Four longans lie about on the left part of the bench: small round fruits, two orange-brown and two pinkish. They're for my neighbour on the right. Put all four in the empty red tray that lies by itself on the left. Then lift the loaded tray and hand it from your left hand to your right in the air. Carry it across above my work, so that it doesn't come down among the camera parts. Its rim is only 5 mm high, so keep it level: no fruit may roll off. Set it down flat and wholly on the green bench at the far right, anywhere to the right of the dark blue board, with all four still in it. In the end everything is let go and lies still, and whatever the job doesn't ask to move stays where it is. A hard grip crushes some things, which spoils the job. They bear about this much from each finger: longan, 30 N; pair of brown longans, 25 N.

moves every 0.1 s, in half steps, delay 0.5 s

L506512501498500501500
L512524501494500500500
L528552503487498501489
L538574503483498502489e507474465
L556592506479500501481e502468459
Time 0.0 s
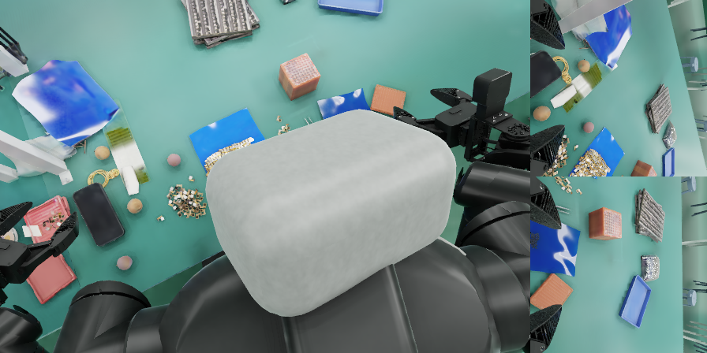C575 R582673347466559574590498543093e592663228 L396672283517558580598498481092e450655183

L560604501472500503486
L565606506475500502482
L566604508477500502487
L551598509482500500488e476494498
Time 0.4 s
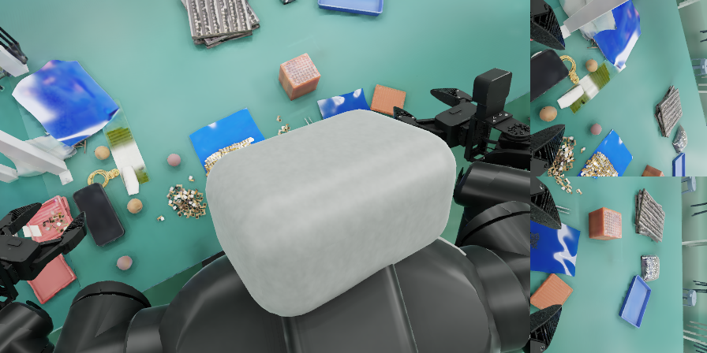C575 R582673347466559574590498543093e592663228 L398679284514562577599499483088e451654181

L540592512488502499493e471496501
L519570505492502500500
L516546504
L501520502
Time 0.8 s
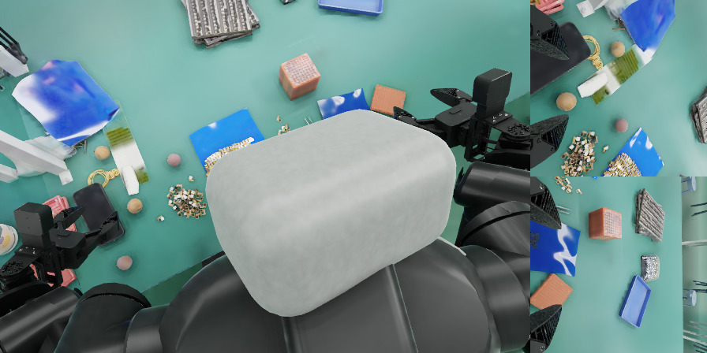C575 R582673347466559574590498543093e592663228 L408700285509575565599500486068e451651177

L500508500e488496499
Le488496497
hold
hold
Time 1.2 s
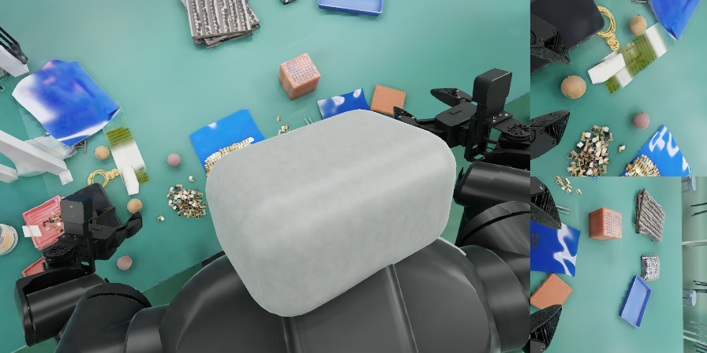C575 R582673347466559574590498543093e592663228 L414715287509580559599499485059e448650177

hold
L503512505
L503522511
L503532519500500500494
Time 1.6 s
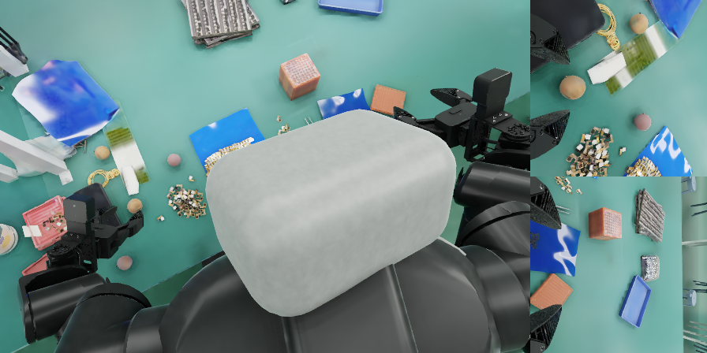C575 R582673347466559574590498543093e592663228 L414717287509580560599499485059e447650177

L502540523500500500494e477508517
L503532521500500500488e474502512
L503520513500502500488
L502508507500500500488
L500504502500500500488
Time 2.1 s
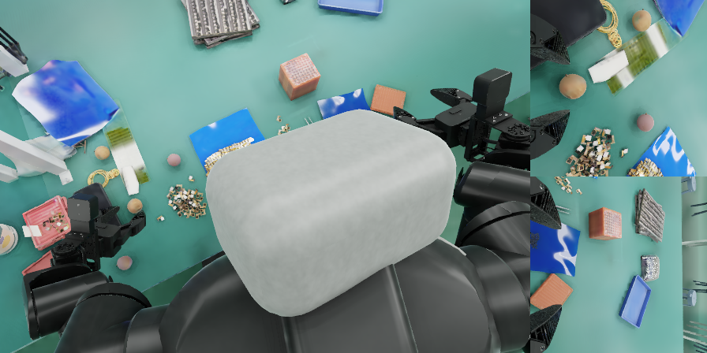C575 R582673347466559574590498543093e592663228 L415720288509580559599499486058e446651178

L498502500500500500488
L498500500500500500488
L500500502500500500488
L500500502500500500488
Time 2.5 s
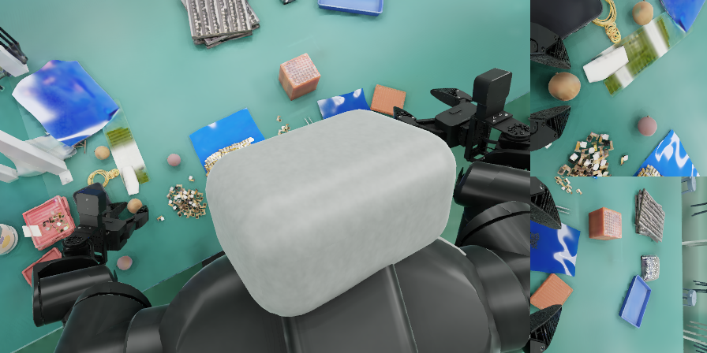C575 R582673347466559574590498543093e592663228 L415725292510580559599499485046e443652181

L500500500500500500494
L500500500500500500494
L500500500500500500494
L500482500500500500504
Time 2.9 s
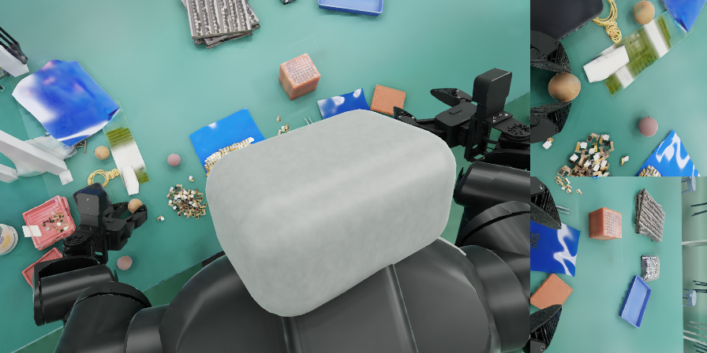C575 R582673347466559574590498543093e592663228 L415726292510580559599499485036e443652181

L500466500
L485432492501494502500
L474408481502488500500
L443422457502474500500e515484475
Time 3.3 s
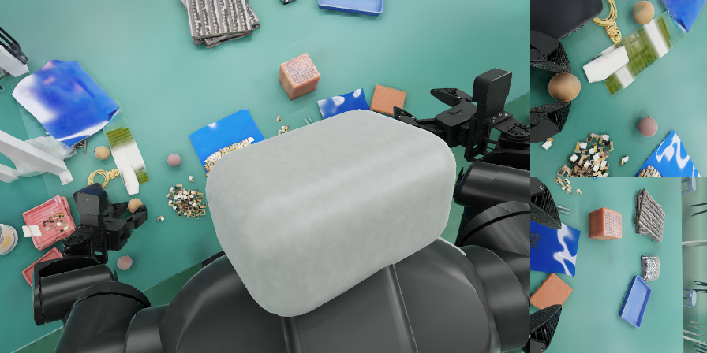C575 R582673347466559574590498543093e592663228 L415726292510580559599499485036e443652181

L415448435501462502500e533486473
L401472419500456502500
L403480420500456502500
L401490419500456502500
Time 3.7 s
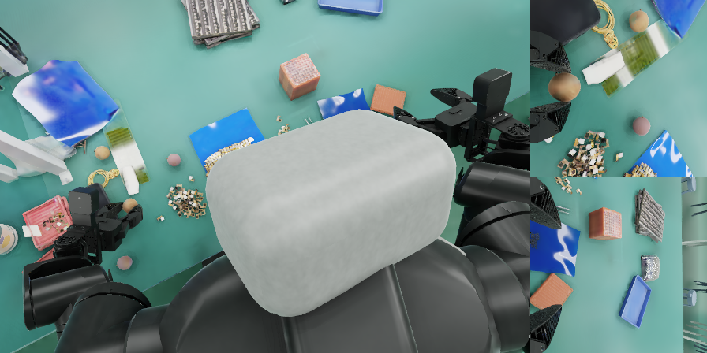C575 R582673347466559574590498543093e592663228 L414717290508581559599499488036e444651179

L402494422502456500500
L403506418502454500500
L403512418500454500500e511512513
L408518421500456500500e500510515
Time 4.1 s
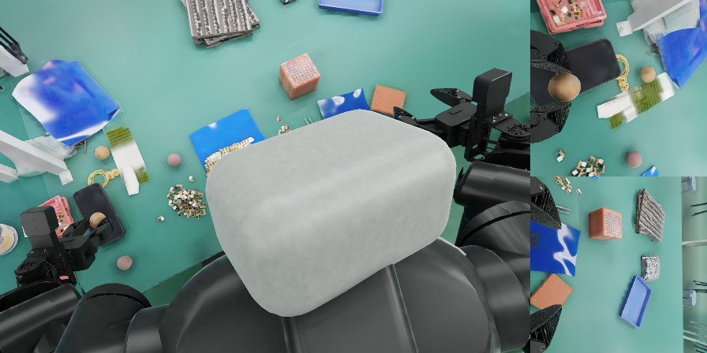C575 R582673347466559574590498543093e592663228 L398708277493580559599499514036e450650176

L408520423500460502500
L437518445500470500500
L461514466500480498500
L481506485502492500500
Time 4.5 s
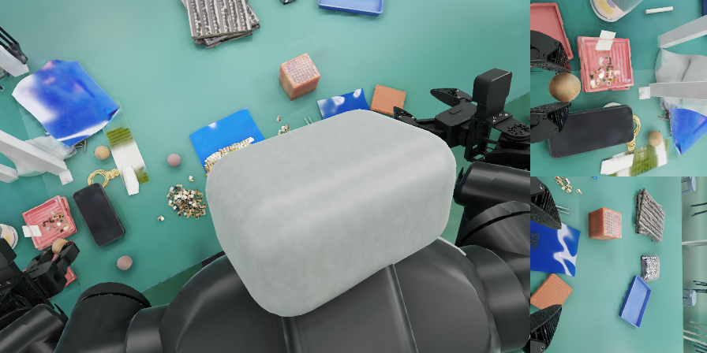C575 R582673347466559574590498543093e592663228 L376708260473580553588499548036e456653178

L494502492e498496493
Le498494493
L499500496
L496498499
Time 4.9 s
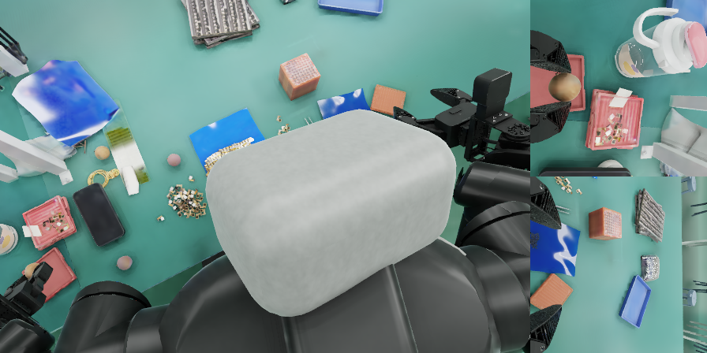C575 R582673347466559574590498543093e592663228 L362712248462580545576499565036e456655181

hold
hold
hold
hold
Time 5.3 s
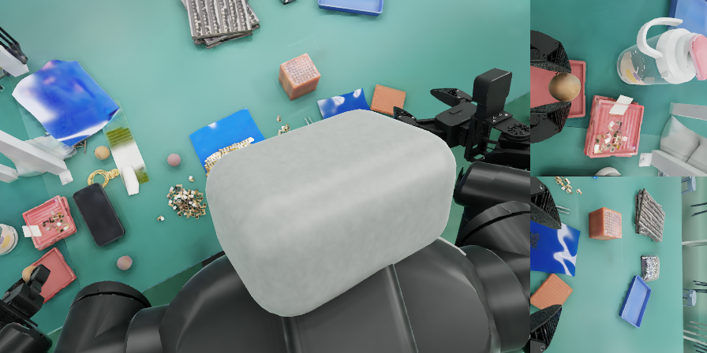C575 R582673347466559574590498543093e592663228 L362712248461580546575499566036e456655181

L495510511
L490522522
L491540529
L491552527e480502507
L499544514e483496496
L504528501
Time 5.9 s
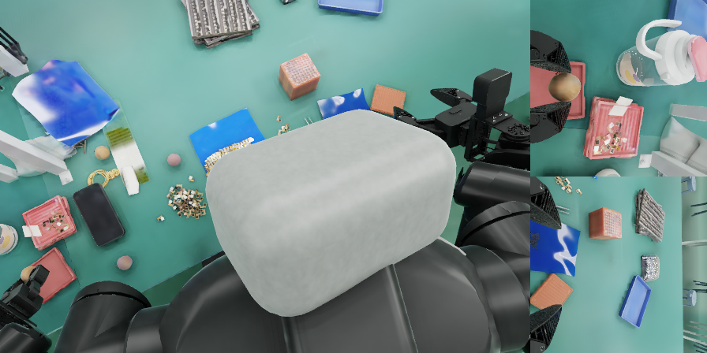C575 R582673347466559574590498543093e592663228 L361712248460580545575500566036e455655182

L503514497499502498514
L502506500499502498507
hold
L504502501e498494491
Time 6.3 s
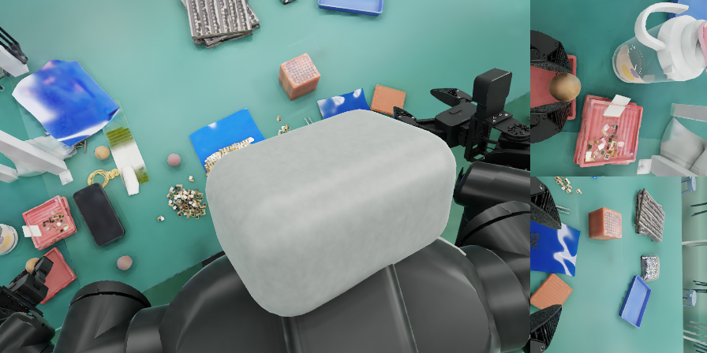C575 R582673347466559574590498543093e592663228 L359719252460579546575499566036e453656184

L504504501e498494491
L501504496
hold
hold
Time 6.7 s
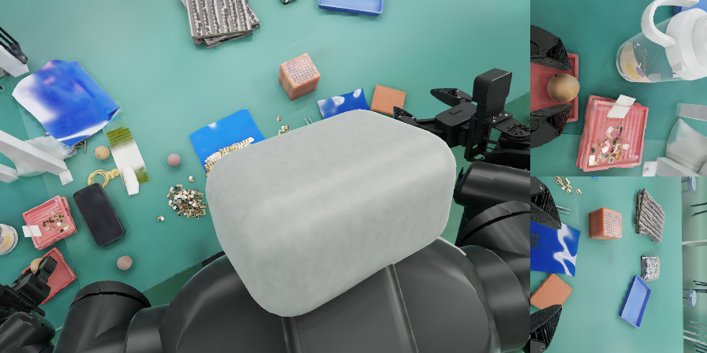C575 R582673347466559574590498543093e592663228 L358722252461580545575499566043e452656183

hold
hold
hold
hold
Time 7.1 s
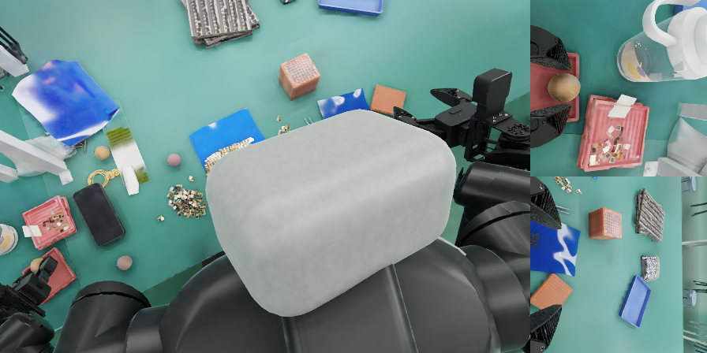C575 R582673347466559574590498543093e592663228 L359722252462580545575499566043e451655182

L500482500
L500464500
L514428501
L533404500
L575426496501500504509e553482470
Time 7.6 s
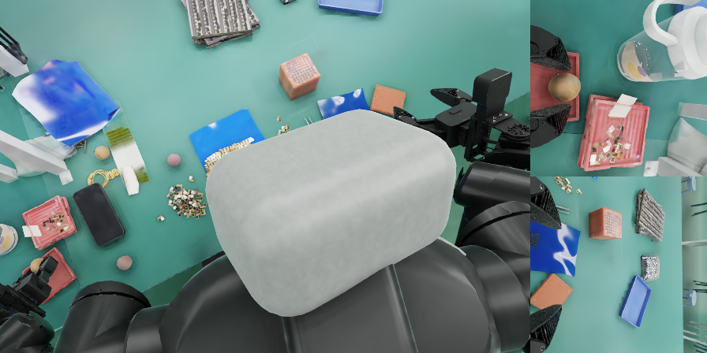C575 R582673347466559574590498543093e592663228 L359722252462580545575499566043e451655182

L611460493501500504509e578450435
L637488487500500498512
L637494481498500500508
L641512473494500499506e525344399
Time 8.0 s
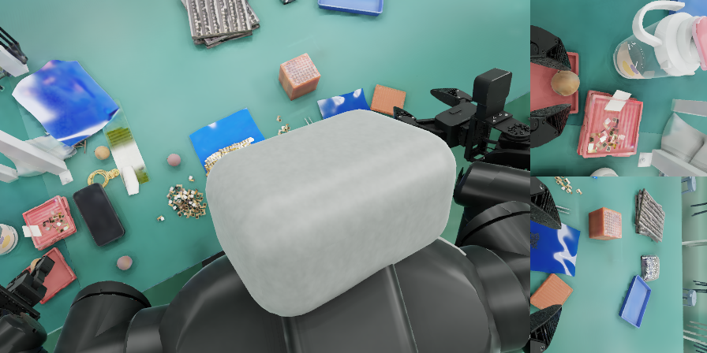C575 R582673347466559574590498543093e592663228 L362713252463581545576498565043e452653180

L650526478495502495500
L641544490496504493500
L623556496497502495500e514454485
L575554504e489486495
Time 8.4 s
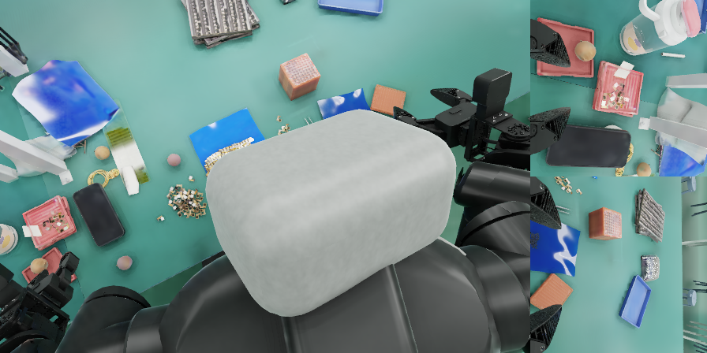C575 R582673347466559574590498543093e592663228 L383704253460578547575499566053e463641167

L536552505500502494500
L503526503
L501508504e488502499
Le490498500
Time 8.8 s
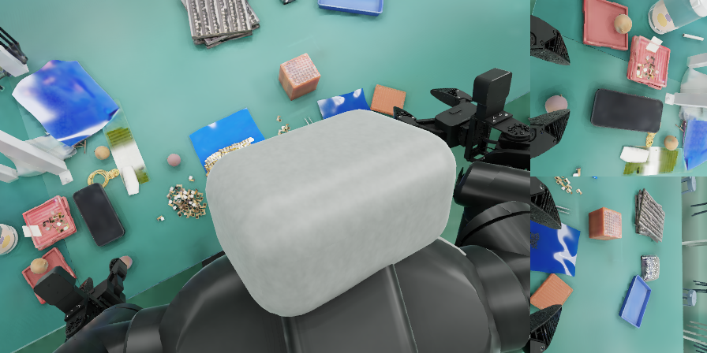C575 R582673347466559574590498543093e592663228 L410710251459579546575501566057e467619154

hold
hold
hold
L497510503
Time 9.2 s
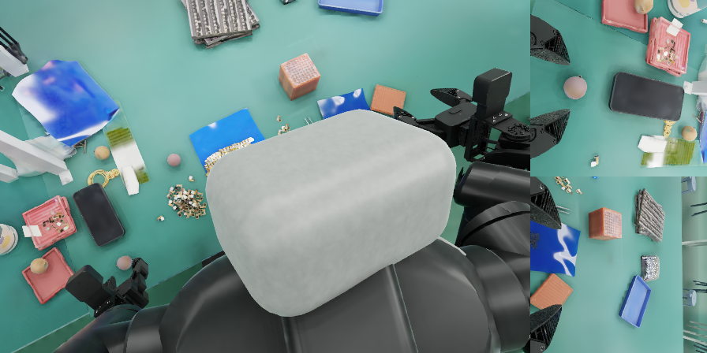C575 R582673347466559574590498543093e592663228 L415716251461580545575499566057e466618154

L492520506
L488532516500500500494e453522507
L484540521500500500494e437526511
L489532518500502500488
L493518513500500500488
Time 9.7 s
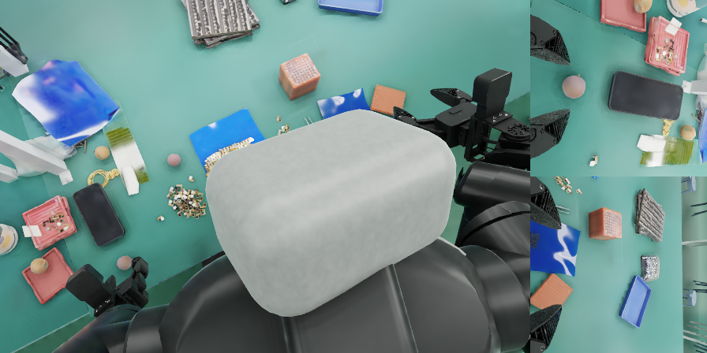C575 R582673347466559574590498543093e592663228 L415717251461580546576499565057e464619154

L496508507500500500488e472500503
L499502504502500500488e473494499
L500500500500502500488
L502502499498502500488
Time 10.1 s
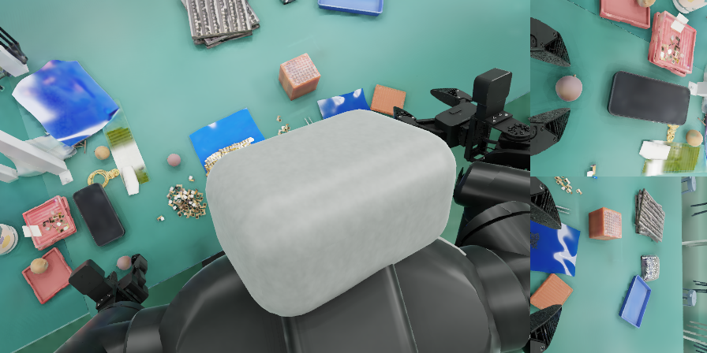C575 R582673347466559574590498543093e592663228 L412724254461580545575499566051e457623156

L500500500500500500488
L498498501500500500488
L498500501500500500494
L500484500500500500494
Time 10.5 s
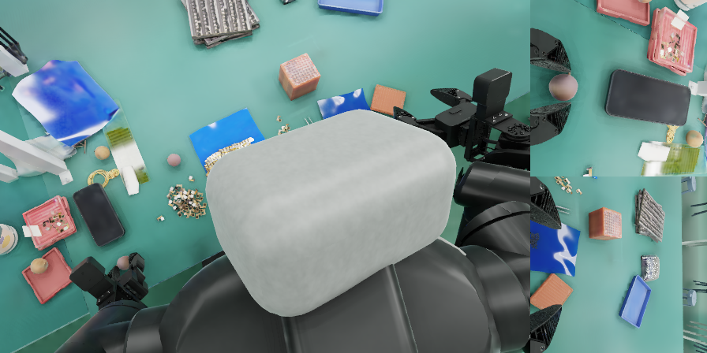C575 R582673347466559574590498543093e592663228 L411725255461580546575499566037e453624156

L500468500500500500494
L484434498502500500504e467446485
L470410495e457424481
L432424485
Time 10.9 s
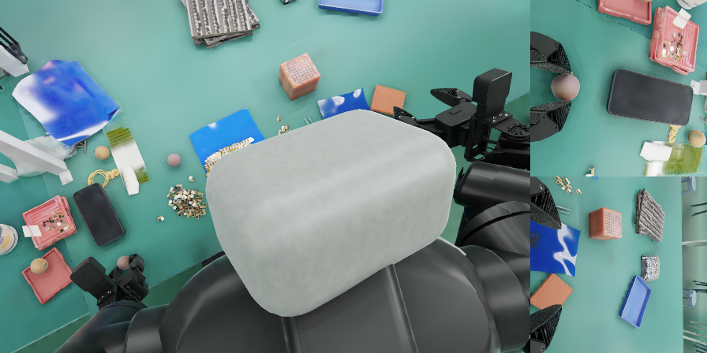C575 R582673347466559574590498543093e592663228 L412725255462580545575499566034e452623156

L401450475
L378472467
L374484466
L374496466
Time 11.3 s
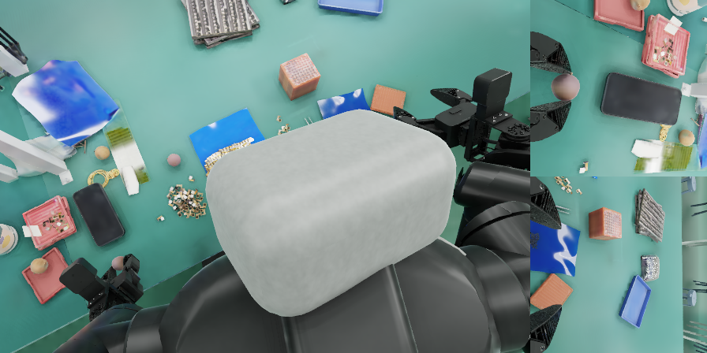C575 R582673347466559574590498543093e592663228 L410716254462581546575498566034e449617155

L376504467
L384514469
L389518472
L420516480
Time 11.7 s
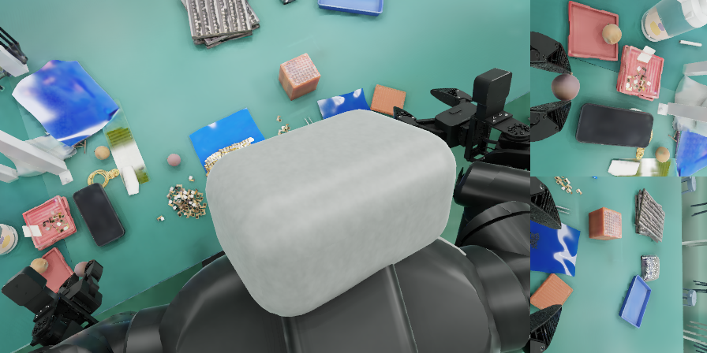C575 R582673347466559574590498543093e592663228 L392707250463580547575497566034e442607154

L445510488e485518511
L476506496e497516505
L492500500
hold
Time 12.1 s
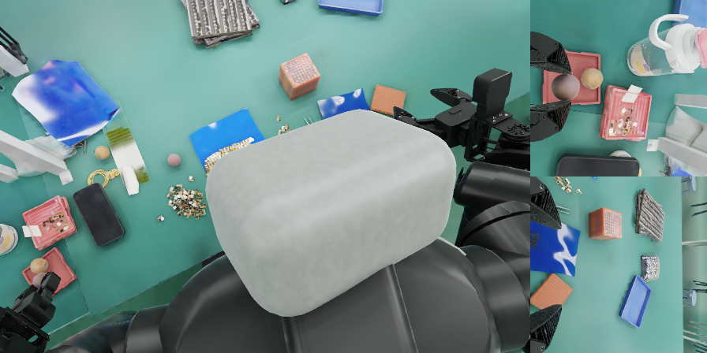C575 R582673347466559574590498543093e592663228 L369709243462580546576498565034e433607156

hold
hold
L497514505
L492530508
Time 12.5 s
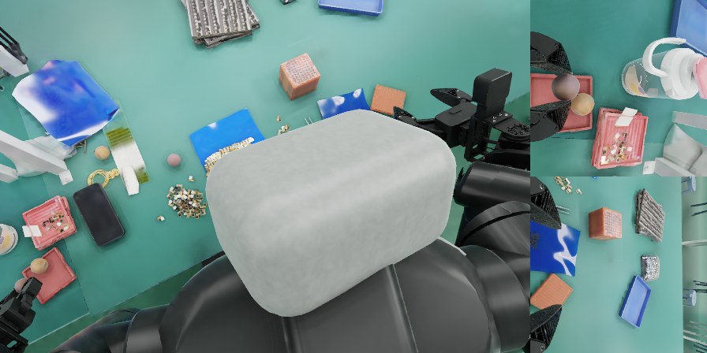C575 R582673347466559574590498543093e592663228 L359711241461580546575499566034e430610158

L496548507
L501558504
L504546501
L504528501
L499510504500502500514
L501504502500502500507
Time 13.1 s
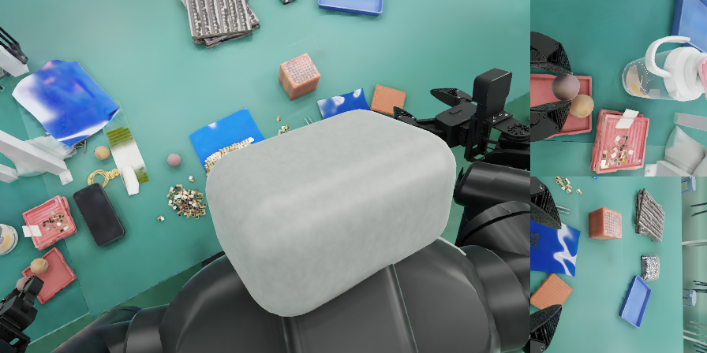C575 R582673347466559574590498543093e592663228 L358716242461580546575499566034e429613160

hold
hold
hold
hold
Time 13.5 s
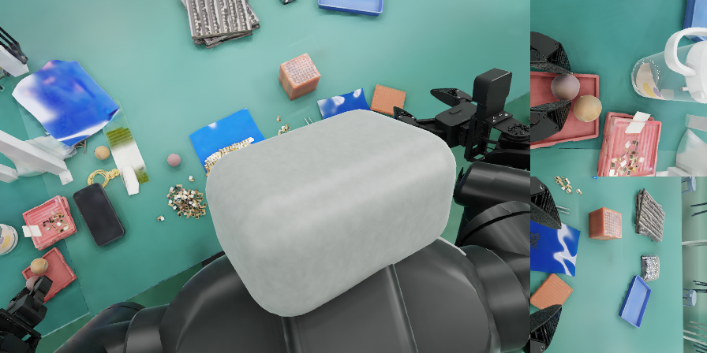C575 R582673347466559574590498543093e592663228 L358723242462580546575499566036e428617161

L500484500
L500466500
L511430515
L525408525500502502500
L558428558500510502505
L585462581500512502505
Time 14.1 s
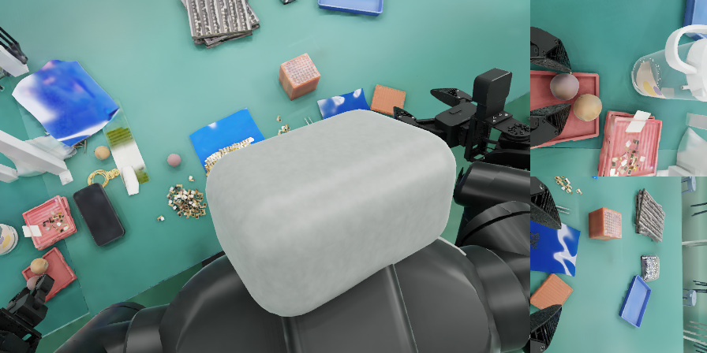C575 R582673347466559574590498543093e592663228 L358722242462580546576499565041e428616161

L604480596500514498508e500532508
L607484601503514497505e494544515
L602484602504514499507
L605488600502514499505
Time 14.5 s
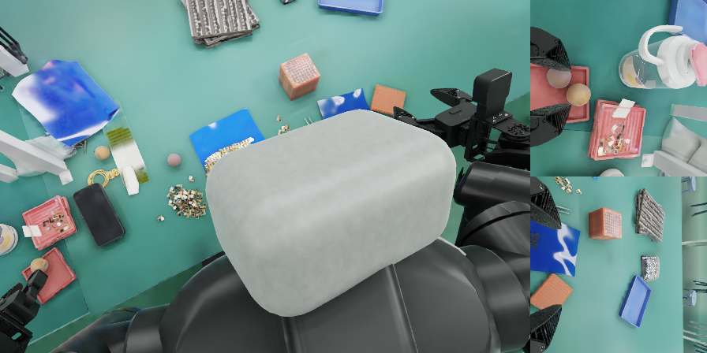C575 R582673347466559574590498543092e592663228 L362709246462580546577499564041e429611159

L607492599500514498506
L607494601502516499500
L609498601502516499505
L609502600500514498500e470580577
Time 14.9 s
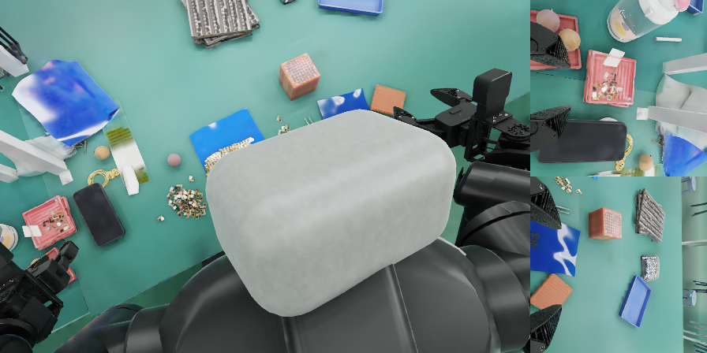C575 R582673347466559574590498543092e592663228 L381705263465580548581500558049e427615161

L611508600500516498500e478586587
L609512601503516497500
L606518597502514499500
L606520595500514498500
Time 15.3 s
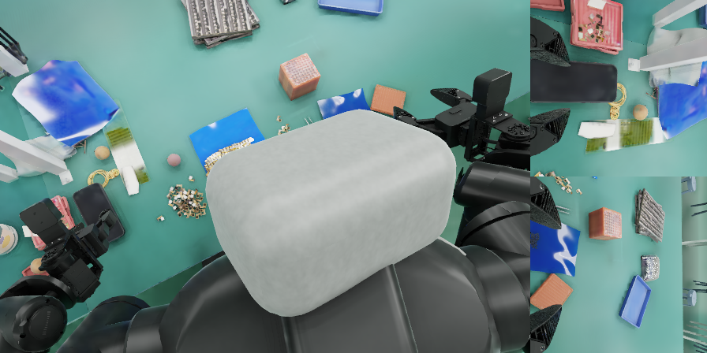C575 R582673347466559574590498543092e592663228 L401704282469580551586500551055e420626171

L597534590500512498500
L582546584500510498500
L551548552500506498500
L520542526
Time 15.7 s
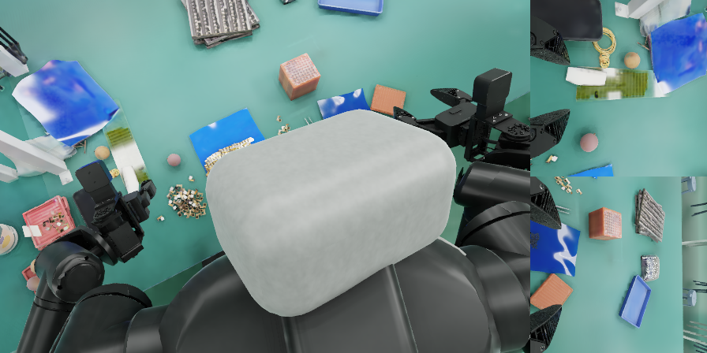C575 R582673347466559574590498543092e592663228 L424707304475580554591500542057e417643191

L503526505
L502510500
hold
hold
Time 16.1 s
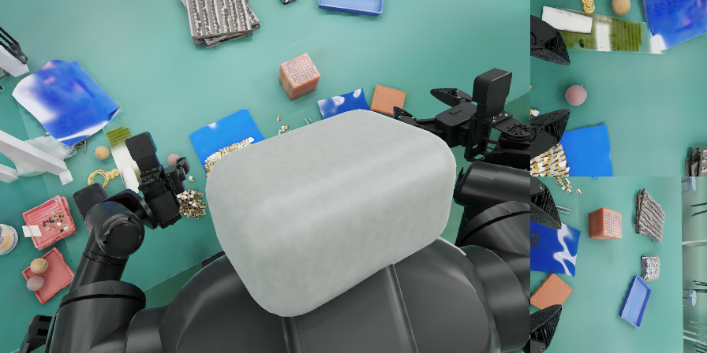C575 R582673347466559574590498543092e592663228 L438713318478580556593500536057e420654206

hold
hold
hold
hold
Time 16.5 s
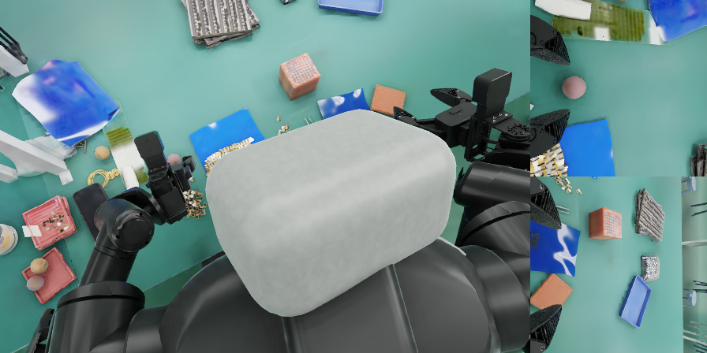C575 R582673347466559574590498543092e592663228 L439718320479580556593499536057e422656208

L499510506
L495520511
L494532515498500500494
L491538520498500500494
L494530517500500500488
L495518511500500500488
L499508504500500500488
L498502501500500500488
L502502499500500500488
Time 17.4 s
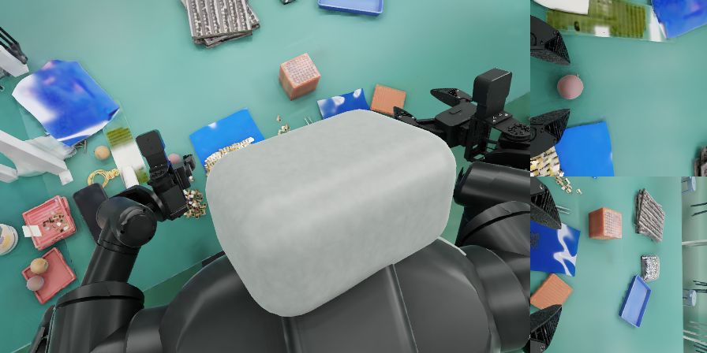C575 R582673347466559574590498543092e592663228 L438722323479580556593499536055e423657210

L500502498500500500488
L500500498500500500488
L500502498498500500488
L500502498498500500494
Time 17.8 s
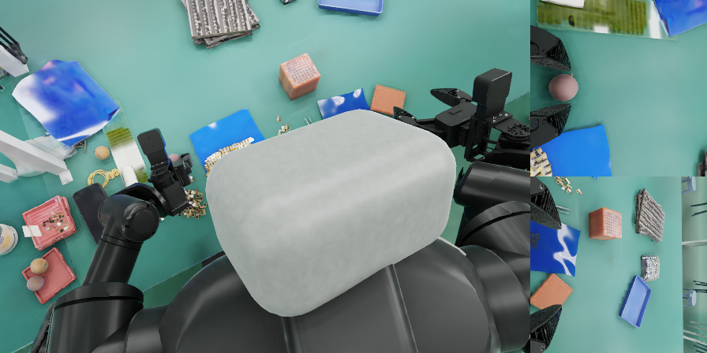C575 R582673347466559574590498543092e592663228 L437726325479580556593499536039e423658212

L500500498500500500494
L500500500500500500494
L500500500500500500504
L500500500
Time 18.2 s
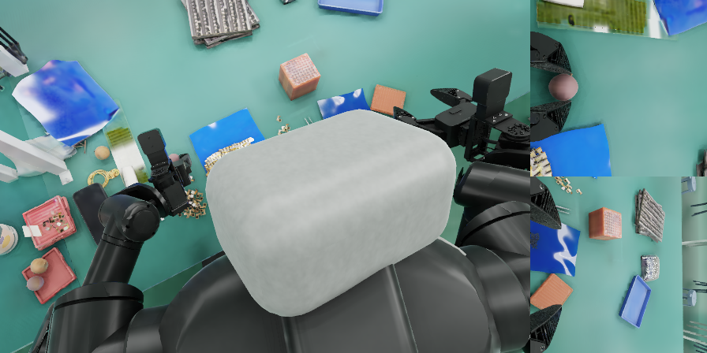C575 R582673347466559574590498543092e592663228 L438726325479580556593499536034e423658212

hold
L500486500
L500470500
L489434493
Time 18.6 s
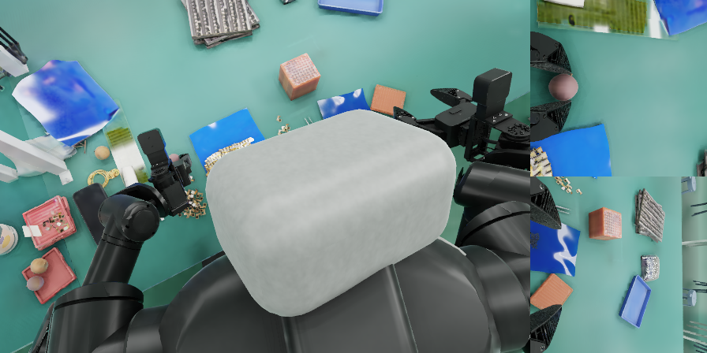C575 R582673347466559574590498543092e592663228 L438726325479580556593499536034e423658212

L477408484502498500500
L446422460503494503500
L427448436503490503500
L416470417500488502500e484450407
L418476416500488502500e495446404
L415482413501488502500
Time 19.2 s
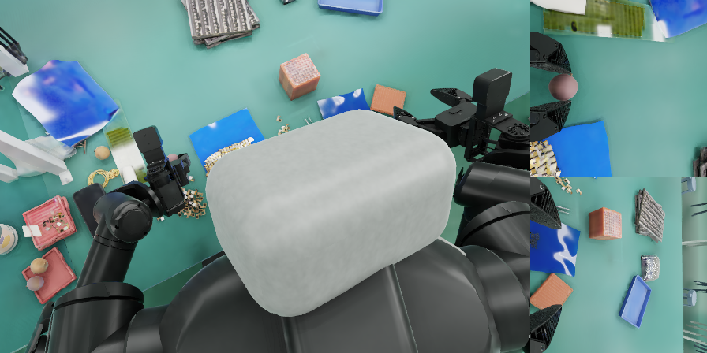C575 R582673347466559574590498543092e592663228 L438718323480581555593499536034e422656210

L417484411501488502500
L413488410499488504500
L415490413500488502500
L413494410500486502500
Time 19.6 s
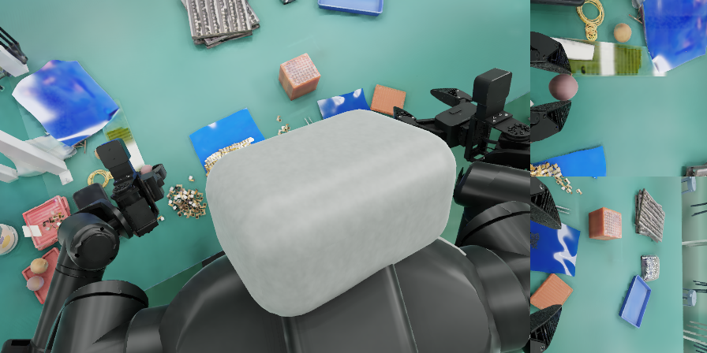C575 R582673347466559574590498543092e592663228 L424708309476581554591499542034e417648196

L411496410500486502500
L415500411500486502500
L411504410499486504500e549464453
L414510408500486502500e547470460
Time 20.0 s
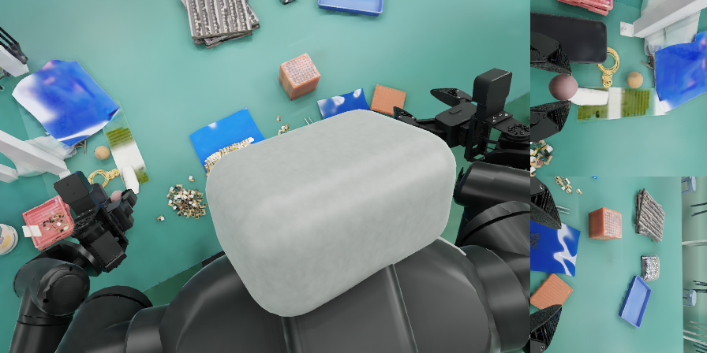C575 R582673347466559574590498543092e592663228 L407706290472581552587498549034e420634176

L416512409500486502500
L419514414500488502500
L424516417500488502500
L443512440500490502500
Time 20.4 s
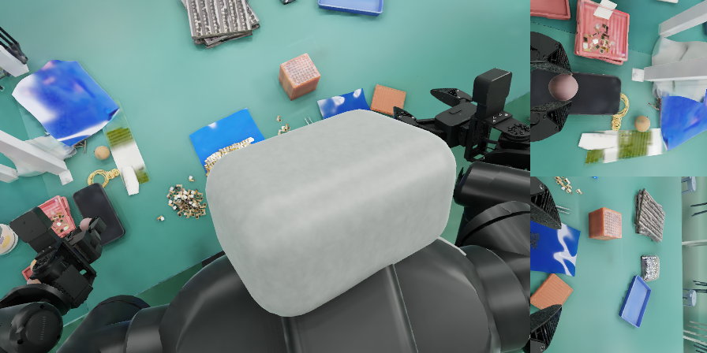C575 R582673347466559574590498543092e592663228 L390707272467580550583498556034e427623165

L462508462498494501500
L481502485
L491498496e506504500
L497496505
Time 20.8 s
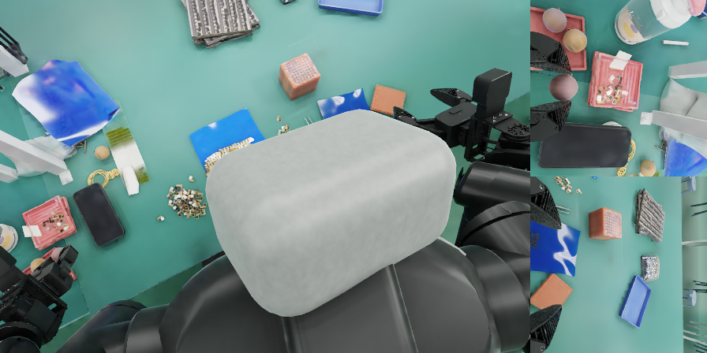C575 R582673347466559574590498543092e592663228 L377709257464580548578498562034e433619160

L497496505
L499496506
L499496504
L499496504
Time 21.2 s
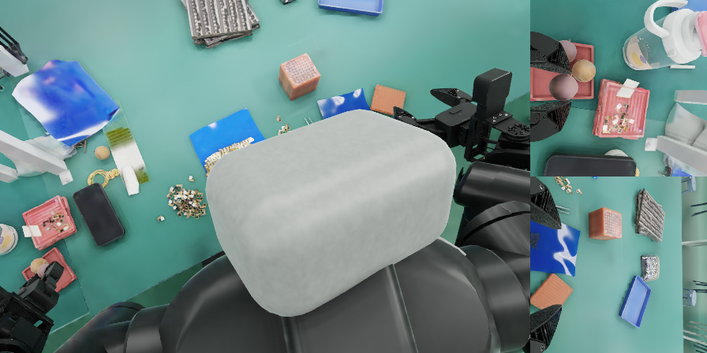C575 R582673347466559574590498543092e592663228 L370711249462581545576499565034e434617159

L499498504
hold
hold
hold
hold
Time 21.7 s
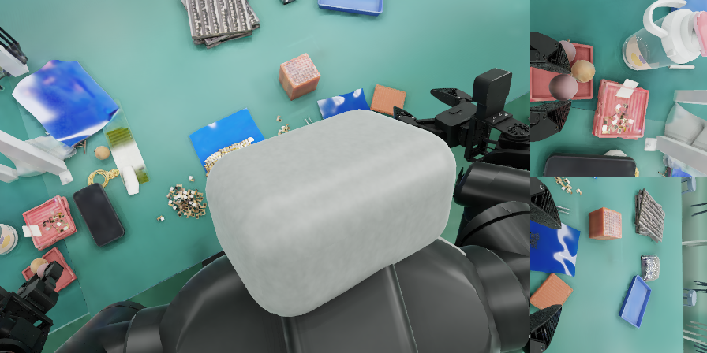C575 R582673347466559574590498543092e592663228 L370711250462581545576499565034e435618159

L497514505
L493530511
L496550509
L499560504
L504546499
L504528499
L500512500500498500514
L500506500500498500507e506508501
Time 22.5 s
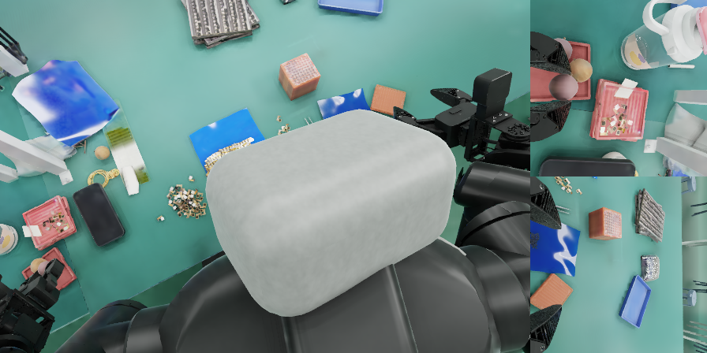C575 R582673347466559574590498543092e592663228 L369715251461580546576500565034e434621160

hold
L500504498
hold
L501502496
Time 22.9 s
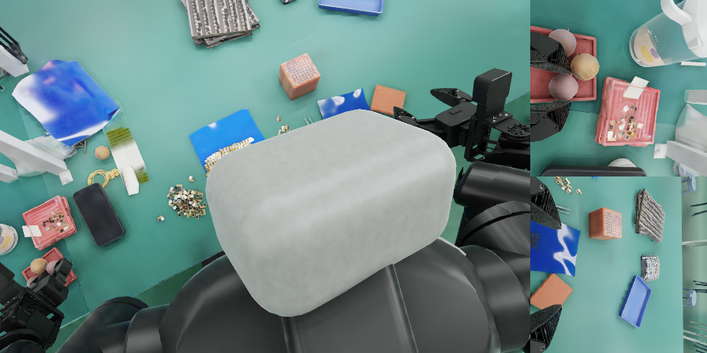C575 R582673347466559574590498543092e592663228 L369722252461580546576499565035e433624162

L503502497
hold
hold
hold
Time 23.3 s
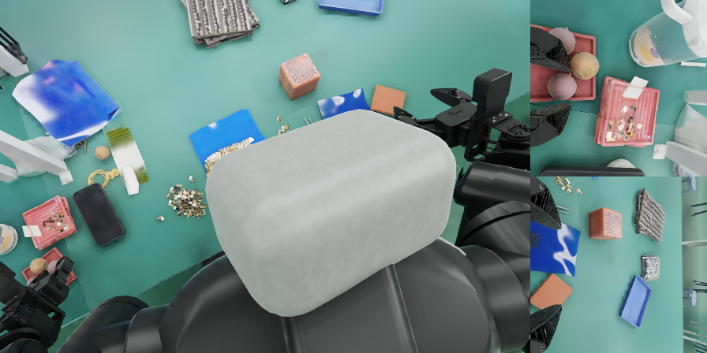C575 R582673347466559574590498543092e592663228 L369722252461580545575499566041e434625162

hold
L500486500
L500470500
L499434512
L503410521
L512424567501502502506
L524452603501502502506
L537468631504504501510e456568559
L540476630504502501507e457574572
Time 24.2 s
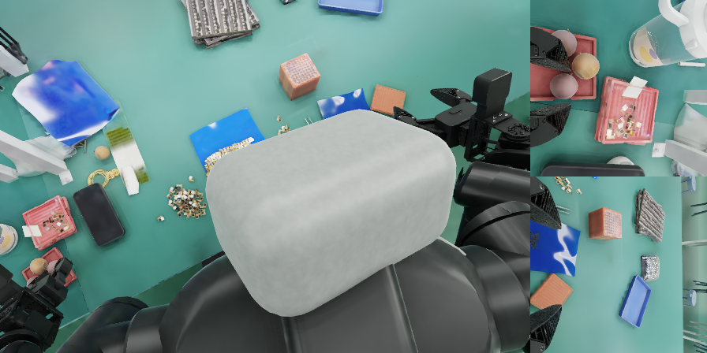C575 R582673347466559574590498543092e592663228 L370717252462581544575499566041e433624162

L541480634504502501508
L541486632502504500506
L542496630502504499506
L542502628
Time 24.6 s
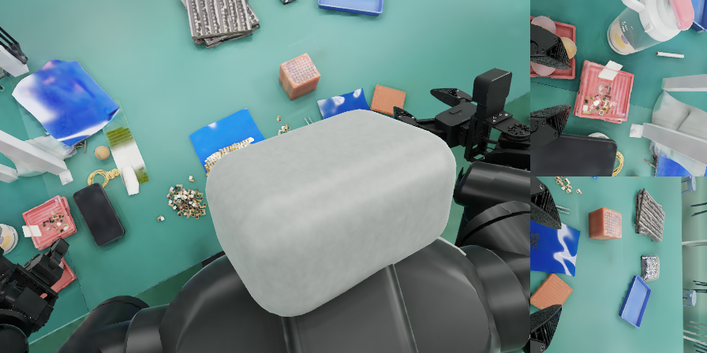C575 R582673347466559574590498543092e592663228 L374707267461581544575500567047e427627167

L543510626
L543514626e490556615
L534532610e505550604
L527546598
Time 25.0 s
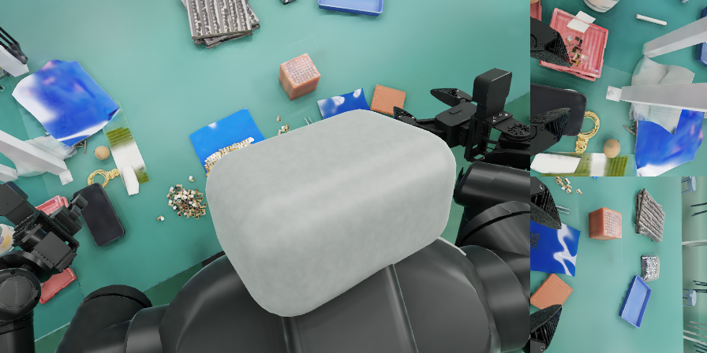C575 R582673347466559574590498543092e592663228 L381704289461581544575500566055e420639182

L515548557
L503538528
L496520507
L500506502
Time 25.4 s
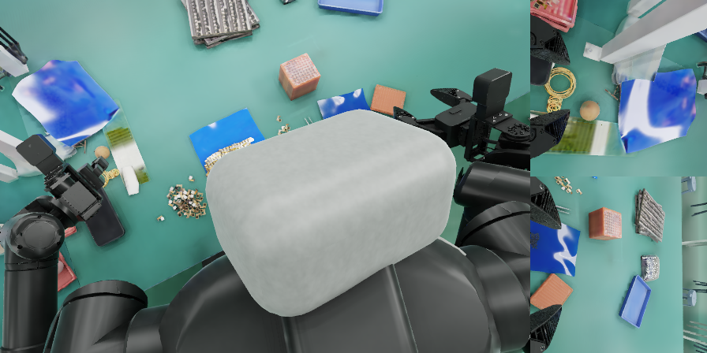C575 R582673347466559574590498543092e592663228 L389707313461580545575500566057e415649202

hold
hold
L494510509
L488520514
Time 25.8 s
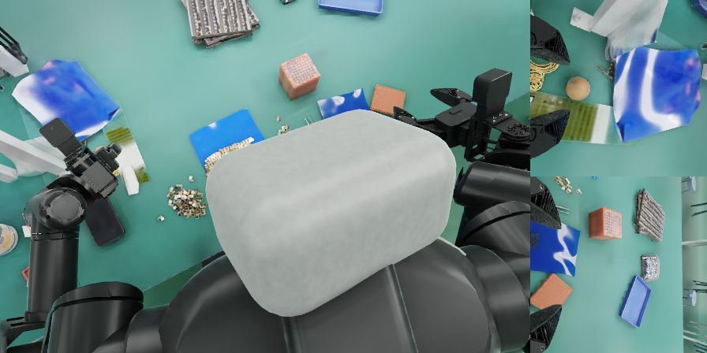C575 R582673347466559574590498543092e592663228 L391716323462580545576499565057e416653213

L485534519500498500494
L482540524500498500494
L487532519500500500488
L491520512500500500488
L497508505500500500488
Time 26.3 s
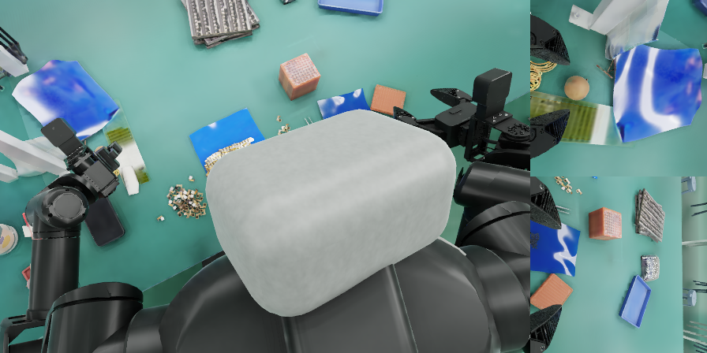C575 R582673347466559574590498543092e592663228 L390718325462580546576499565057e416654214

L499502504500500500488
L500500502500500500488
L498500501500500500488
L498500500500500500488
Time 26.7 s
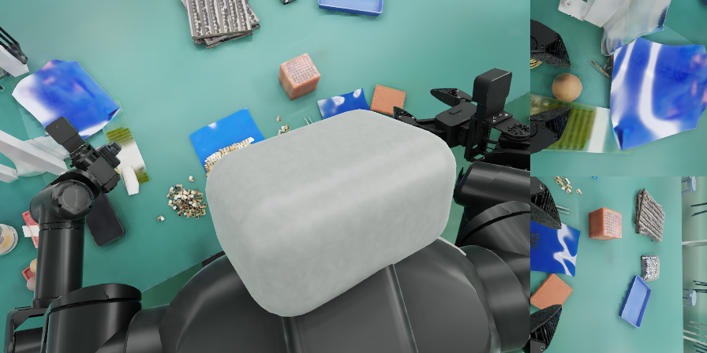C575 R582673347466559574590498543092e592663228 L387724328461580546575499566049e417655218

L498500500500500500494
L498484500500500500494
L498468500500500500494
L493432488501500502504
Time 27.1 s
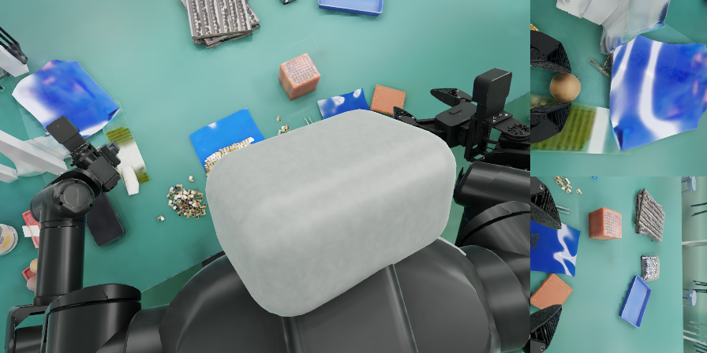C575 R582673347466559574590498543092e592663228 L387725329461580546575499566036e417655219

L490408473
L479424437
L472450404
L472474382e512470394
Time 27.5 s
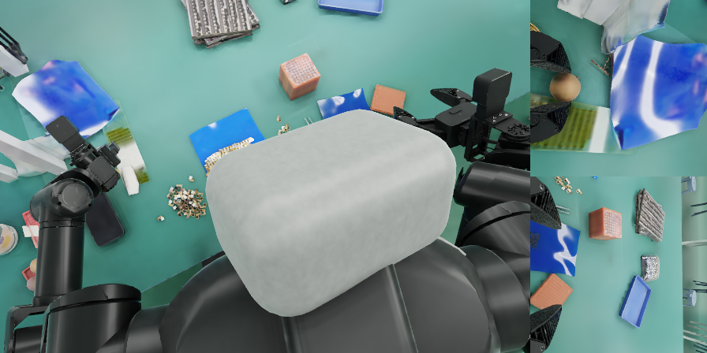C575 R582673347466559574590498543092e592663228 L387722329462581545576499566036e416654217

L474478382e525470393
L471484379
L471488377
L471494375
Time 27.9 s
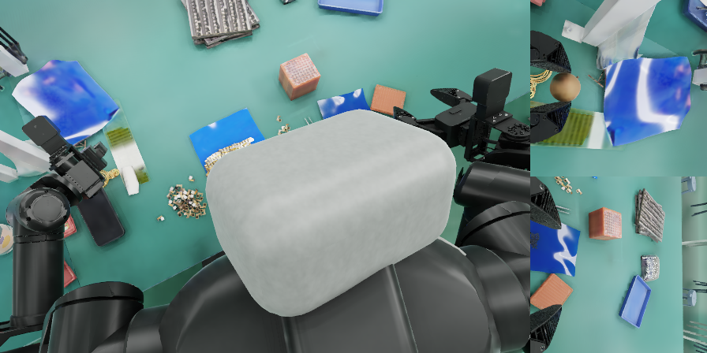C575 R582673347466559574590498543092e592663228 L386709320462580546576498566036e414650209

L471496375
L471500377
L473504378
L475510376e566450434
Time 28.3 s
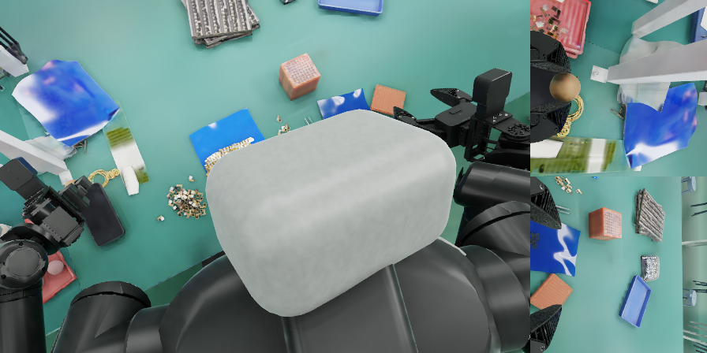C575 R582673347466559574590498543092e592663228 L380706294462580547576498565036e420642185

L475514376e566450444
L476516383
L475520385
L482516415
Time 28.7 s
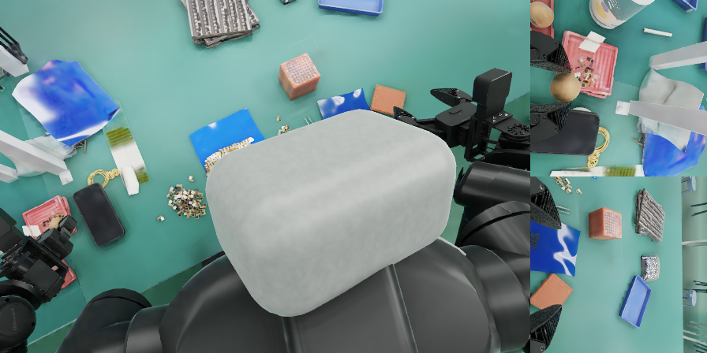C575 R582673347466559574590498543092e592663228 L375706270462580547576498565036e430631168

L488512441
L494502476
L497500489
hold
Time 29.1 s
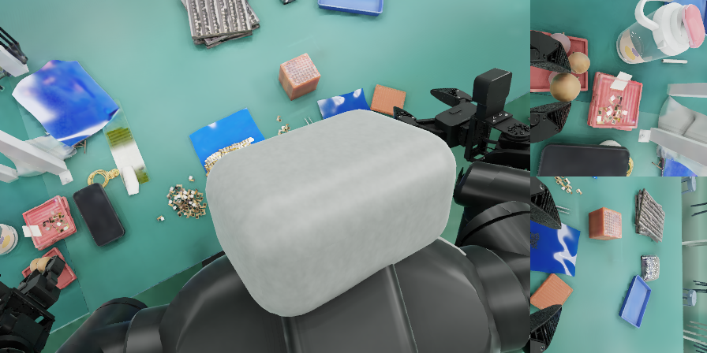C575 R582673347466559574590498543092e592663228 L371709250462579547576499565036e440622159

hold
L495514505
L489528510
L496546509
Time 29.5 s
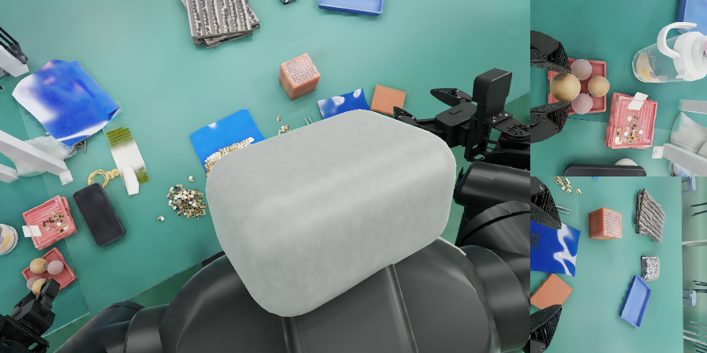C575 R582673347466559574590498543092e592663228 L370711240461580546576499565036e444618156

L498554508
L503544503
L503526505e484502504
L501510504500500500514e483494502
L502506500498500500507
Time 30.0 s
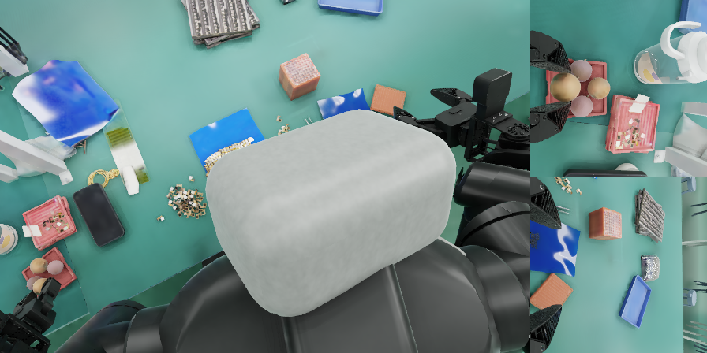C575 R582673347466559574590498543092e592663228 L368716241460580546575500566036e443621157

hold
hold
hold
hold
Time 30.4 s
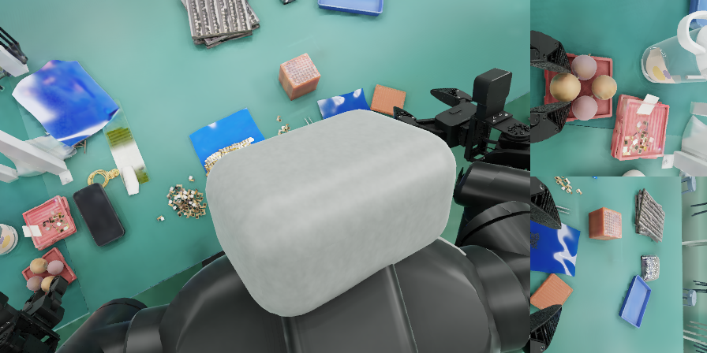C575 R582673347466559574590498543092e592663228 L368722241461580546575499566037e442623159

L500488500
L500476500
L493450496500500500495
L488434491500500500495
L465460475501500502477
L450496461501500502479
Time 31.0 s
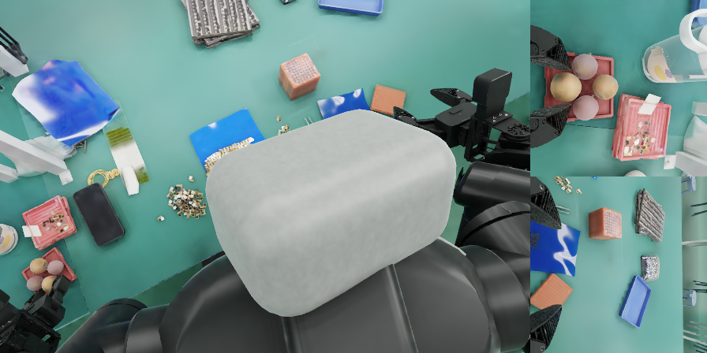C575 R582673347466559574590498543092e592663228 L368722241461580545575499566043e441622158

L457514458498498501478
L469510474498500501487
L485502492500502500493
L493500496
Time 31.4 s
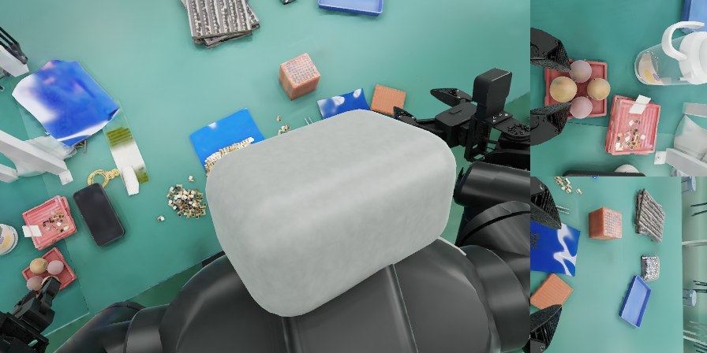C575 R582673347466559574590498543092e592663228 L367713240462580546575498566037e440618157

L498498501
hold
hold
hold
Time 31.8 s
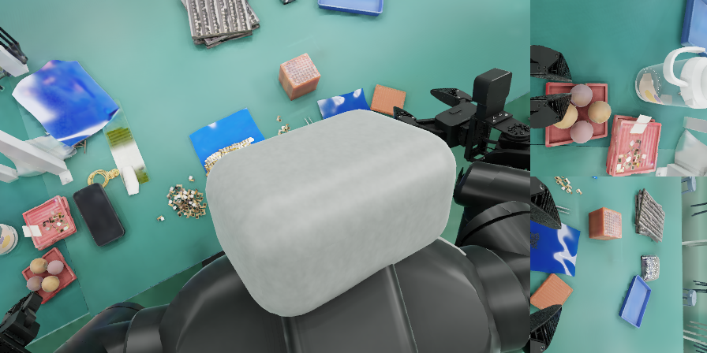C575 R582673347466559574590498543092e592663228 L360715234462581545575499566013e439617157

hold
L498514500
L499530498
L505542497
L504544499
L504534501
L504522501
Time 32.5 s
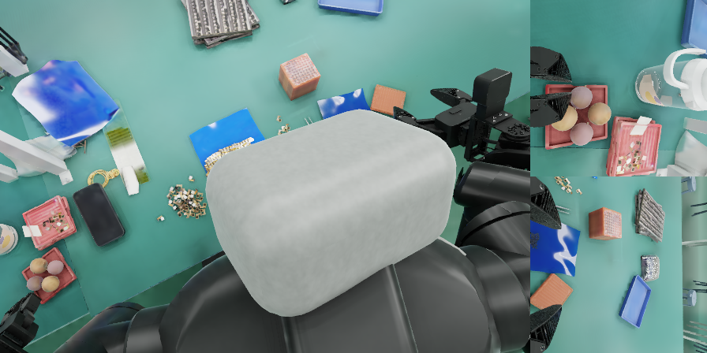C575 R582673347466559574590498543092e592663228 L359715233461580545576500566012e438618157

L501510502500500500488
L501506502500500500488
L502502500500500500494
hold
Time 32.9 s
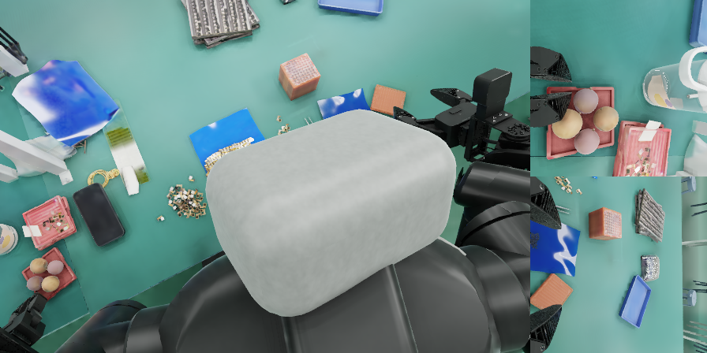C575 R582673347466559574590498543092e592663228 L359722233461580545575499566012e438621158

hold
hold
L502492500
L502484500
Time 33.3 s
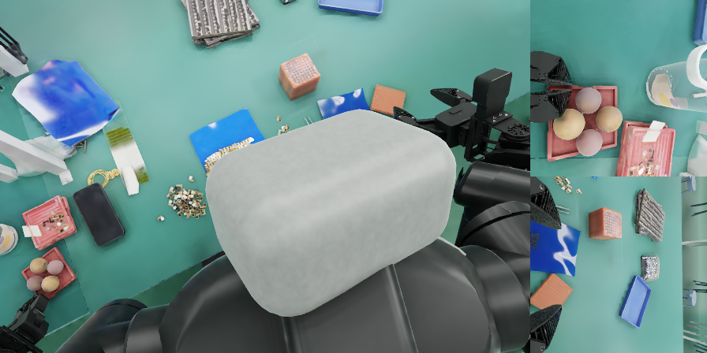C575 R582673347466559574590498543092e592663228 L359724233461580545576499566005e438622159

L500458500
L496436499
Re516494496 L502414507501502502496
Re518494494 L513402516501506502496
R504500499 L538416538501512502496
L558434556500516502496
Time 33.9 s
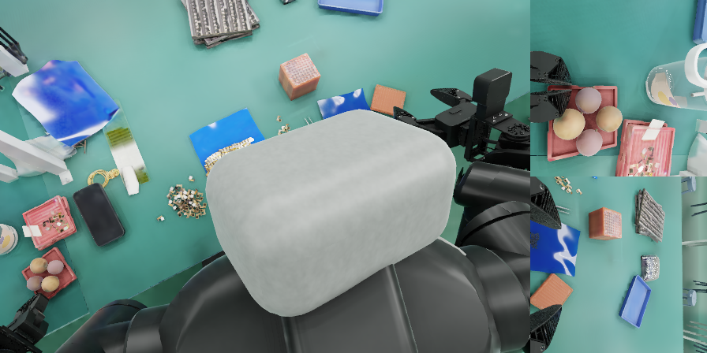C575 R582673347466559574590498543092e592663228 L360722233462581545576499565005e438620158

L579464571500520500496
L582482576502522500496
L587494580502524499496
Re518492494 L589496580500524498496
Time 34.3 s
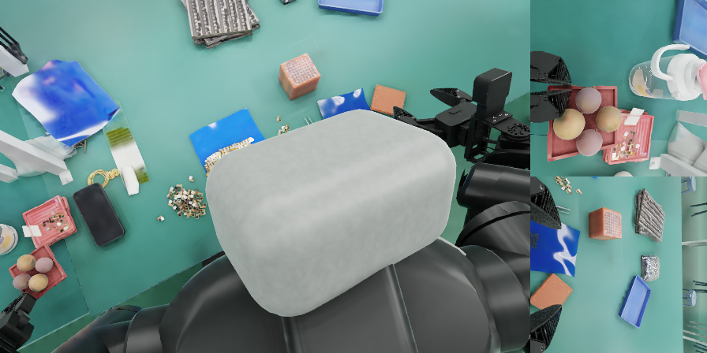C575 R582673347467559574590497543092e594663228 L364704237463580547578500563005e440612155

Re520492493 L589494582500524500496
R505502497 L591494583502524500496
L591494583502526499496
L591494581502526499496
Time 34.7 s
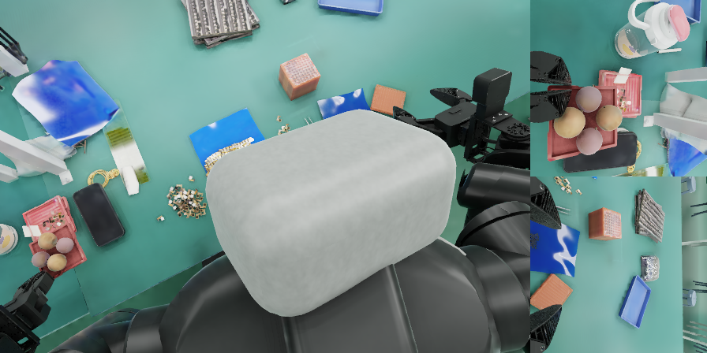C575 R582673347466559574590498543092e595663227 L380700251470580552586499551005e439609155

R489500501500498500500 L589492582502524499496e461546533
R481502501499496498500 L593494581502524499496e456554543
R454504501499488498490e528494513 L590490586504526499496
R437504505499484498490e532494522 L591492583502526499496
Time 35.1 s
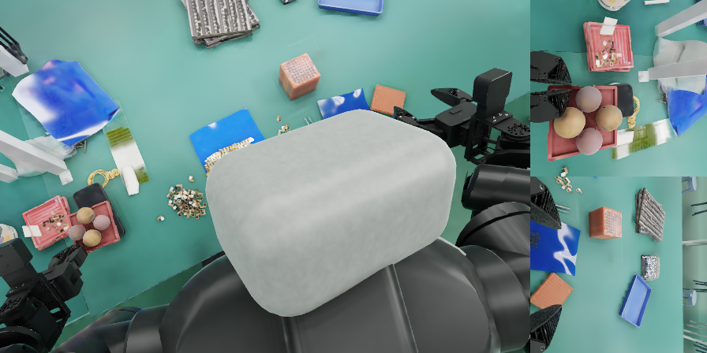C575 R582673347466559574590497543092e596662227 L395699264478580555593500538005e433612157

R419508502495478497481 L591492583502526499496
R406508503495476497486 L593490583502526499496
R400506504497474495481 L589492580502524499496
R401508502495474495486 L587494580502524500496
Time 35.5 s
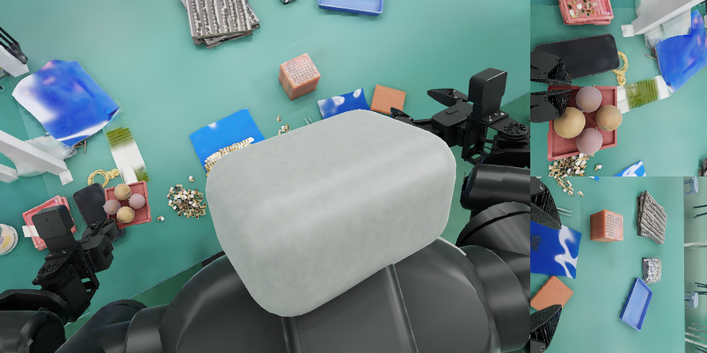C575 R578674347464560572589497546091e599661229 L415699282488580559598499520005e423621167

R402510504495474495481 L588496578500526500496
R402508506497474495487 L590494578500526498496
R402510502495476497481 L585494579502524500496e497556619
R402508502495476497486 L589494580502524500496e517564620
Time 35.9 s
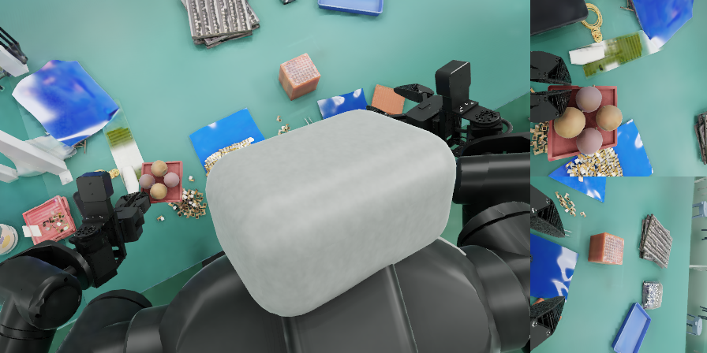C575 R563676348457563565582496558073e603661236 L430698296497580560600499505005e412630181

R402508504495474495481 L595490584503524497496
R404508503495474495487 L593488583503524497496
R406508503497476495482 L587490580502522499496
R406510503497476495487 L588492578500522498496
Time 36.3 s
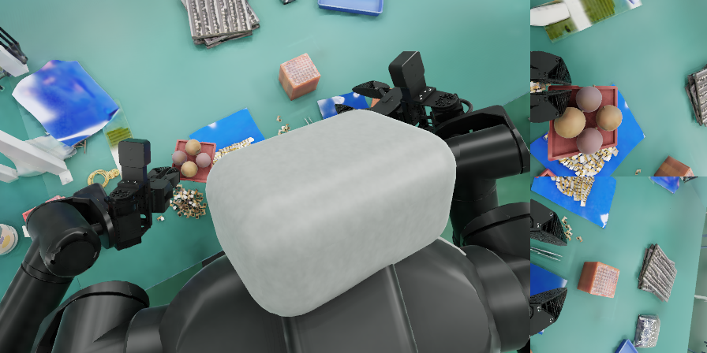C575 R542678348448567553569497572050e605661252 L449697312508580559599500486005e405640207

R415510501495478495484 L574492566500518498496
R425506502495480495489 L561492554502514499496
R448504501497486497490 L543494535500510500496e505488553
R467504500499492498495 L531494524500508500496e494482540
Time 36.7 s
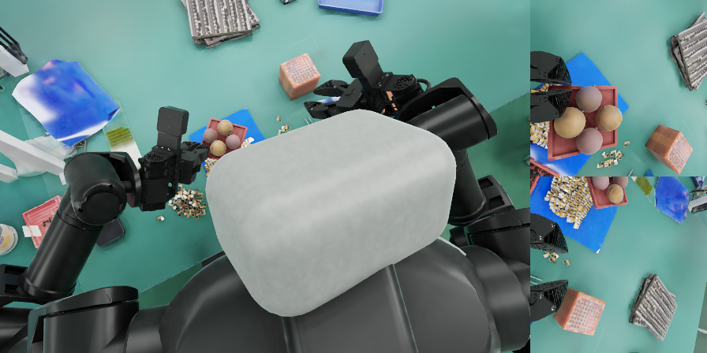C575 R522680349442570541555497583030e601660268 L467697328518580558596499470005e410649229

R484504498 L513498514
R493502496 L503500505
R499504498
hold
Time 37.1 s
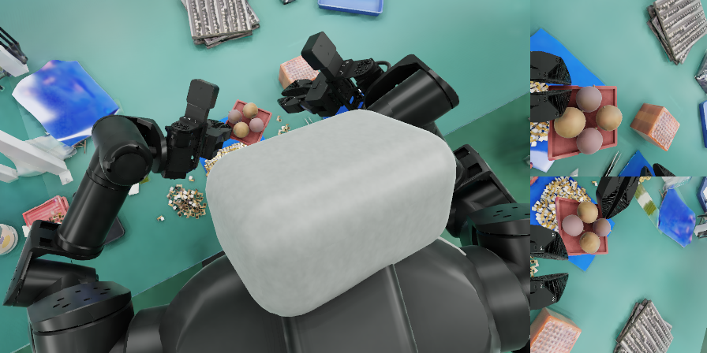C575 R508681350440573531544498590014e596657280 L479696339525579555592499461005e416651244

hold
hold
hold
hold
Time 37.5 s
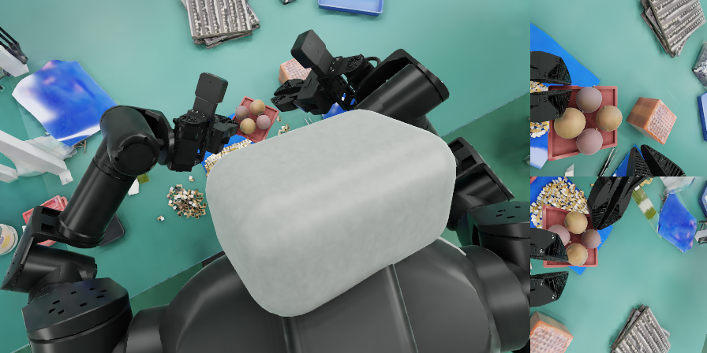C575 R506681349439574530542498591012e595657282 L481696340525579555591500459005e415650248

hold
R498514501
R495528505
R495546503500500502500
R493554504
R500554500
R500544500
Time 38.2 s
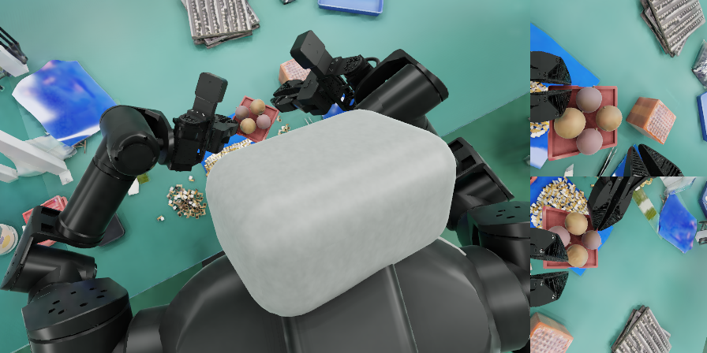C575 R505682349439574530542498591012e594657281 L481696340525579555591499459005e415650248

R500530498
R500520498
R500508500500500500488
R500504498500500500488
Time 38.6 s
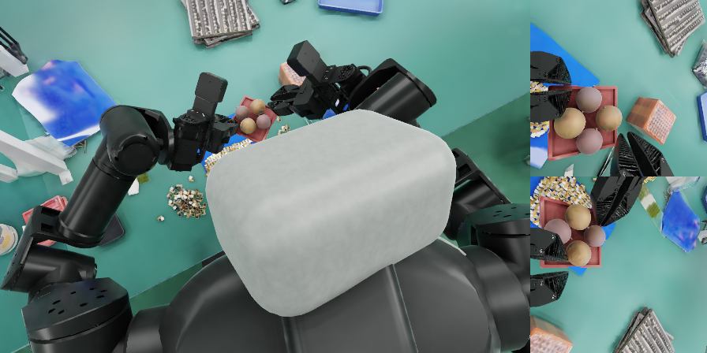C575 R504691351438573530542498591012e595659277 L481696340525579555591499459005e415650248

R502502499500500500494
hold
hold
hold
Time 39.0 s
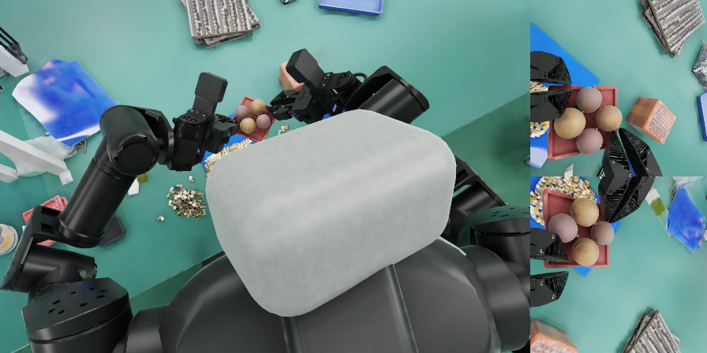C575 R504696351439573530542498591006e595660275 L481696340525579555591499459005e415650248

L500498500500500500514
L500498500500500500507
L500500500500500500505
Le492494500
Le492494500
hold
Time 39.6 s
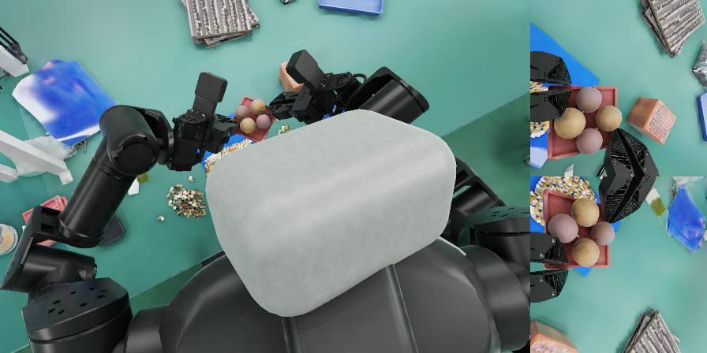C575 R504696350438573530542498591005e595660275 L481696340526579555591499459006e415650248

hold
hold
L499486496
L498474493
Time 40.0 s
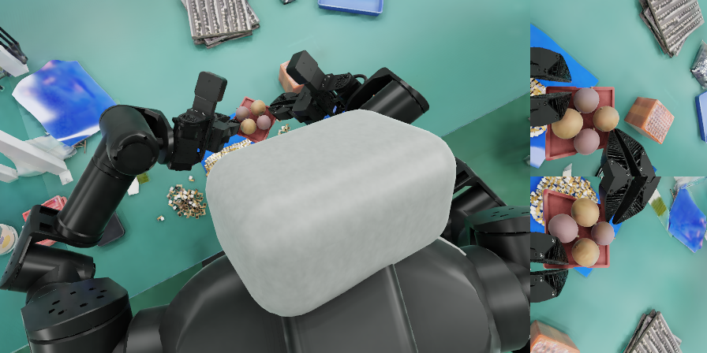C575 R504696350439573530542498591005e595660274 L481695341526579556591499459011e415649248

L488448491
L481432485e466466506
R510500502 L459438483e449454491
R519500505500502500496 L441452481
R542502506500508500496 L432470475502498500534
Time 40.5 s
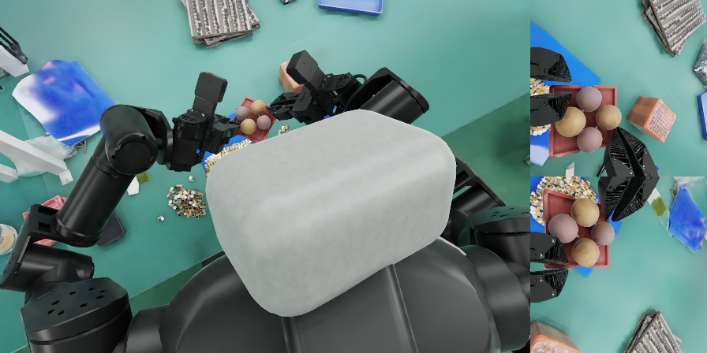C575 R504696350439573530542498591005e595660274 L481694339526580555591499459011e414648248

R556504506500510500496 L431484470502498500533
R584506511500514500496 L428492466500500502540e445444433
R602506513498518500496 L428492467500500500540e447436431
R616506515498520500496 L438496474501498502540
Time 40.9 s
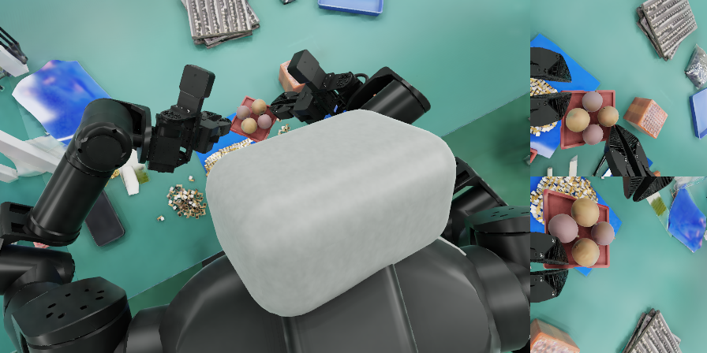C575 R505696351439573530542498591005e596660274 L476683335526579555591499459011e408642247

R618506513500520500496 L458498479500498502533
R622508514498522500496 L482498489500500500520
R620508514498522500496 L492498500502500500509
R620504516500522500496
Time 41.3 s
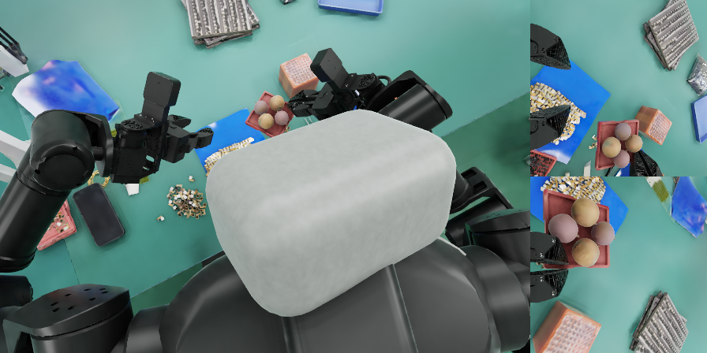C575 R522696354442573537551498586005e603659267 L460679329527579555591498458058e397633236

R622508514498522500496
R624510517498522500496
R624508517498522500496
R622508514498522500496
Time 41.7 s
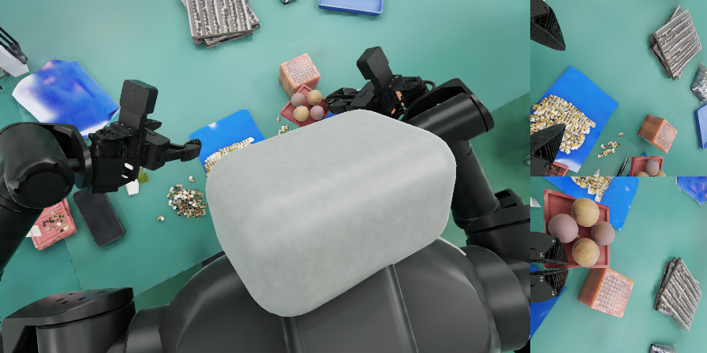C575 R543697357447573544562498579005e610658258 L455679326526579555591499459091e393627229

R622506516500522500496
R622506516500522500496
R622506514498522501496
R620506514498522501496
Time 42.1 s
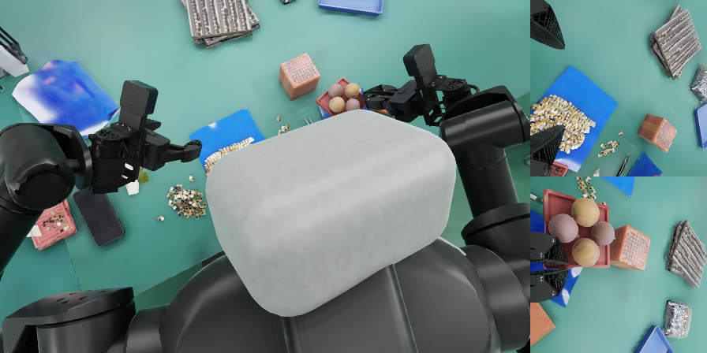C575 R567697361454573551573498568005e614656251 L455679326526579555591499459092e393627229

R622506516500522500496
R620506516500522500496
R622506516498522500496
R619510519500520500496
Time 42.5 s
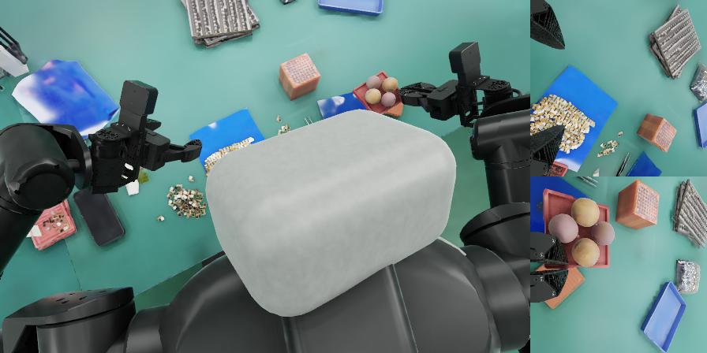C575 R592698365463573557583498556005e617655247 L455679326526579556591499459092e393627229

R616520521500520500496
R597554514498518501496
R583576513500514502496
R551592502498510501496e480514524
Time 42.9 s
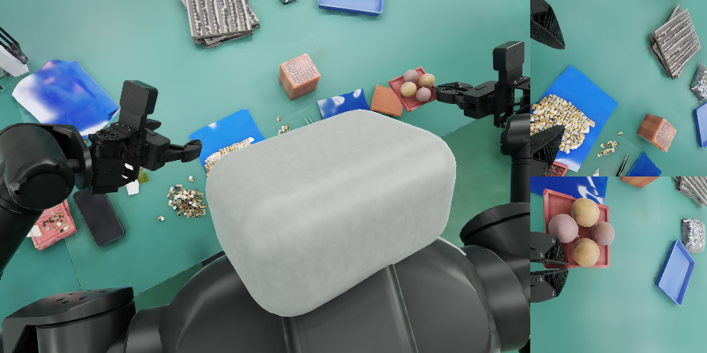C575 R617699368472573562590499543005e619653248 L455679326526579556591499459092e393627229

R525594498498506500496e476516521
R500572502
R500554498
R500532500
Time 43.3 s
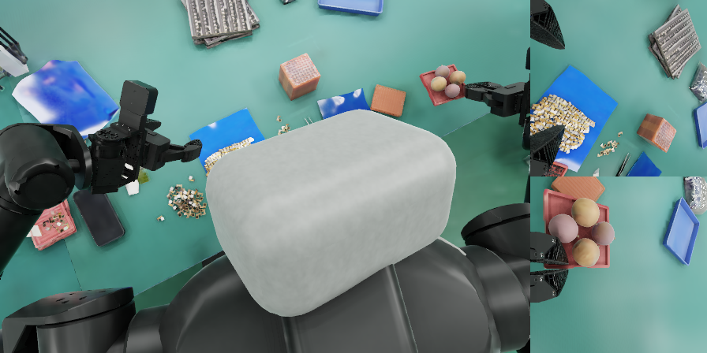C575 R640708373480573566595498531005e620652253 L455679326526579556591499459092e393627229

R498522500
R498514501
R498512501
R500508500
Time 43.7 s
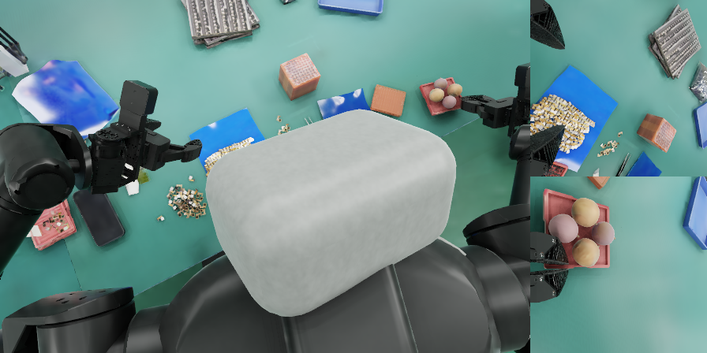C575 R644722372482573566596498528005e617654256 L455679326526579556591499459092e393627229

R499506498
R499506498
R499506498
R499506498
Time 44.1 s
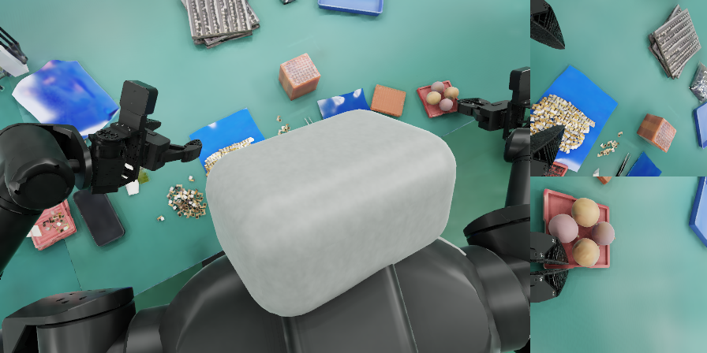C575 R644725372482573566596499528005e616654257 L455679326526579556591499459092e393627229

R499506498
R499506498
R499506498
R499504498
R499504498
R499504498
R499504498
R499504498
R499504498498500501514
R499504498498500501506
R499504498
R499504496
R500488494
R500472492
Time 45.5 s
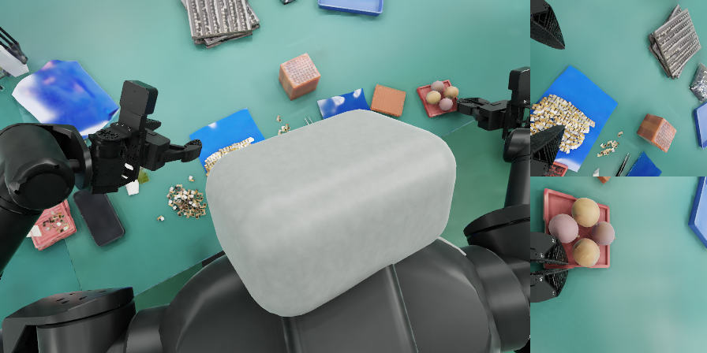C575 R644726373482573566596498528005e616654258 L455679326526579556591499459092e393627229

R505446489
R509424490
R517420473504500499524
R521426458504500499524
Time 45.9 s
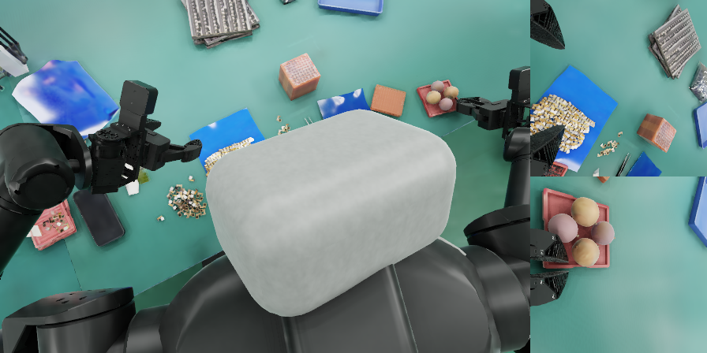C575 R644726373482573566596499528010e617654258 L455679326526579556591499459092e393627229

R520446460502500499529
R513458472502500499518
R505476487502500499510
R504486499
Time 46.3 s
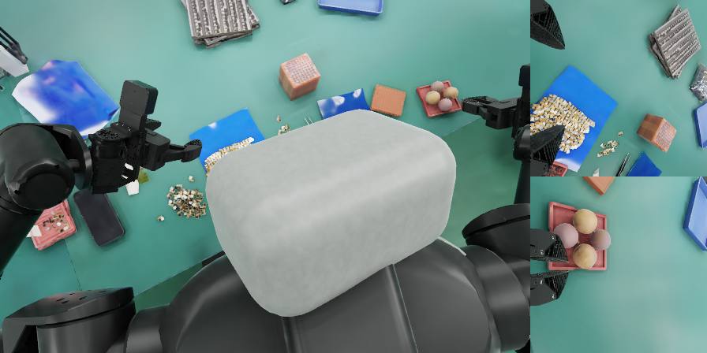C575 R644717369481574565596500528013e618653253 L455679326526579556591499459092e393627229

R501492502
R503490503
R503490503
R503490505
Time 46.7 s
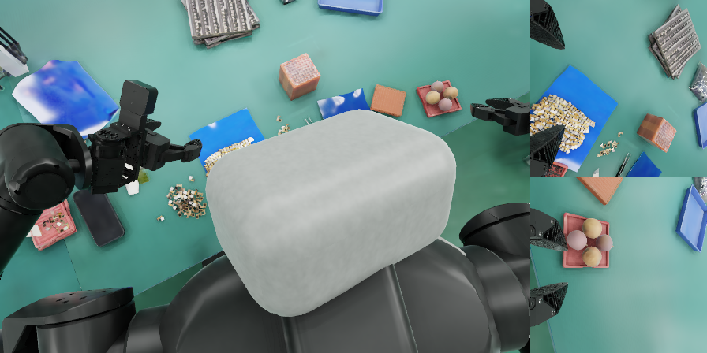C575 R646708362482574565596499528042e620652246 L455679326526579556591499459092e393627229

R501494504
R501494502
R500496502
hold
hold
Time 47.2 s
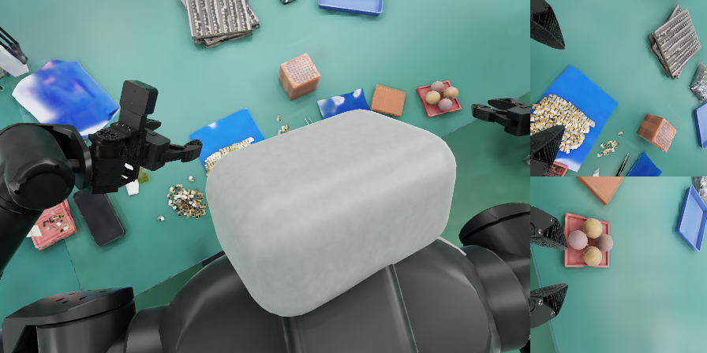C575 R647707361482573566596499528044e620652245 L455679326526579556591499459092e393627229

hold
hold
hold
hold
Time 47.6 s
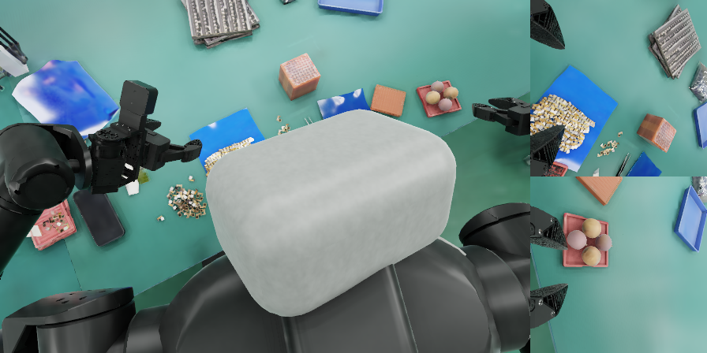C575 R647707362482573566596499528044e620652245 L455679326526579556591499459092e393627229

hold
hold
hold
hold
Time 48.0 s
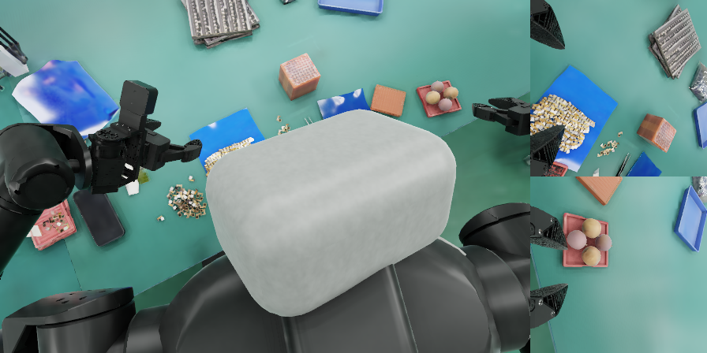C575 R647707362482573566596499528044e620652245 L455679326526579556591499459092e393627229

hold
hold
hold
hold
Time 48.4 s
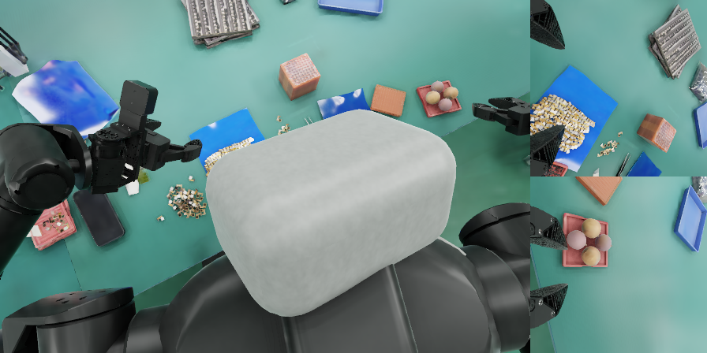C575 R647707362482573566596499528044e620652245 L455679326526579556591499459092e393627229

done
